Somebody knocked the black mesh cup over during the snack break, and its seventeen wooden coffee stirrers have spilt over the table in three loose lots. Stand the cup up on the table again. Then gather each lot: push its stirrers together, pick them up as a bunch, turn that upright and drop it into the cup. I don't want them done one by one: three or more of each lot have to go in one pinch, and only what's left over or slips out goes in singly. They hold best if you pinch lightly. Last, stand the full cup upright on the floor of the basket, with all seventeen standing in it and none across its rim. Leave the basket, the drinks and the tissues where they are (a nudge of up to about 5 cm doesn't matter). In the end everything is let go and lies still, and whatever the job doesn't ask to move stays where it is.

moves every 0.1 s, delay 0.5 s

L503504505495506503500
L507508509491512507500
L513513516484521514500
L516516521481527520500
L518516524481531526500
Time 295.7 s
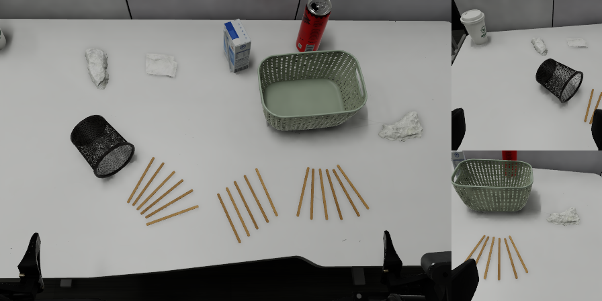C568 R580662286501544590599486506100 L426649283494545589599510502100

L518515525483532529500
L518513527486533532500
L518512527488534532500
L518512528491533533500
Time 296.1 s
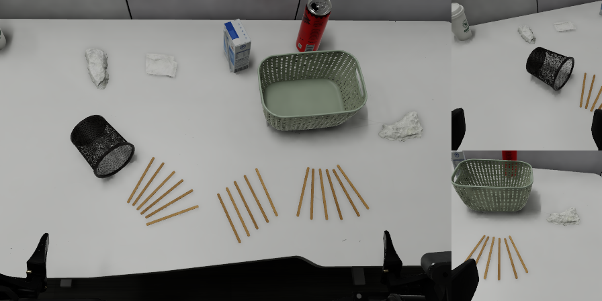C568 R580662286501544590599486506100 L429652286503556583597518484100

L518513528492533534500
L518514528493534534500
L518514529494534533500
L519515529494535533500
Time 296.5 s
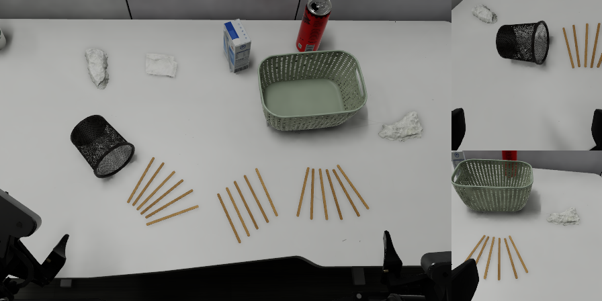C568 R580662286501544590599486506100 L435659293509575565574539445100

L520515529495535533500
L520516530494535533500
L520518531494535533500
L520521533493535533500
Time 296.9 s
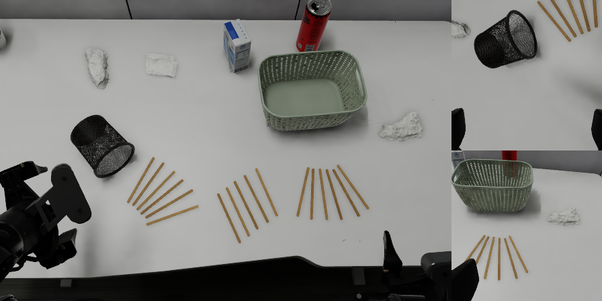C568 R580662286501544590599486506100 L440665300500584554531551420100

L520523534492535534500
L519529538490533534500
L517533541489532534500
L510533535490519524500
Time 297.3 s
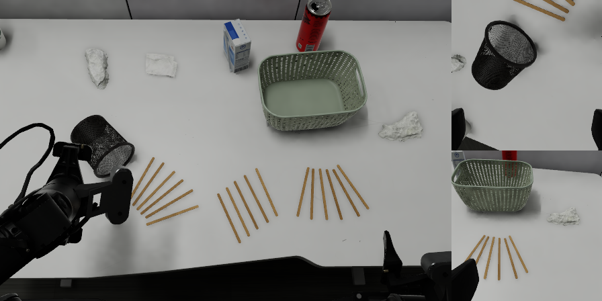C568 R580662286501544590599486506100 L445671309487586549478546414100

L504530527492508515500
L501518516496501507500
L499508508498500503500
L500503504
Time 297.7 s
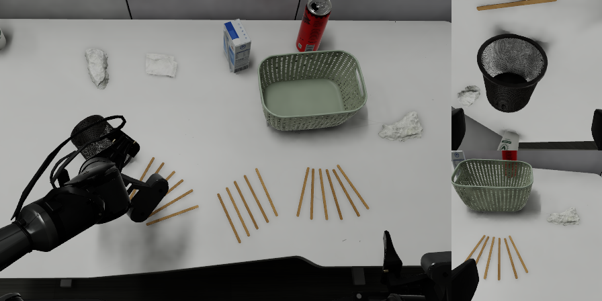C568 R580662286501544590599486506100 L451680320471584546435518426100

L500502503
L500502503
L500502502
L500501502
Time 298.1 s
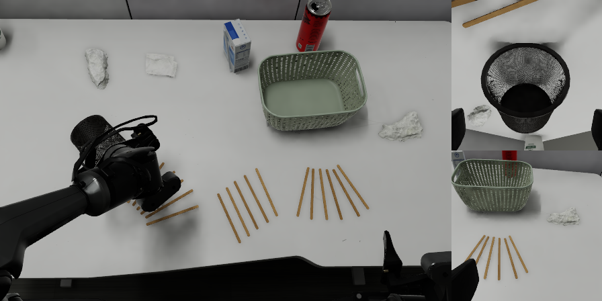C568 R580662286501544590599486506100 L453689327462582543425501433100

hold
hold
hold
hold
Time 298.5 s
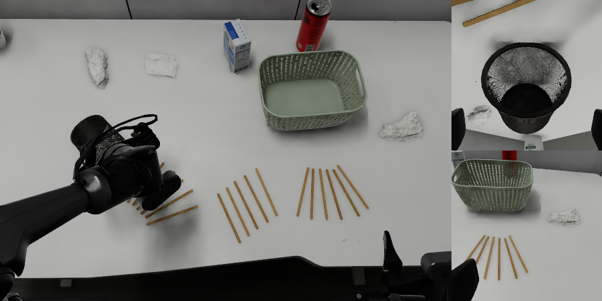C568 R580662286501544590599486506100 L453689328462582543425500433100

hold
L501498499501501500500
L502496499501502499500
L500499500501501499500
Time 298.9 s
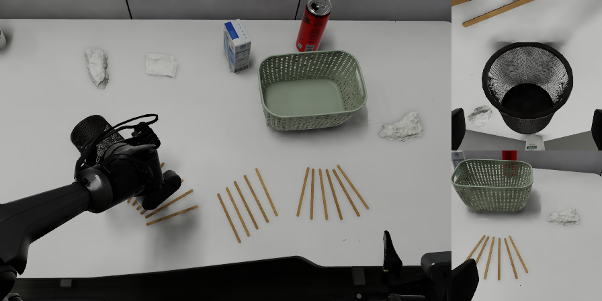C568 R580662286501544590599486506100 L453689328462582543425500434100

L498502501500500500500
L497501500
L497501499
L498501499
L498501498
L498501498
L499501498
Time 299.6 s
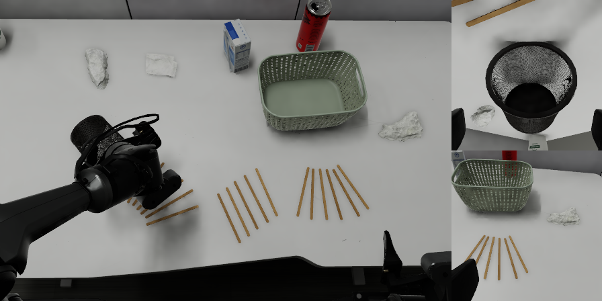C568 R580662286501544590599486506100 L453689329463582544424501435100

L499501498
L499501498
L499501498
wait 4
L500497498
L501495497501501499500
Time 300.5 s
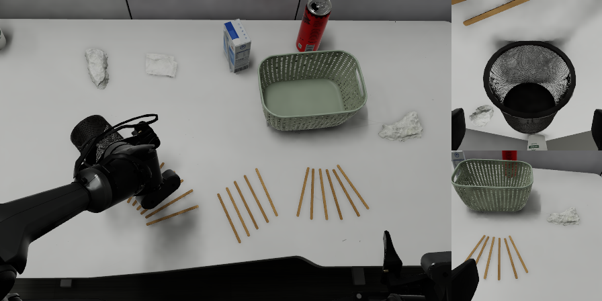C568 R580662286501544590599487506100 L453689329462582544424500435100

L499498498500500500500
L498500500
hold
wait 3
L502498499
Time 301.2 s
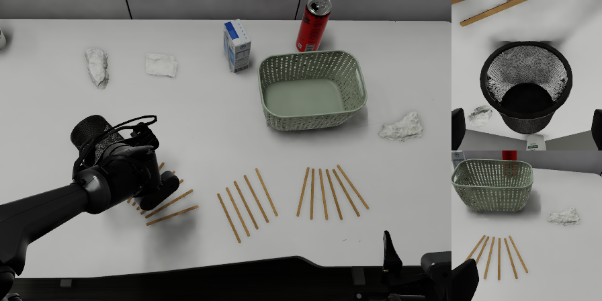C568 R580662286501544590599487506100 L452690328462582544424500435100

L504495498501501499500
L502498499
L500501501500499500500
hold
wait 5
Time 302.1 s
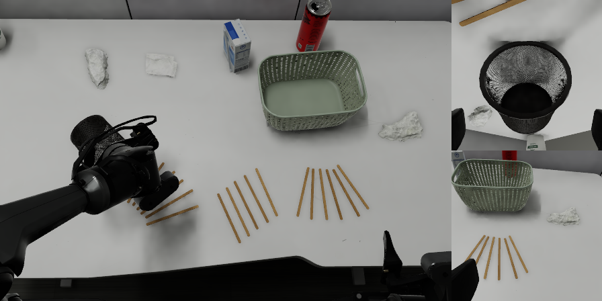C568 R580662286501544590599487506100 L452690328462582544424500435100

hold
hold
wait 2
L496507504
L492514509
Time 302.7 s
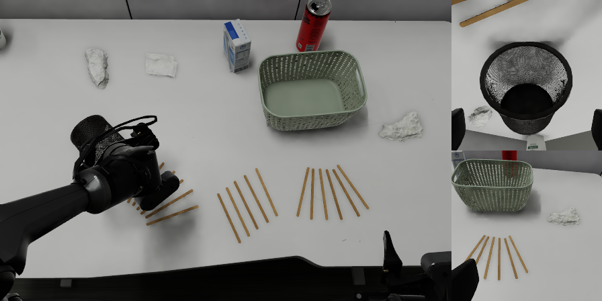C568 R580662286501544590599487506100 L452690328462582544424500435100

L490520513
L488524514
L488526512
L488527511
L489525510
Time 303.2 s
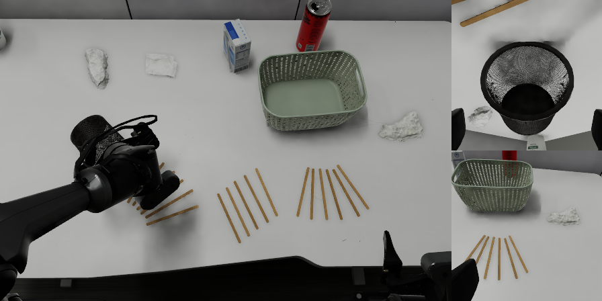C568 R580662286501544590599487506100 L452691329462582543425500434100

L490523509
L493515505
L496508500
L498504498499501500493
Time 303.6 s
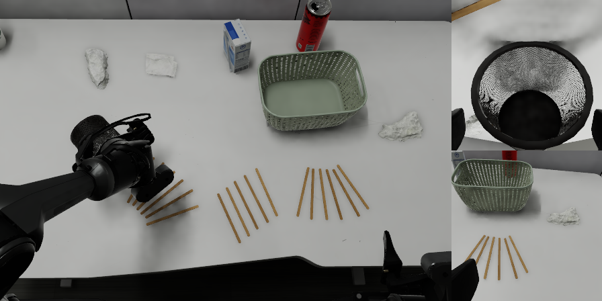C568 R580662286501544590599487506100 L448698334462581543425500434100

L499503497499501500493
L499503497499501500486
L499503497499501500486
L499502498499500500486
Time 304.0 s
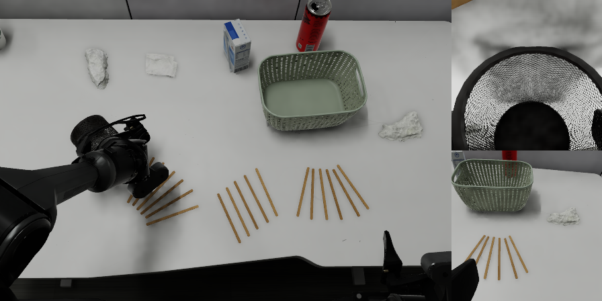C568 R580662286501544590599487506100 L445704338462581544425500434100

L499502497499500500493
L499502497499500500493
L500502498499500500493
L500502498
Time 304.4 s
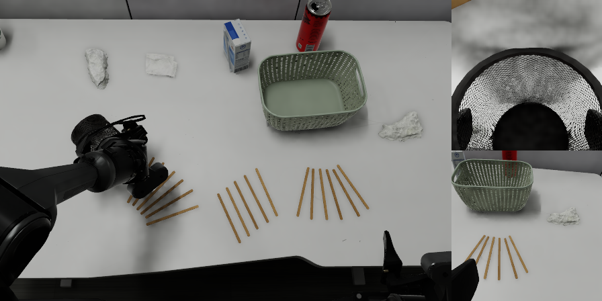C568 R580662286501544590599487506100 L445704338462581544425500434088

L499502498
L499502498
L499501498
L499501498
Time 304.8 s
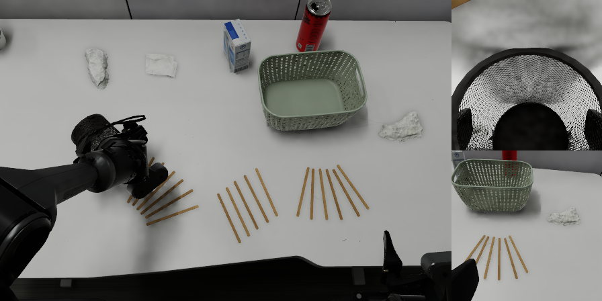C568 R580662286501544590599486506100 L445704338462581544424500435088

L499501498
hold
L502491500502500499460
L504481502503501498490
L513475506507496489490
L523469514512490479490
L531469520515482469490
L536470524516477462490
L537472525515473458490
L537473525514471456490
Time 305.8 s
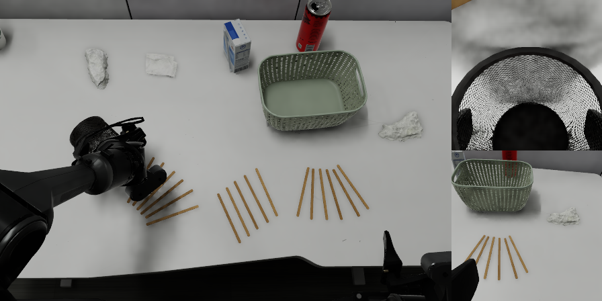C568 R580662286501544590599486506100 L445703336463582543424500435088

L537475526512470456490
L537475526510470456490
L537475526508470456490
L537475526507470456490
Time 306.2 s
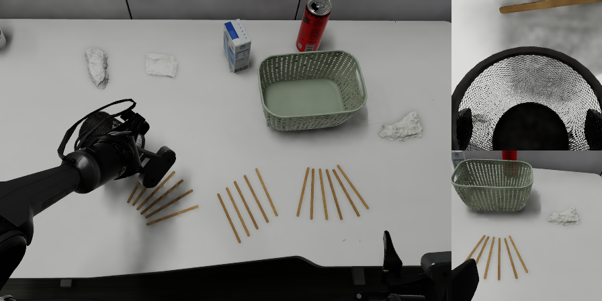C568 R580662286501544590599486506100 L452698339480586546443528423088

L538476527506469456490
L539477527505469456490
L540480528503469456490
L541481529502470455490
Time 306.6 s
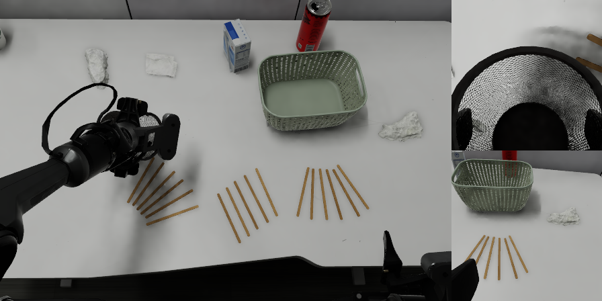C568 R580662286501544590599486506100 L462696343502587550490550414088

L545483531501470455490
L550484533501471455490
L550491531501480466490
L547497528502488477490
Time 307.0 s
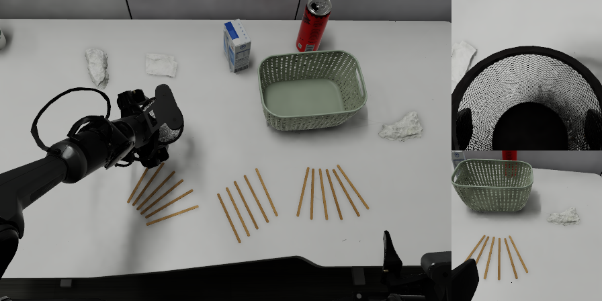C568 R580662286501544590599486506100 L472694348522580556542544421088

L533499521503495487490
L522498515503498492490
L514499509503500496490
L511502506502500497490
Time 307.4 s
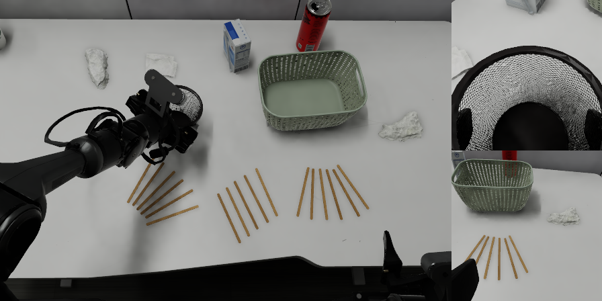C568 R580662286501544590599486506100 L484695355534570563580513442088

L509502503
L509501502
L508501500499501500514
L507501500499501500512
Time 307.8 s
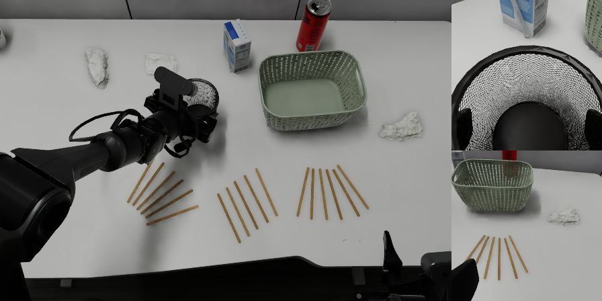C568 R580662286501544590599486506100 L491698361538564566586502449088

L507501500499501500510
L508496501
L507493503
L506493504
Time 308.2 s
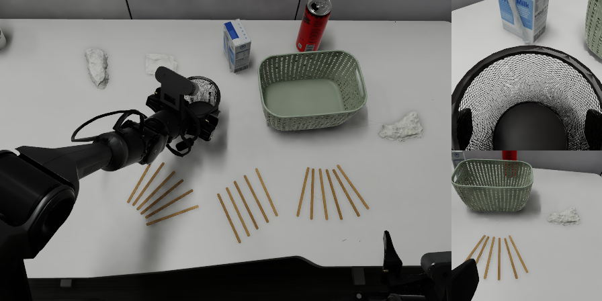C568 R580662286501544590599486506100 L492698362539562568586502449089

L503494503
L502497501
L501498500
hold
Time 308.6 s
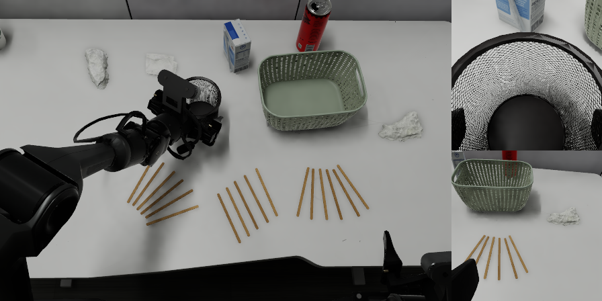C568 R580662286501544590599486506100 L493700361539564566586502448099

hold
hold
L496490494
L492482488
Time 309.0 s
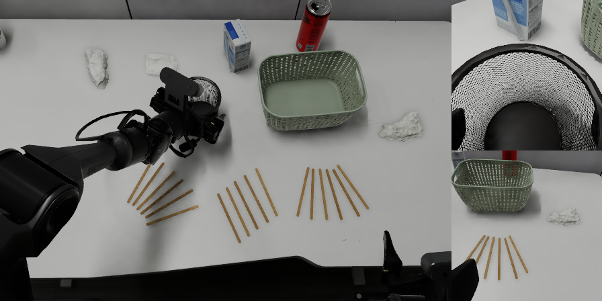C568 R580662286501544590599486506100 L494699361539563567585502448099

L486469478
L482461470
L479464461495502505500
L478470455490504509500
L476487444482507517500
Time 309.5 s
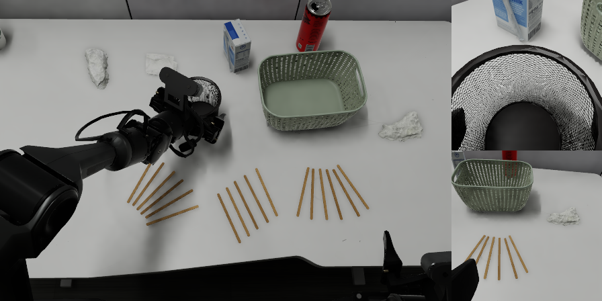C568 R580662286501544590599486506100 L493698361539563567586501448099

L474501434475508523500
L474517433471510528500
L475525437469510531500
L478532447469510531500
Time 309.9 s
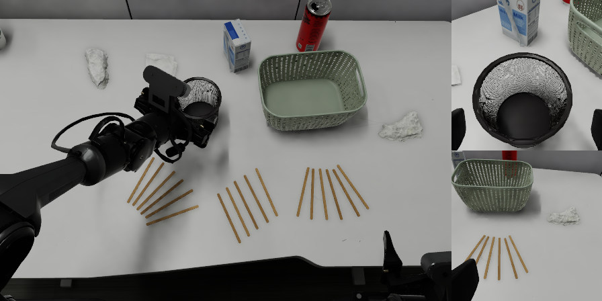C568 R580662286501544590599486506100 L488684352539565566585501448099

L480538454469509532500
L484539468476507525500
L488536480483505518500
L492522491492503510500
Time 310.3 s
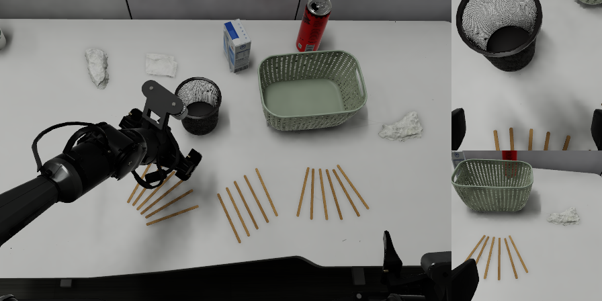C568 R580662286501544590599486506100 L482684332526588541579506439099

L495511497497502505500
L496504499499501503500
L496503500
L496503500
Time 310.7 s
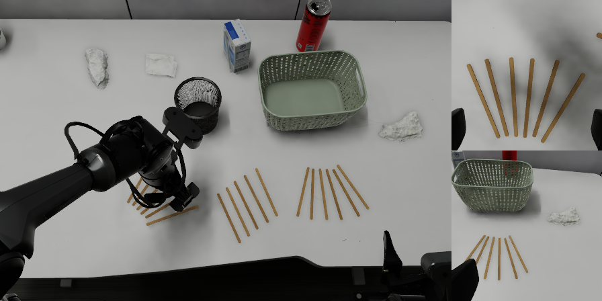C568 R580662286501544590599486506100 L477695318500600510571507430099

L496503500
L496502499
L498501500
hold
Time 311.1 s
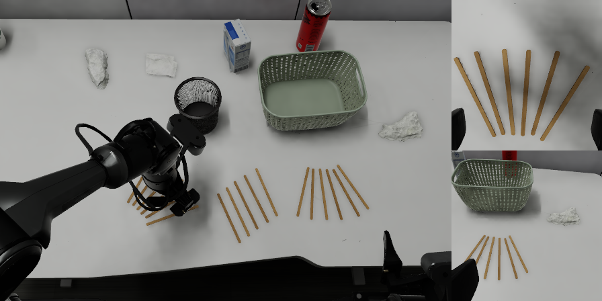C568 R580662286501544590599486506100 L477699317496600506570507429099

hold
hold
hold
L503511496
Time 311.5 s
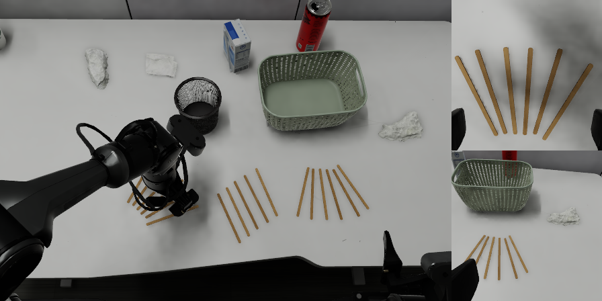C568 R580662286501544590599486506100 L476699317494600506569508428099

L507522492
L508531491
L508534492
L505527496
L503520498
L501514499
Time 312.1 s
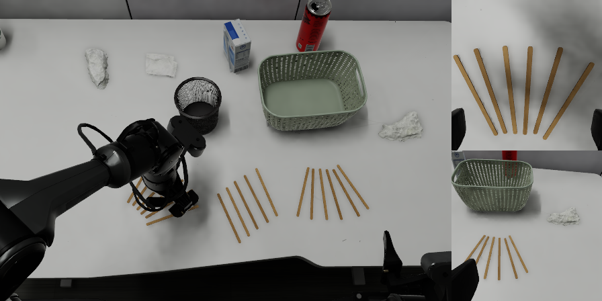C568 R580662286501544590599486506100 L476701316493600505569508428099

L501511499
L500507500
L499505500
L494505506
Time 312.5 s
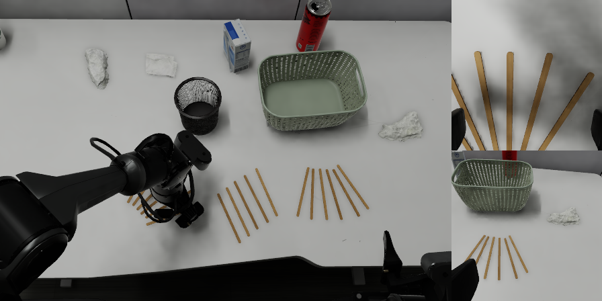C568 R580662286501544590599486506100 L478710314492600504569509428099

L488505512
L482505518
L478505521
L478505521
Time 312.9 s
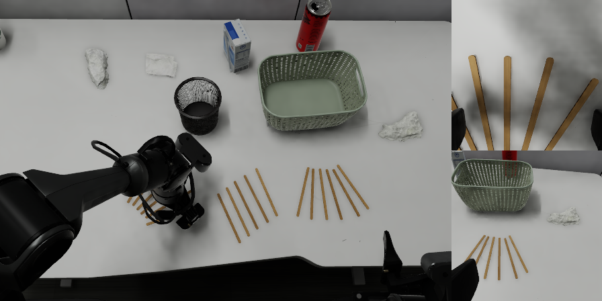C568 R580662286501544590599486506100 L478712314492600505569509428099

L479505520
L486507514497500496500
L492510507494500493500
L496510503495500494500
L498508501497499497500
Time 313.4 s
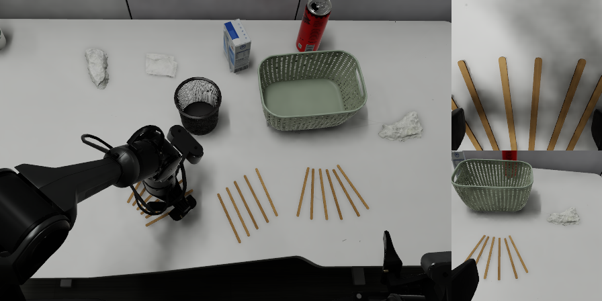C568 R580662286501544590599486506100 L474712318493600505569508428100

L498506500499498499460
L498506500499498500460
L497505500499498500460
L497505501500499500463
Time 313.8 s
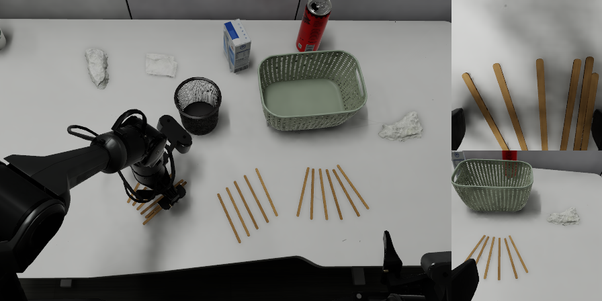C568 R580662286501544590599487506100 L470713323497600502568503427100

L496505501500499500476
L496505501500499500491
L496503500
L497502500
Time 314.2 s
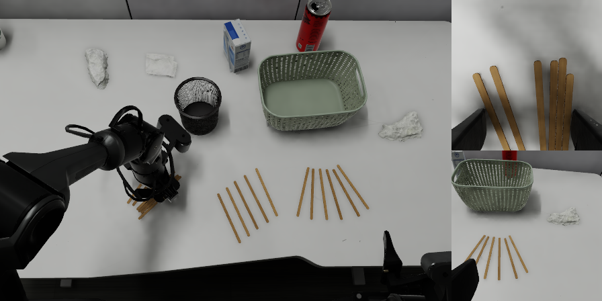C568 R580662286501544590599487506100 L470713323499600500568501427060

L497501500
L496500500
L496500500
L497501500
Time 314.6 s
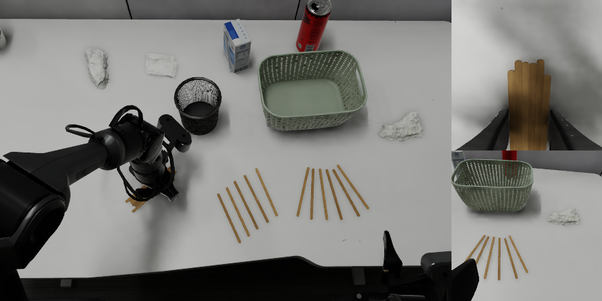C568 R580662286501544590599487506100 L470713323499600500568500427030

L497501500
L497500500
L497500500
L497501500
L497501500
L498500499
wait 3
L499489499503500498500
L500478500507499496500
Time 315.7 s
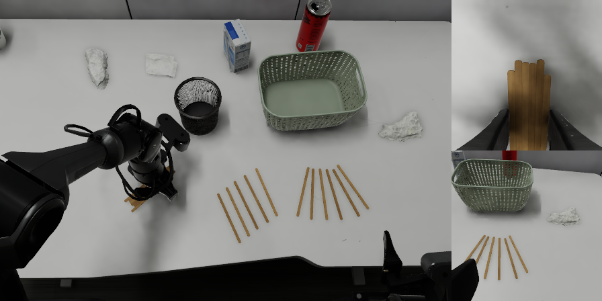C568 R580662286501544590599487506100 L470713323499600500569500428030

L503456504520497488500
L509437512532496480500
L514428518541494473500
L516425521544493470500
L519424526544492467500
L521422529544492465500
L525420538543492464500
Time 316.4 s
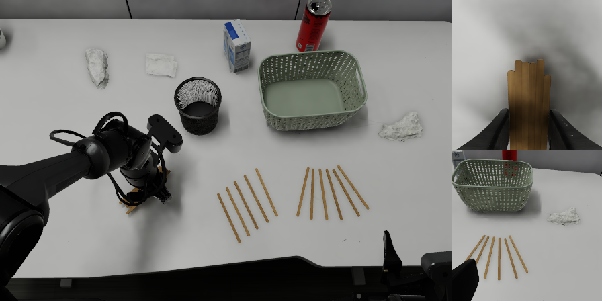C568 R580662286501544590599487506100 L468706322505599510570504429030

L528417544541493463500
L534426552535496466500
L537438556530498471500
L538463559519499482500
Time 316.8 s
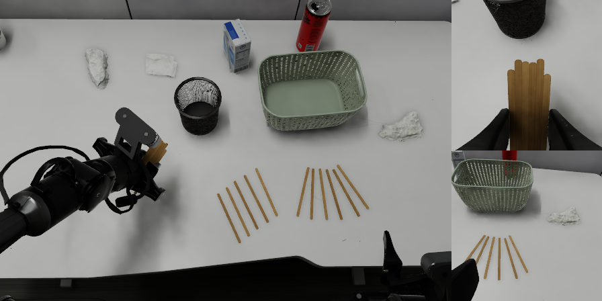C568 R580662286501544590599487506100 L471686327531579554578512438030

L538479559512500489500
L531493547506500495500
L524499535503500496500
L515496520503500497500
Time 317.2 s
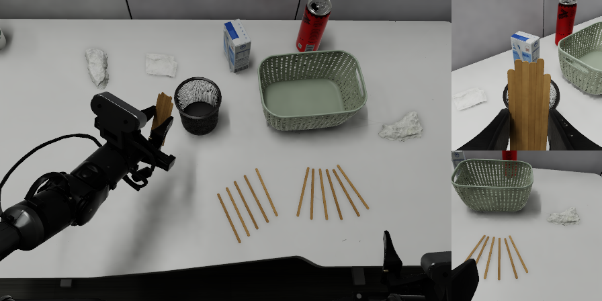C568 R580662286501544590599487506100 L479665341547536581586505449030

L509490511503500497500
L506485506503500497500
L506484505504500496500
L506485504503500497500
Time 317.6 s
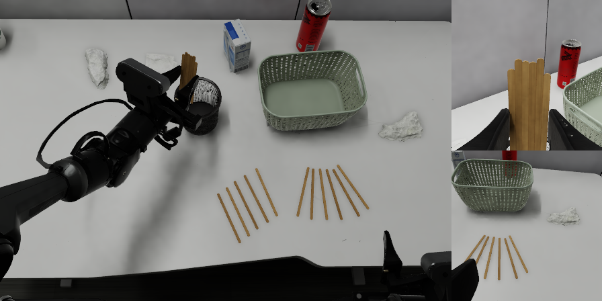C568 R580662286501544590599487506100 L489663358549523584586502449030

L506485504503500497500
L504488503503500497500
L503492501
L502495500
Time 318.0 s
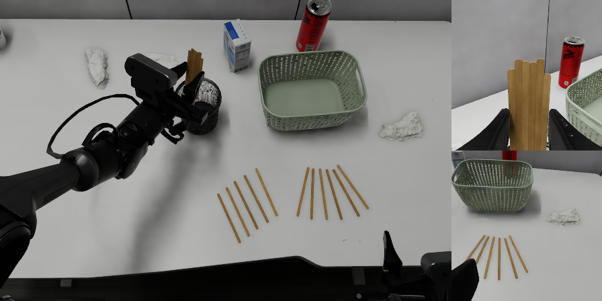C568 R580662286501544590599487506100 L491666361549523584586502449030

L502497499
L501498499
hold
hold
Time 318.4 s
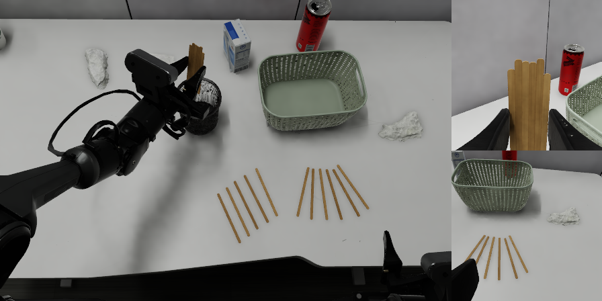C568 R580662286501544590599487506100 L492663363549520585586502449030

hold
hold
L500512499
L501525498
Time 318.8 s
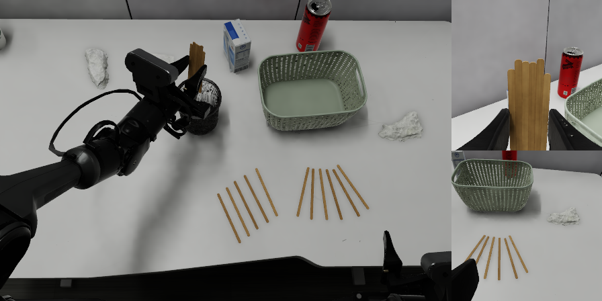C568 R580662286501544590599487506100 L492662363549519585586501449030

L501543498
L500557497
L499555497
L499548497
L498530497499500502522
L498517497499500502522
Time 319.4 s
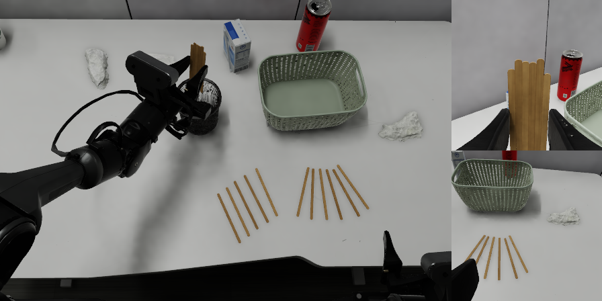C568 R580662286501544590599487506100 L493665363550517585586500449030

L498509497499501502511
L499508498
L499509497
L498509498
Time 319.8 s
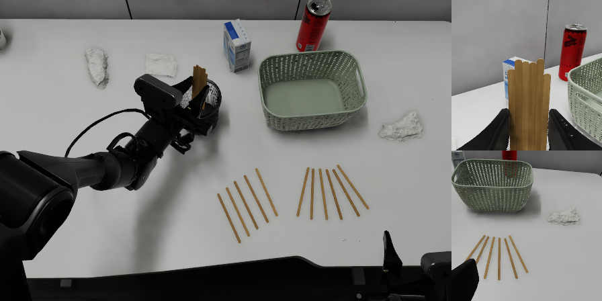C568 R580662286501544590599487506100 L493680362550518585586500449035

L498508498
L498505499
L499502499
hold
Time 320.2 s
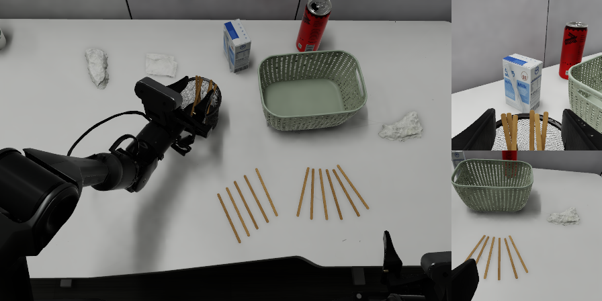C568 R580662286501544590599487506100 L493681362550517585586500450051

hold
hold
R494503503495495501500 L493495491498499501500
R488506505489490502500 L486490483496498503500
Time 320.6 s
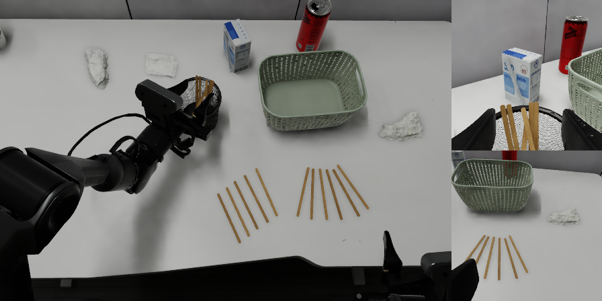C568 R580662286501544590599487506100 L493683362550519585586500449051

R477510510479483502500 L469484468491496507500
R470511513473479502500 L455479458487494510500
R464513514469479501500 L440481451483490511500
R462513515468481500500 L431485449481488511500
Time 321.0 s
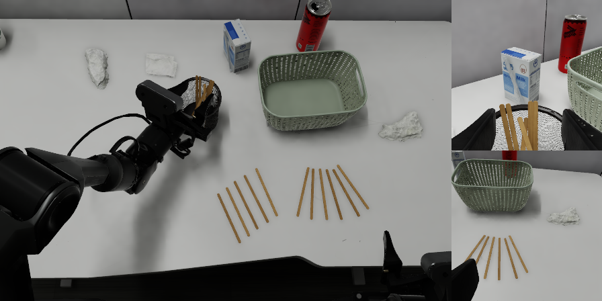C568 R580662286500544590599487506100 L493683361550520584586501449051

R460514517469486498500 L426490448480485508500
R457514518470488496500 L425493448480484506500
R455517521473493494500 L428495450483483502500
R454518524475495493500 L432496452486482500500
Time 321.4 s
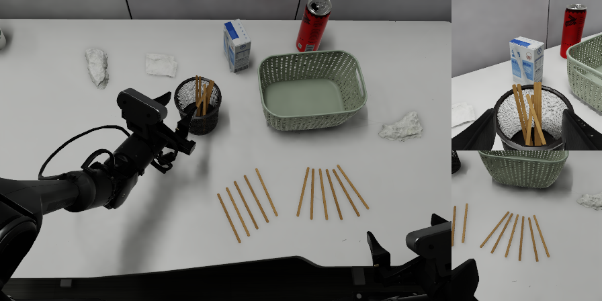C568 R573667290483565574595492529100 L483678350545531583587504451051

R449522526477499493500 L448497462491484498500
R444524529479501493500 L463498471495487498500
R438530530482504493500 L481499483498492498500
R434533531485506494500 L492499491499496498500
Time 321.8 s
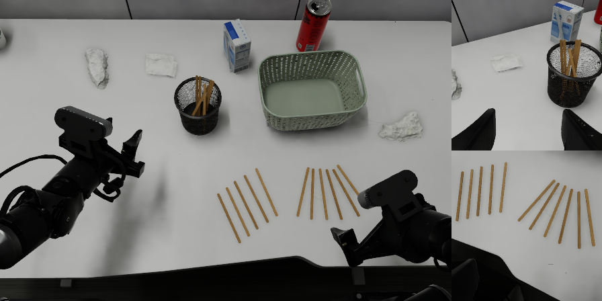C568 R558672295474588540588505547100 L458672334527551582594505466051

R438537529488507494500 L498499496
R444540527490506494500 L499499498
R461536518492504495500 L500499498
R476531510493501495500 L500499498
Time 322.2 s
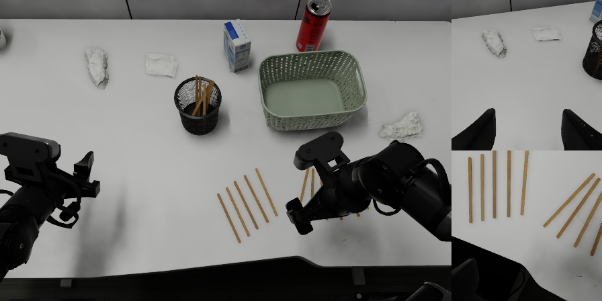C568 R541681304483598514588509548100 L440671323513558581598502482051

R489518504496500497500
R495507501
R497500500
R498499500
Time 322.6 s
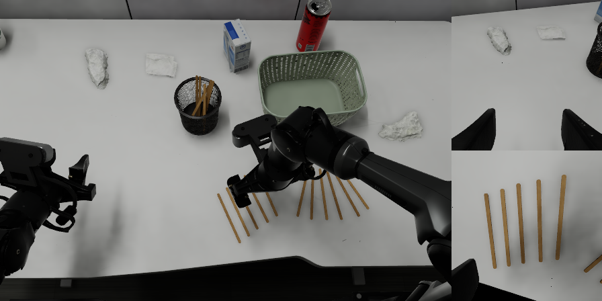C568 R522694314491600500591508541100 L439671321512558581599502484051

R498499500
R498499499
hold
hold
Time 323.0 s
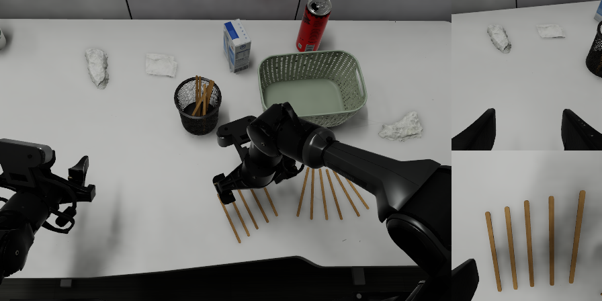C568 R518700316494600496591507541100 L439671321512558580599501484051

hold
hold
hold
R501511501
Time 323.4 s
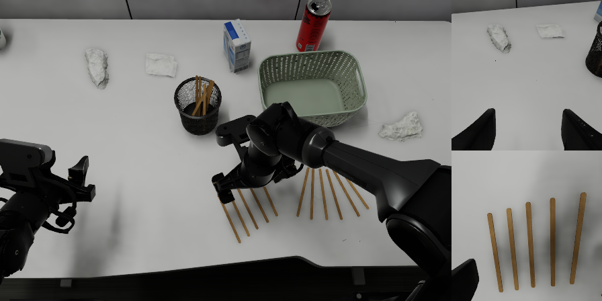C568 R517700316494600497591507541100 L439671321512558580599501484051

R502522503
R502529504
R503532504
R503526503
R503519502
R502513502
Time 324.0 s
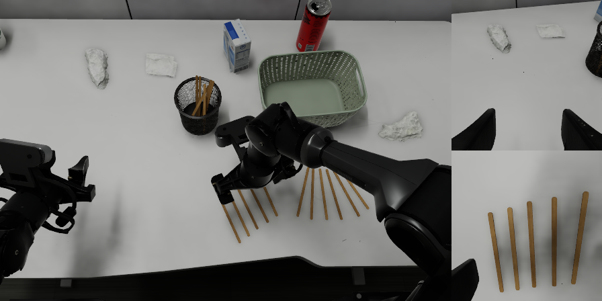C568 R517701316494600496591507541100 L439671321512558580599501484051

R502511501
R502508501
R502505500
R497503498
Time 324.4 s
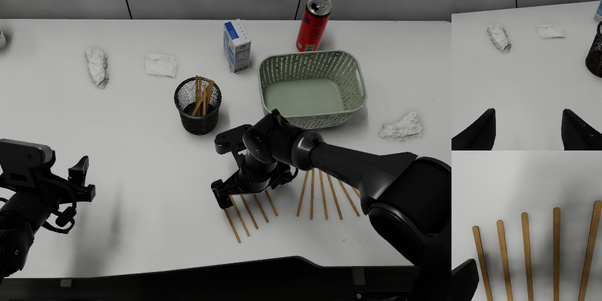C568 R517710316495600495591507541100 L439671321512558580599501484051

R492503496
R489503495
R486503494
R490506496502501496500
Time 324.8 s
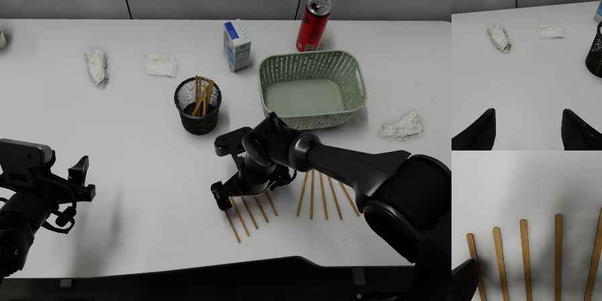C568 R517712316494600496591507540100 L439671321512558580599501484051

R495509498503501492500
R500508499503500493500
R503507500502499495500
R504506499501499497460
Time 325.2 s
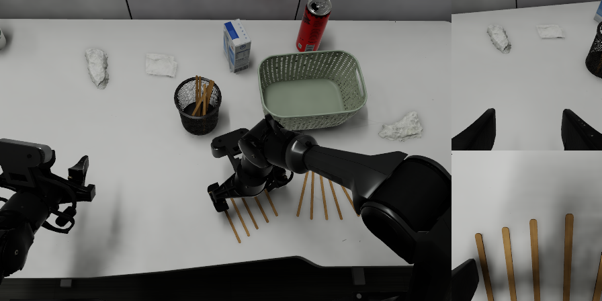C568 R515712315494600496591507541100 L439671321512558580599501484051

R503505499500499498460
R502505499500499499460
R502504499500499499460
R502504499500500499470
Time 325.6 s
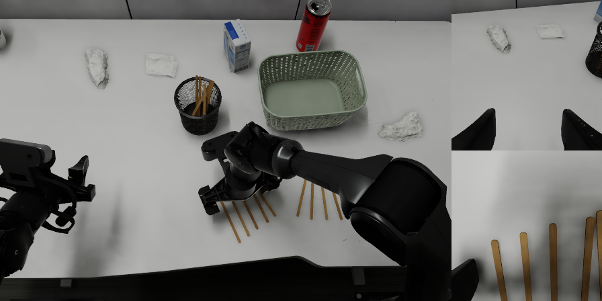C568 R512713315499600499592502539100 L439671321512558580599501484051

R503503500500500499487
R504503500
R505503500
R505501500
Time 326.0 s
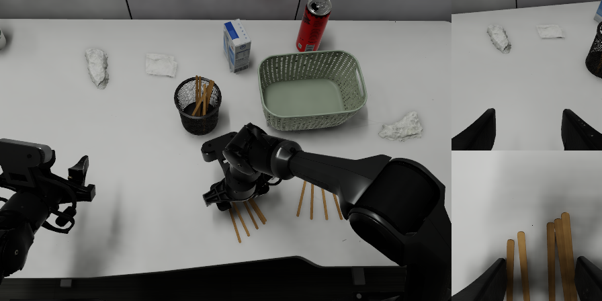C568 R512713315500600499592500540045 L439671321512558580599501484051

R504500500
R504500500
R504500500
R504500501
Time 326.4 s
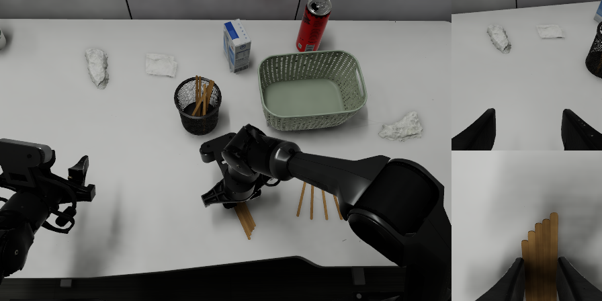C568 R512713314500600499592501540025 L439671321512558580599501484051

R503500501
R503500500
R503500500
R502500500
R502500500
R502500500
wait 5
R500489500502500503500
R500477501505499506500
R495454506514496517500
R488433513524493529500
R482422521533489536500
R478419526538488539500
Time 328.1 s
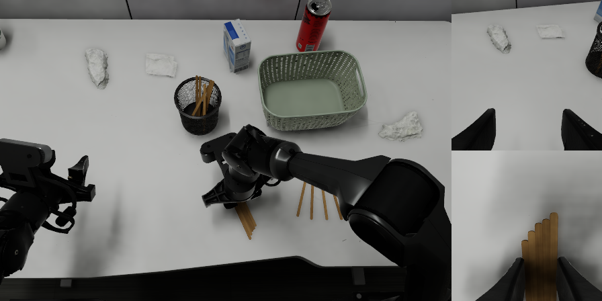C568 R512713314500600499591500540025 L439671321512558580599501484051

R475419532541489537500
R474419536544490535500
R471418546546493532500
R469417553549495529500
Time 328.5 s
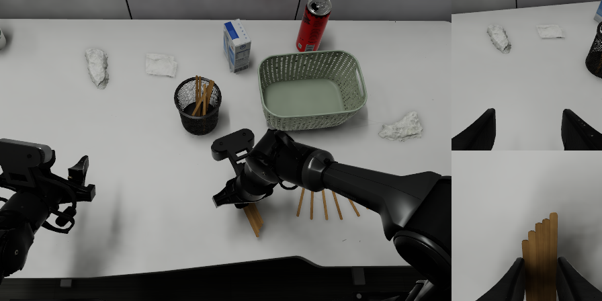C568 R514701315484598513589508545025 L439671321512558580599501484051

R467426563546498523500
R466435571542502519500
R467458573527505514500
R468473571517506510500
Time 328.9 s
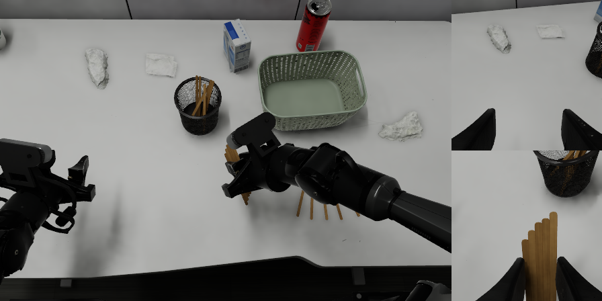C568 R508679324448571546577516562025 L439671321512558580599501484051

R475486556509505507500
R481493542505504505500
R489490524504503505500
R494485514504502505500
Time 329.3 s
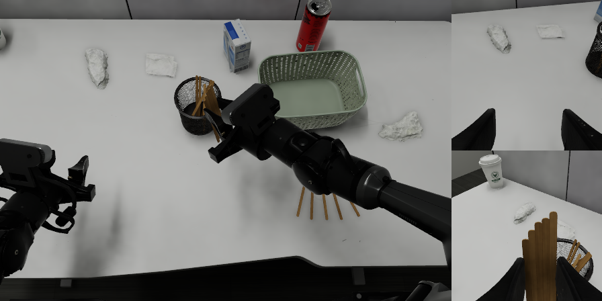C568 R498662344434532568572502569024 L439671321512558580599501484051

R497481508504502505500
R497479507504501505500
R497479507505501505500
R497479506504501505500
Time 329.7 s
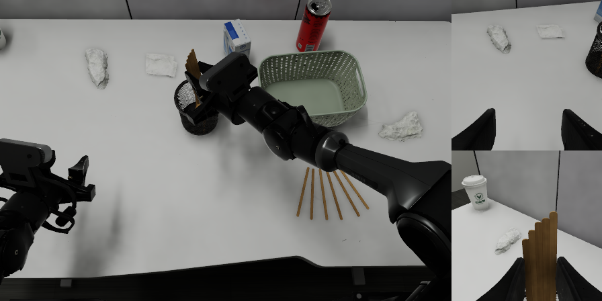C568 R491664360436525572574499567024 L439671321512558580599501484051

R498483504503501505500
R499489502502501503500
R499494501
R500496501
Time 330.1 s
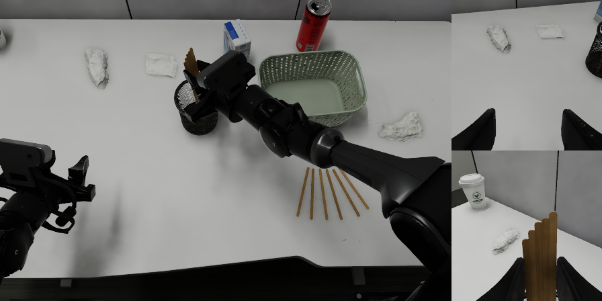C568 R490664361436525573575499566024 L439671321512558580599501484051

R500497500
hold
hold
R500509499
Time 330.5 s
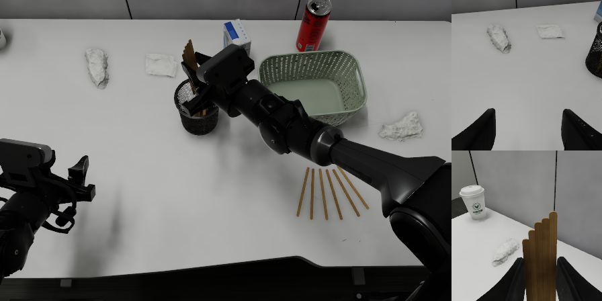C568 R490661363436521574575499566024 L439671321512558580599501484051

R501520499
R501536498
R500551497
R500552496
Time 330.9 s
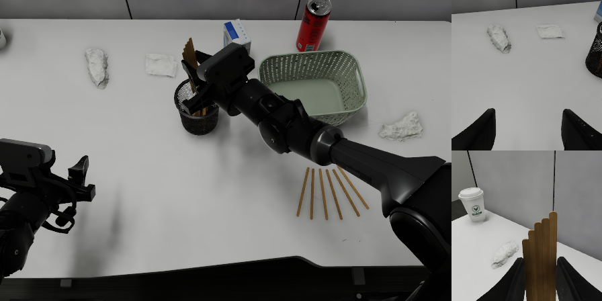C568 R490660363436520574576500565024 L439671321512558580599501484051

R500545496
R500528497498499499522
R500517497499499499522
R500510496499499499511
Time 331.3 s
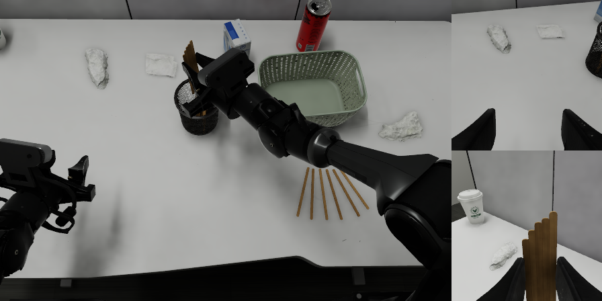C568 R490664363436517575576499565024 L439671321512558580599501484051

R500509496
R500511496
R500511496
R500509497
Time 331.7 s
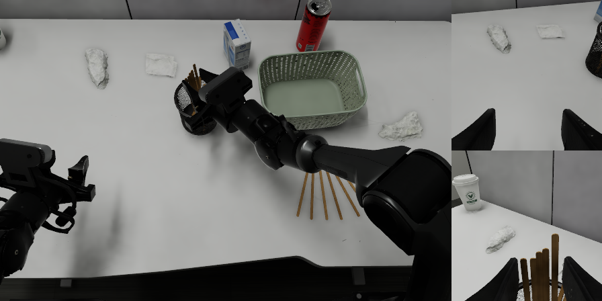C568 R490675363437518575576500565040 L439671321512558580599501484051

R500506498
R500503499
hold
hold
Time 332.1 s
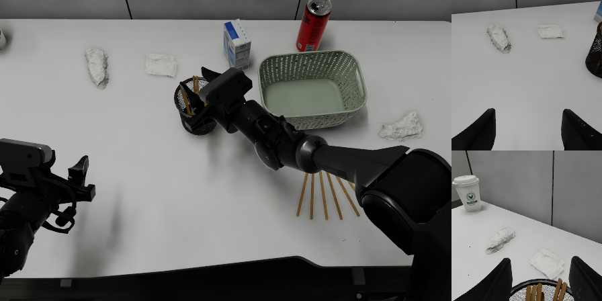C568 R490676363437518575576500565045 L439671321512558580599501484051

hold
hold
R507496493497500499540
R515493486495500497540
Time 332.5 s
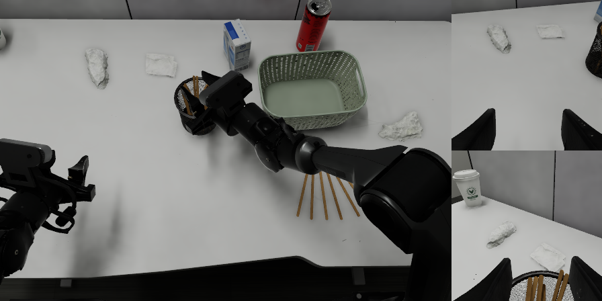C568 R490678362436520575576499565045 L439671321512558580599501484051

R533492474488502493539
R548492467483503490520
R562499462476506486507
R570506460471508484500
R574515458466510482500
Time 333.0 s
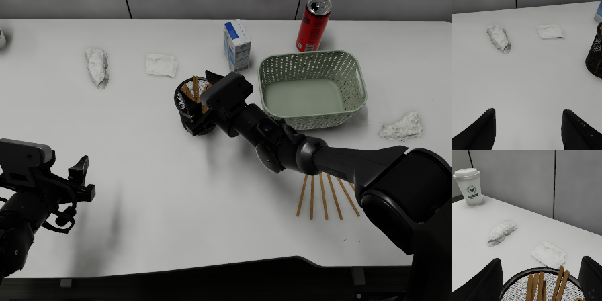C568 R491678361436521574576500565070 L439671321512558580599501484051

R575520458463513482500
R574524459461515482500
R572526460460516483500
R568526463460516484500
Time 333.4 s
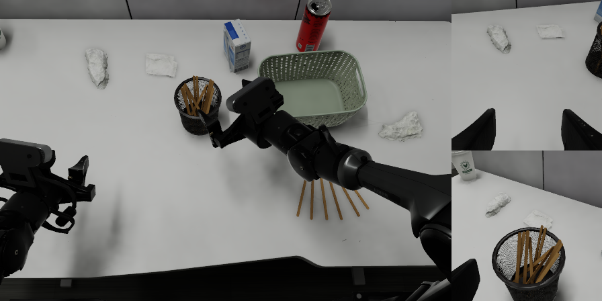C568 R507675350443542570578503562099 L439671321512558580599501484051

R564524465460517486500
R556527468462517489500
R551532470463517490500
R534531477472513493500
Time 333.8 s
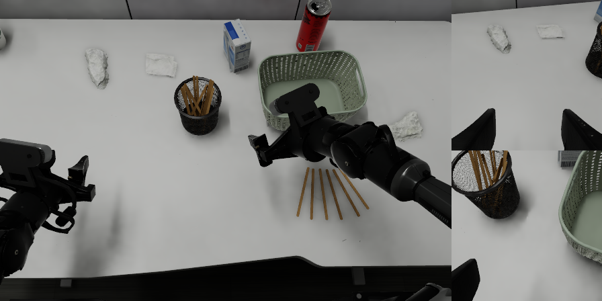C568 R531682337464577552588509547099 L439671321512558580599501484051

R520527485480509496500
R508515492489504499500
R503506496494502500500
hold
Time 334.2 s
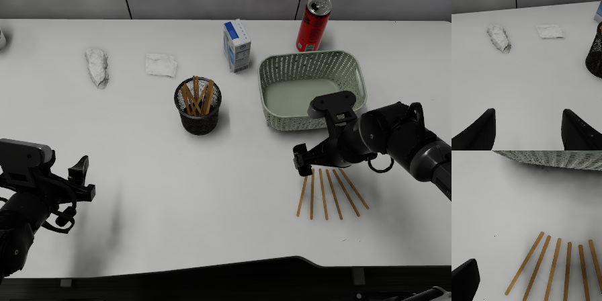C568 R553691327487597519596508525099 L439671321512558580599501484051

R498498498
R498497498
R498497498
R498498498
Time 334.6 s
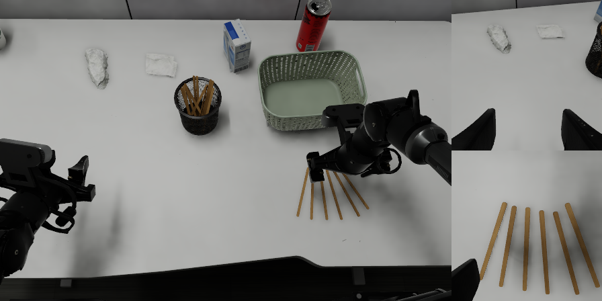C568 R561700323493600500599507514099 L439671321512558580599501484051

R499499499
hold
hold
hold
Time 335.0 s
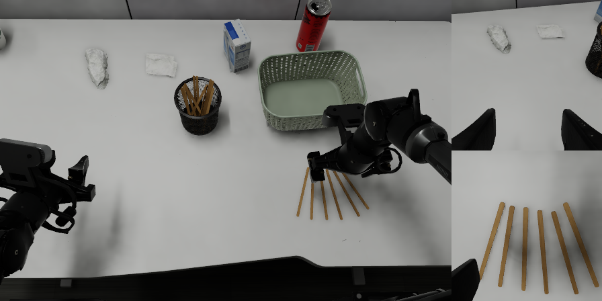C568 R561700323493600499599507513099 L439671321512558580599501484051

hold
R503511501
R505522502
R506530502
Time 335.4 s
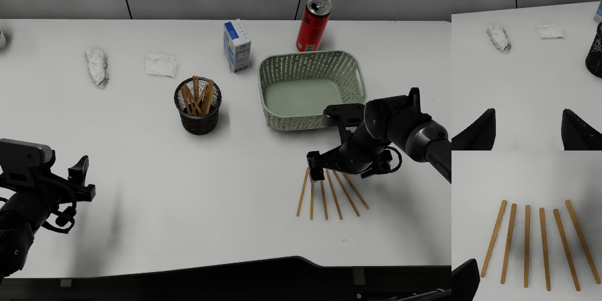C568 R561699323492600498599508512099 L439671321512558580599501484051

R505533502
R503526501
R501519500
R500513500
R500511499
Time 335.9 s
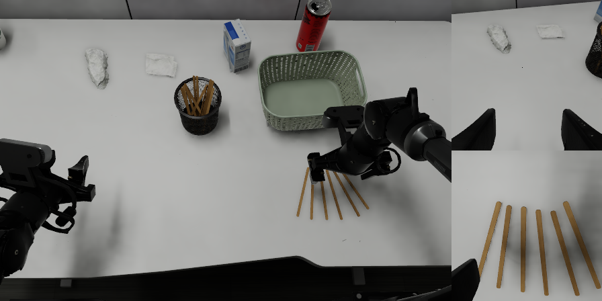C568 R562703323493600497599508512099 L439671321512558580599501484051

R500507499
R499505498
R491503497
R484503496
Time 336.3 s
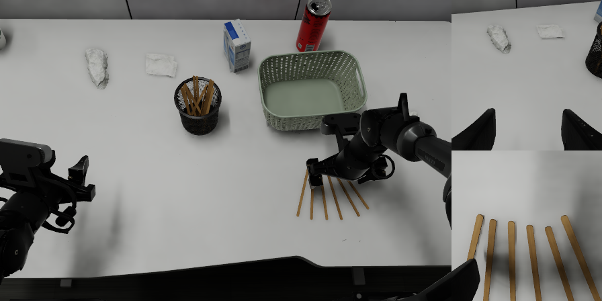C568 R563711323492600497599508512099 L439671321512558580599501484051

R478503496
R476503495
R483506497501500496500
R491508498502500491500
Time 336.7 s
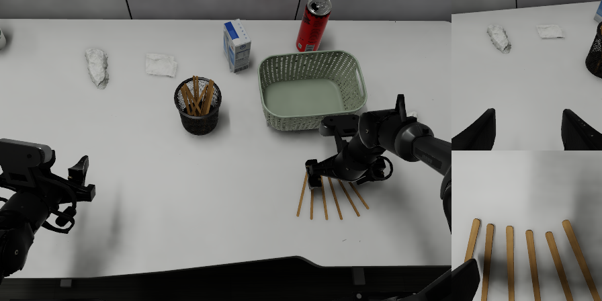C568 R562712323492600497599508512099 L439671321512558580599501484051

R496508499502500492500
R499506499501499495500
R499505500500499498460
R499504499500499499460
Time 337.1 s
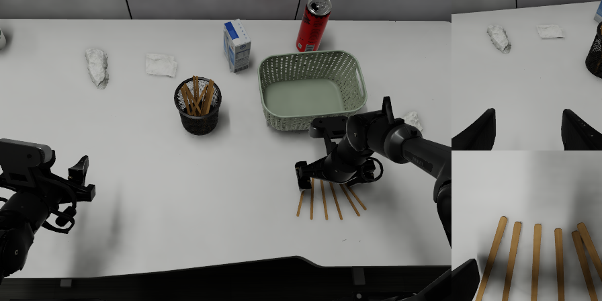C568 R557712322493600497599508512099 L439671321512558580599501484051

R499504499500499499460
R498504498500499499463
R499503498500499500476
R501503498500500500492
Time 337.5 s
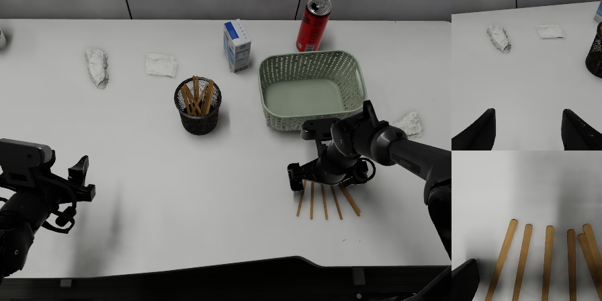C568 R555713322499600499599501511092 L439671321512558580599501484051

R503503498
R503502498
R503501498
R503500498
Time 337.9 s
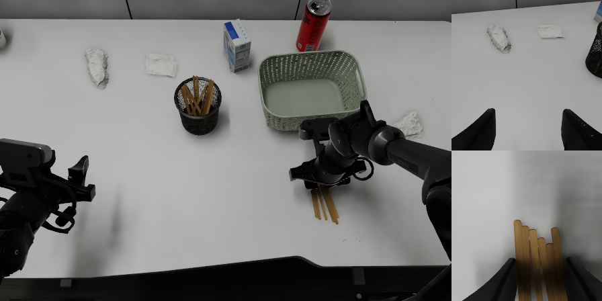C568 R554713323500600499599501513033 L439671321512558580599501484051

R503500498
R503500498
R503500498
R503500498
R503500498
R503500498
R503500498
R502500498
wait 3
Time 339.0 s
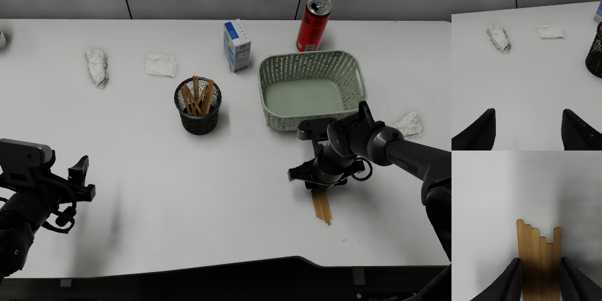C568 R554713323499600499599501513030 L439671321512558580599501484051

R500489501504499501500
R499478501508499502500
R492455508521496508500
R484436516534494514500
R474426523543490519500
R465422528548486520500
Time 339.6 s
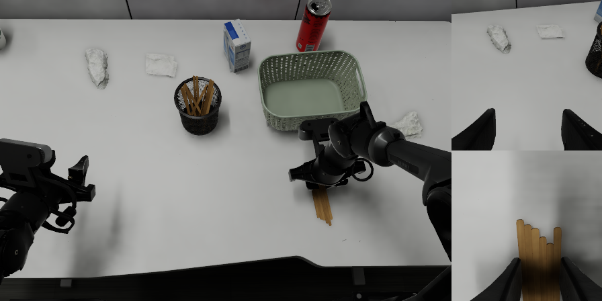C568 R554713322499600500599501512030 L439671321512558580599501484051

R455422532549483520500
R447421535548483520500
R440424538545483518500
R436426540543484517500
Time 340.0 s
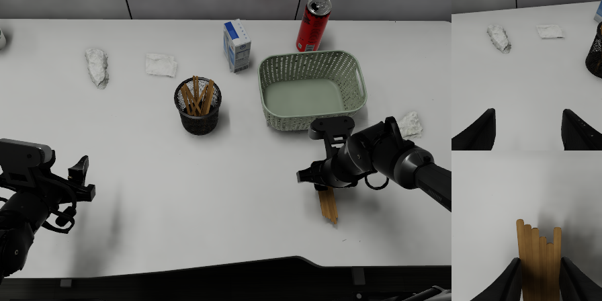C568 R554701322491598521599505516030 L439671321512558580599501484051

R432432542540485515500
R428437545538486513500
R425446547531489513500
R423453547526491512500
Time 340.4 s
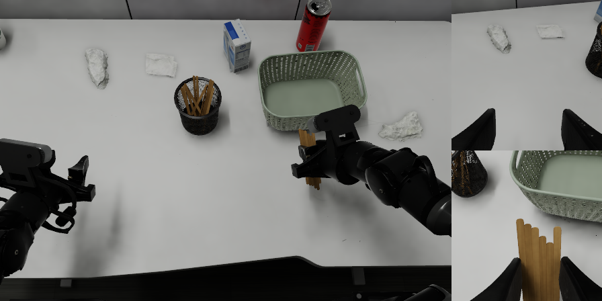C568 R542680331467572560592511538030 L439671321512558580599501484051

R426468544518492510500
R429480541512494507500
R445489531507496506500
R458493521505497504500
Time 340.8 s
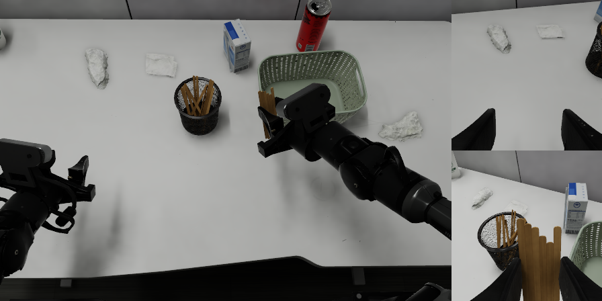C568 R521664345447540575583504556030 L439671321512558580599501484051

R475489511504498504500
R485483506504499505500
R490479503504499505500
R492479502504499505500
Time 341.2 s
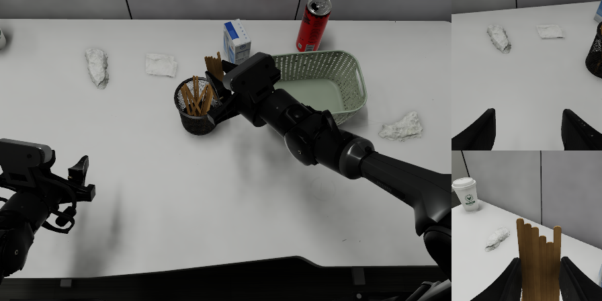C568 R499661359439525575577499563030 L439671321512558580599501484051

R492479501504500505500
R492480501504500504500
R493482501504499504500
R496488500503500503500
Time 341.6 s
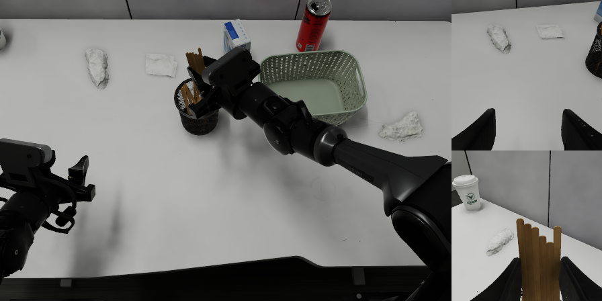C568 R492665363438525574576499565030 L439671321512558580599501484051

R499493500
R499496500
R500498500
hold
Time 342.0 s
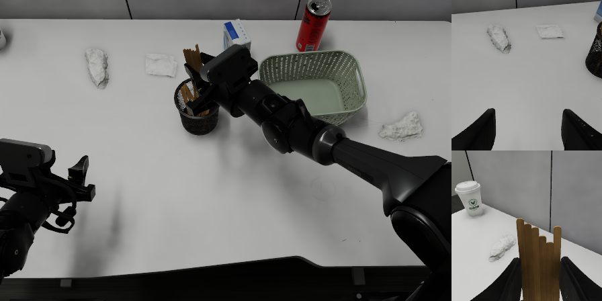C568 R491662363437523574576500565030 L439671321512558580599501484051

hold
hold
R501509499
R501520498
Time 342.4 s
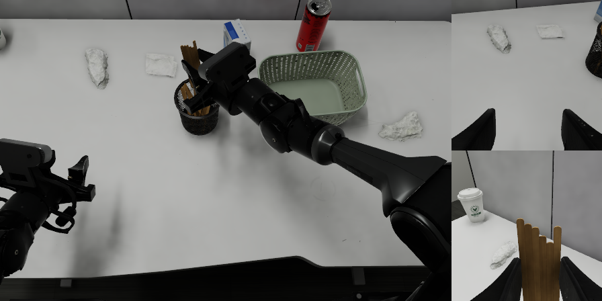C568 R490660363436520574576500565030 L439671321512558580599501484051

R501536498
R501551497
R501551497498499498500
R501544498
R501528498498499499522
R502517499499499499522
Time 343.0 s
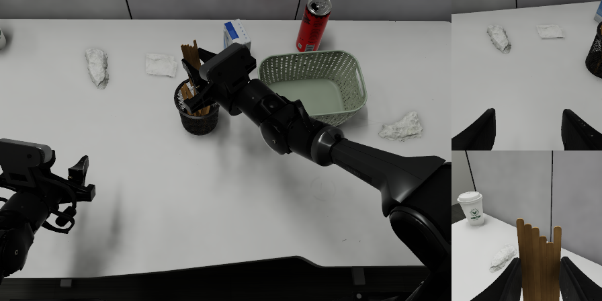C568 R490661364436517575576499565030 L439671321512558580599501484051

R502511499499499499511
R503510499
R503511499
R503512498
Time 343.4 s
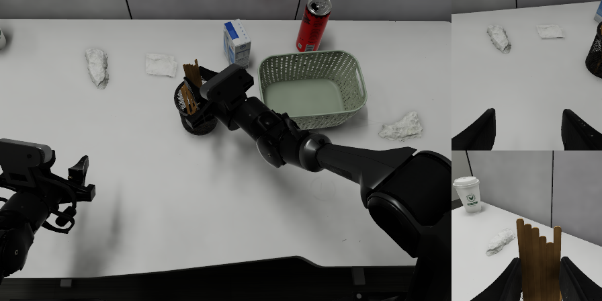C568 R490674363436518575576499565035 L439671321512558580599501484051

R502510499
R501506499
R501502500
hold
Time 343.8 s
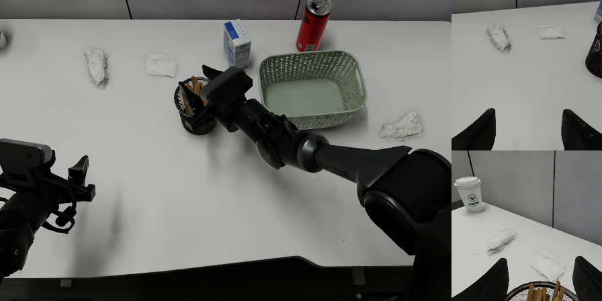C568 R490675363436517575576499565051 L439671321512558580599501484051

hold
hold
hold
R504498495494500496540
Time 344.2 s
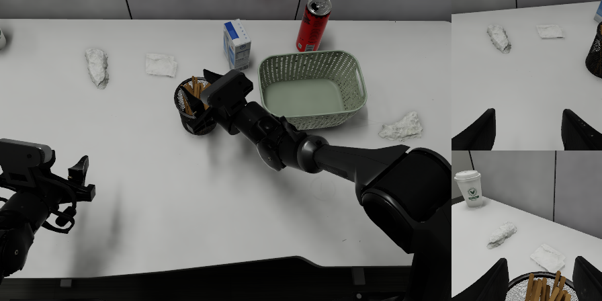C568 R490677362436519574575499566051 L439671321512558580599501484051

R508496490488500491540
R513496485480499484534
R515496482476499480515
R516499482473499478505
R516502481472499476500
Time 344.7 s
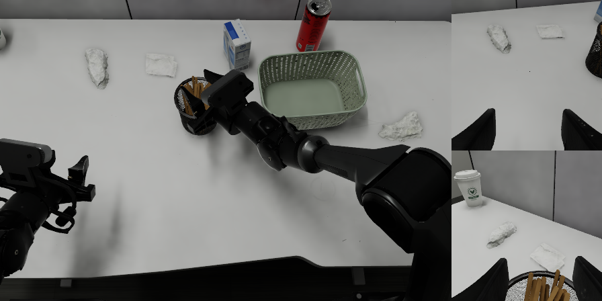C568 R490677362436520574575499566058 L439671321512558580599501484051

R514510484471500474500
R512516487470501473500
R506521494476501477500
R501524497481501482500
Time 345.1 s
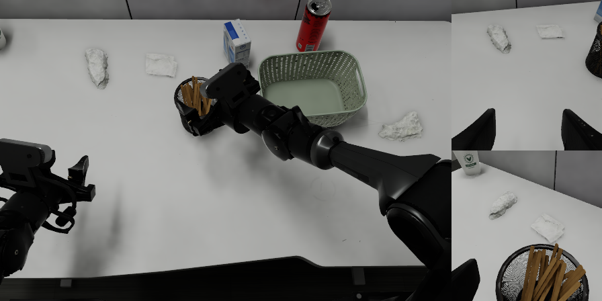C568 R494677358441546566575501567099 L439671321512558580599501484051

R498516497489500490500
R498506496495500495500
R498499496
R497497497
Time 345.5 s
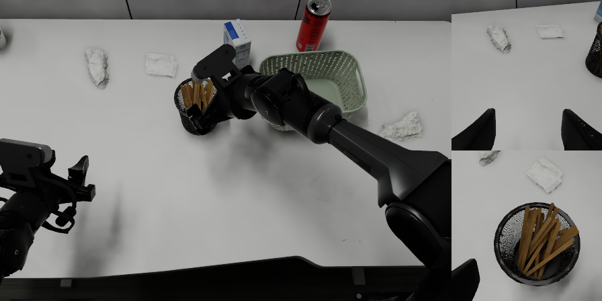C568 R498680355458578547575501566099 L439671321512558580599501484051

R497497498
R497497498
R498498498
R499499498
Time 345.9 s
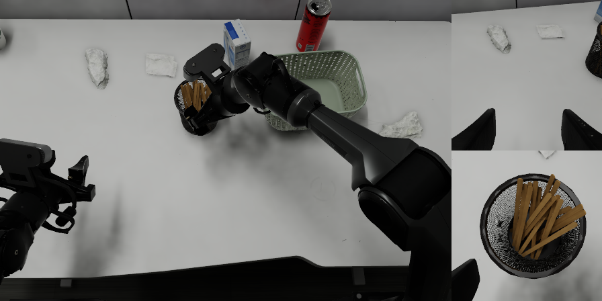C568 R499686354468587537576500565099 L439671321512558580599501484051

hold
hold
hold
hold
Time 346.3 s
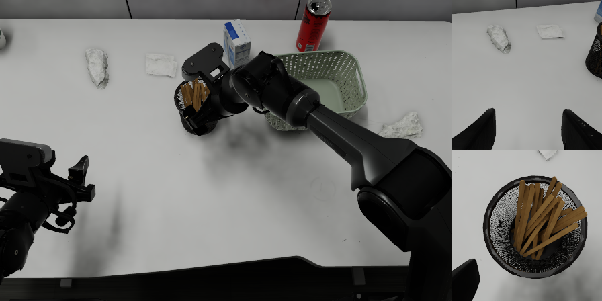C568 R498685354468587537576500565099 L439671321512558580599501484051

R494508505
R489517511
R486524515
R485526517
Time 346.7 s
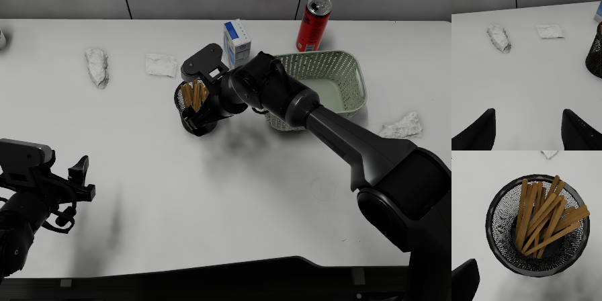C568 R498685354469588536576500565099 L439671321512558580599501484051

R485523517
R486521517
R490512512
R495504507
R497499504501500501493
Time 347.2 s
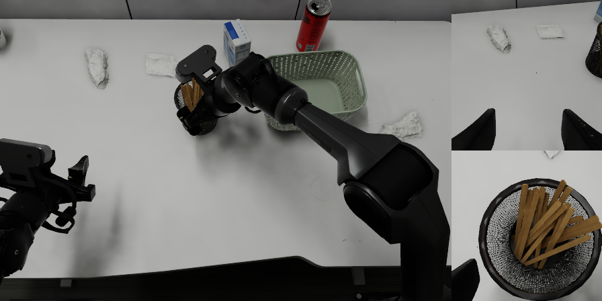C568 R495691357469588535576500565099 L439671321512558580599501484051

R498497503501500502493
R499498503501500501486
R499499502501500501486
R499499502501500501486
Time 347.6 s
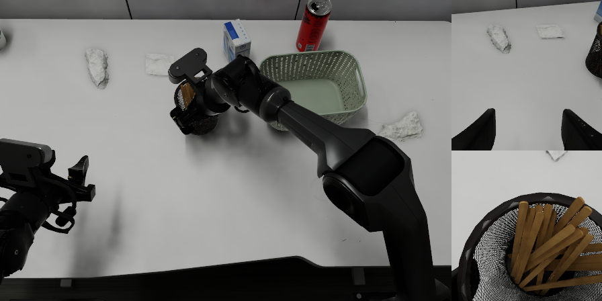C568 R491698360470589535576500566099 L439671321512558580599501484051

R499499502501500501493
R500499501501500501493
R500499501500500500493
hold
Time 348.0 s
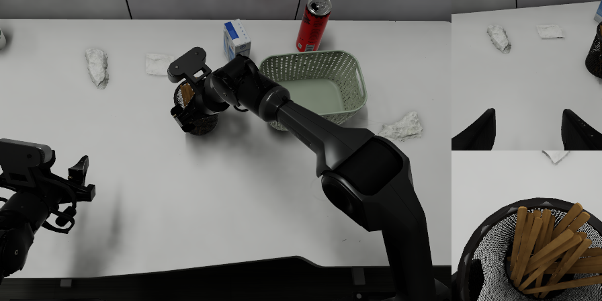C568 R491698361469588535576500565092 L439671321512558580599501484051

hold
hold
R501491500500500501460
R501482500
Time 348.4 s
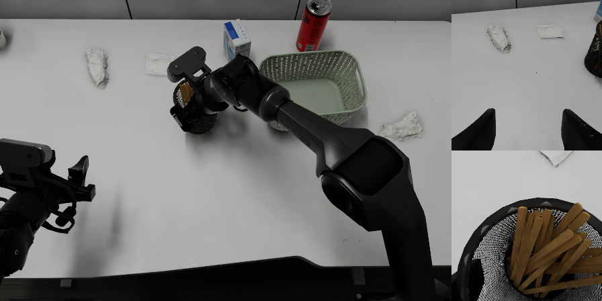C568 R491698361469588536576500566091 L439671321512558580599501484051

R505463501503501503490
R507445502506502505490
R519434504507504507490
R531434506507506506490
R547447507504509503490
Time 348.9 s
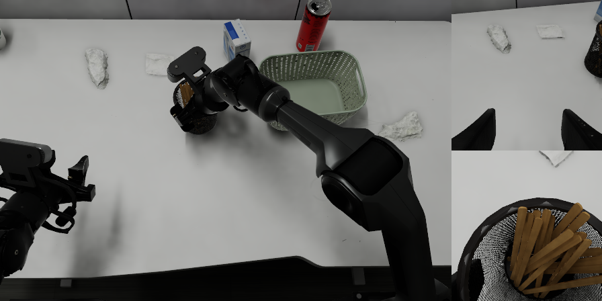C568 R491698361469588536575500566091 L439671321512558580599501484051

R556459508501511501490
R564473508499512500490
R568482508497513499490
R569491508496514498490
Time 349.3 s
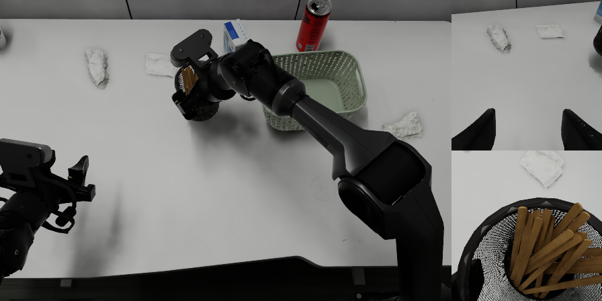C568 R494681362465584542577500564091 L439671321512558580599501484051

R569496507495515498490
R568502507494515498490
R566505506494515498490
R553506504495512499490
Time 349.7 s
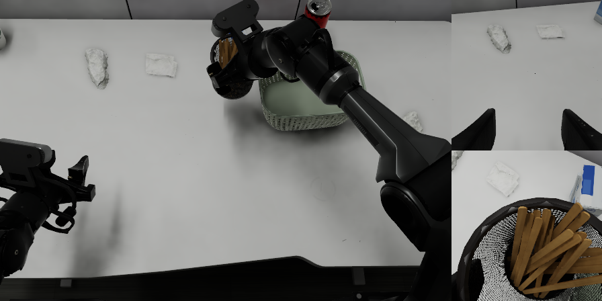C568 R512668366470582548584500554091 L439671321512558580599501484051

R541505502496510499490
R522502500497505500490
R508500498
R501498497
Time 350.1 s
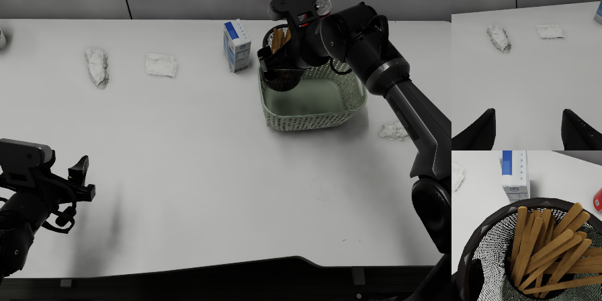C568 R536667370481585548593499538091 L439671321512558580599501484051

R499498497
R499498498
R499498498
R500498498
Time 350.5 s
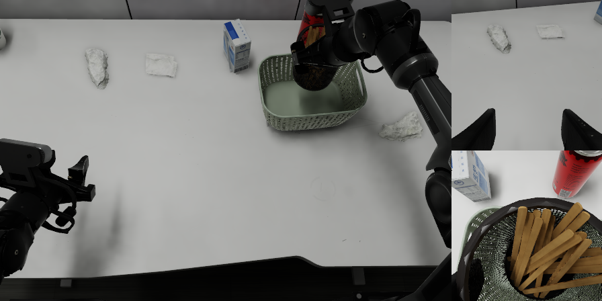C568 R550669372487588546596499527091 L439671321512558580599501484051

R500498499
hold
hold
hold
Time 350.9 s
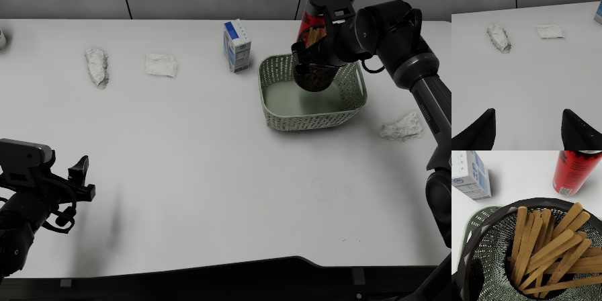C568 R550669372487588546596500527091 L439671321512558580599501484051

R500513500
R500526500
R500541501
R499551503
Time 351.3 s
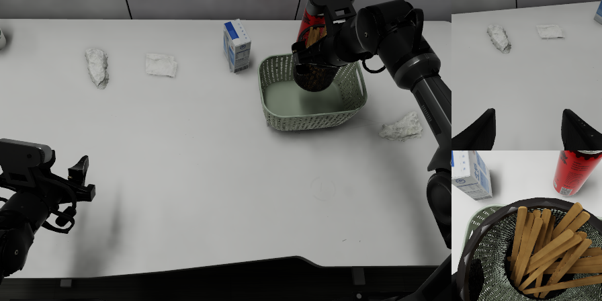C568 R550668371487588546596500528091 L439671321512558580599501484051

R499554504
R499554505
R500540505
R501528505
R501518505
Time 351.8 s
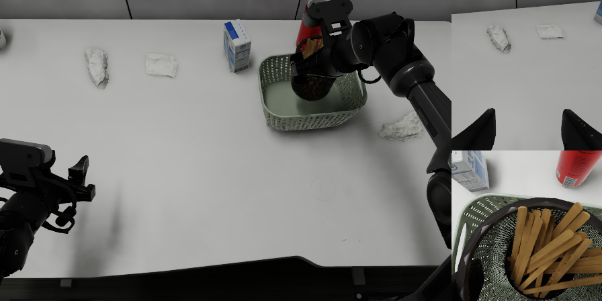C568 R549677370487588545596500528091 L439671321512558580599501484051

R501515504
R502512503
R502509503
R502506503501501499514
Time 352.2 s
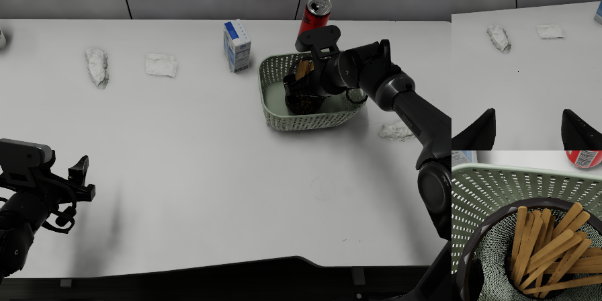C568 R549692370486589544596501529091 L439671321512558580599501484051

R502505503501501499509
R502505502501500499507
R501505501
R501505500
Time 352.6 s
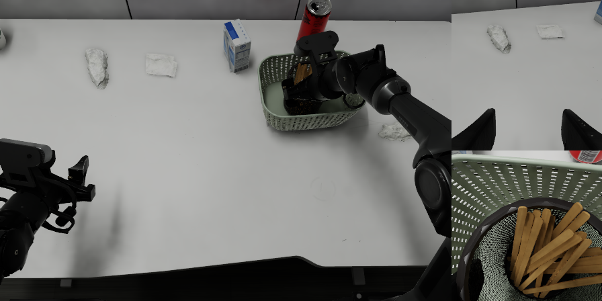C568 R549696370486588545596501528091 L439671321512558580599501484051

R501505500
R501504499
R500502499
hold
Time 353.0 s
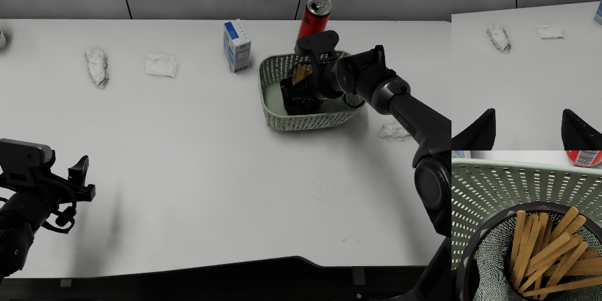C568 R549696371486587547596501528099 L439671321512558580599501484051

hold
hold
R500489500
R500478500
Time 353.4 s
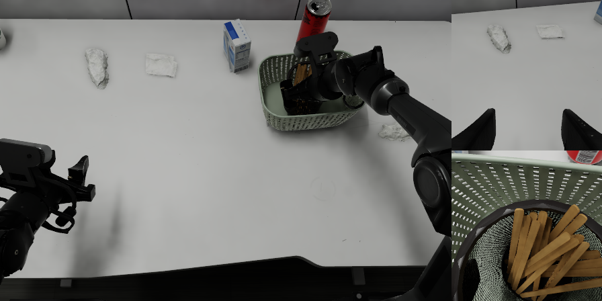C568 R549697371486588546596500528099 L439671321512558580599501484051

R500463499
R500449499
R503442489
R505440479
R505451476
R504461477
R501476485
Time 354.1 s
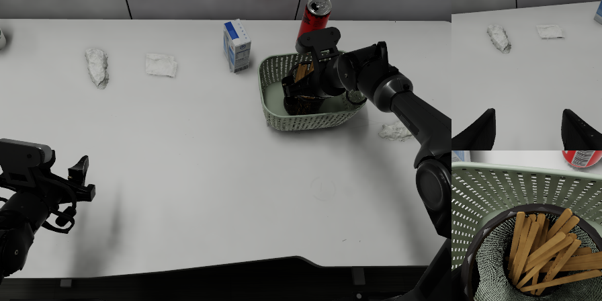C568 R550691371487588546596500527099 L439671321512558580599501484051

R499487491
R497493495
R497495497
R497495497
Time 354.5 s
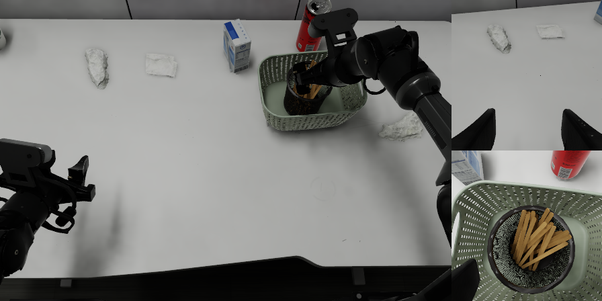C568 R552675366488588547596499527099 L439671321512558580599501484051

R497495497
R497495498
R498495499
R498497500
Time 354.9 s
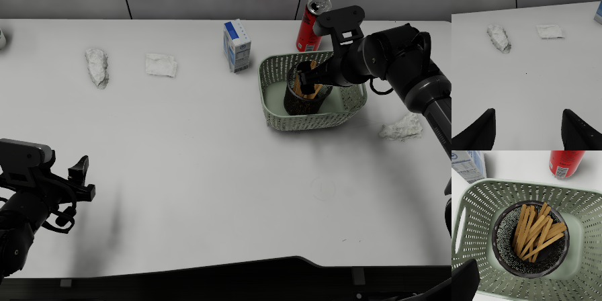C568 R553671364488588547596499527099 L439671321512558580599501484051

R499498500
hold
hold
hold
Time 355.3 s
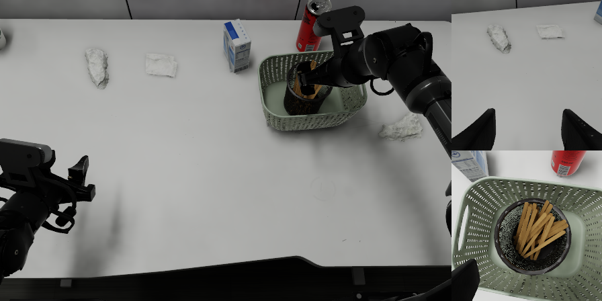C568 R552671363487588546596500527099 L439671321512558580599501484051

hold
hold
hold
hold
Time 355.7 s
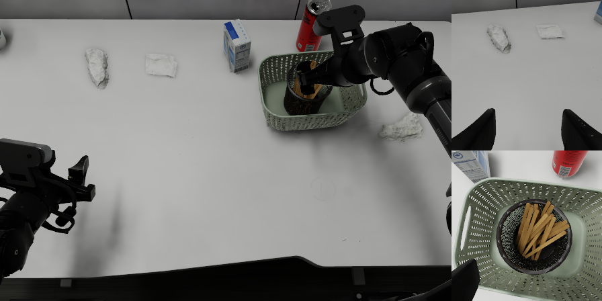C568 R552670363487588546596500527099 L439671321512558580599501484051

hold
hold
hold
hold
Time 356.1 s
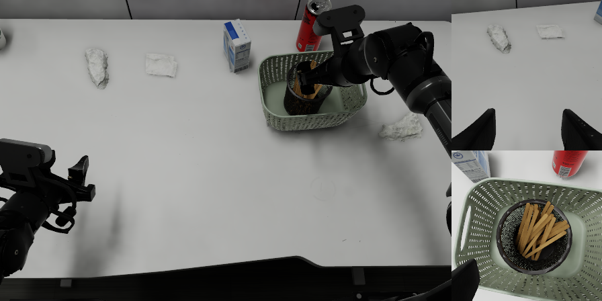C568 R552670363487588546596500527099 L439671321512558580599501484051

hold
hold
hold
hold
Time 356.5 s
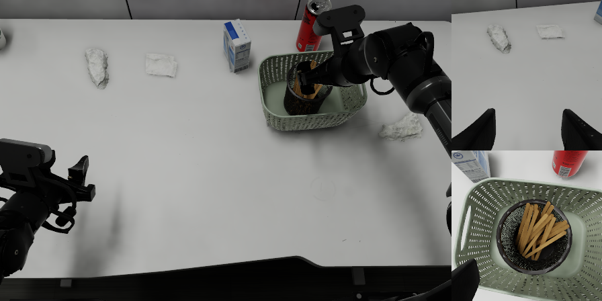C568 R552670363487588546596500527099 L439671321512558580599501484051

done
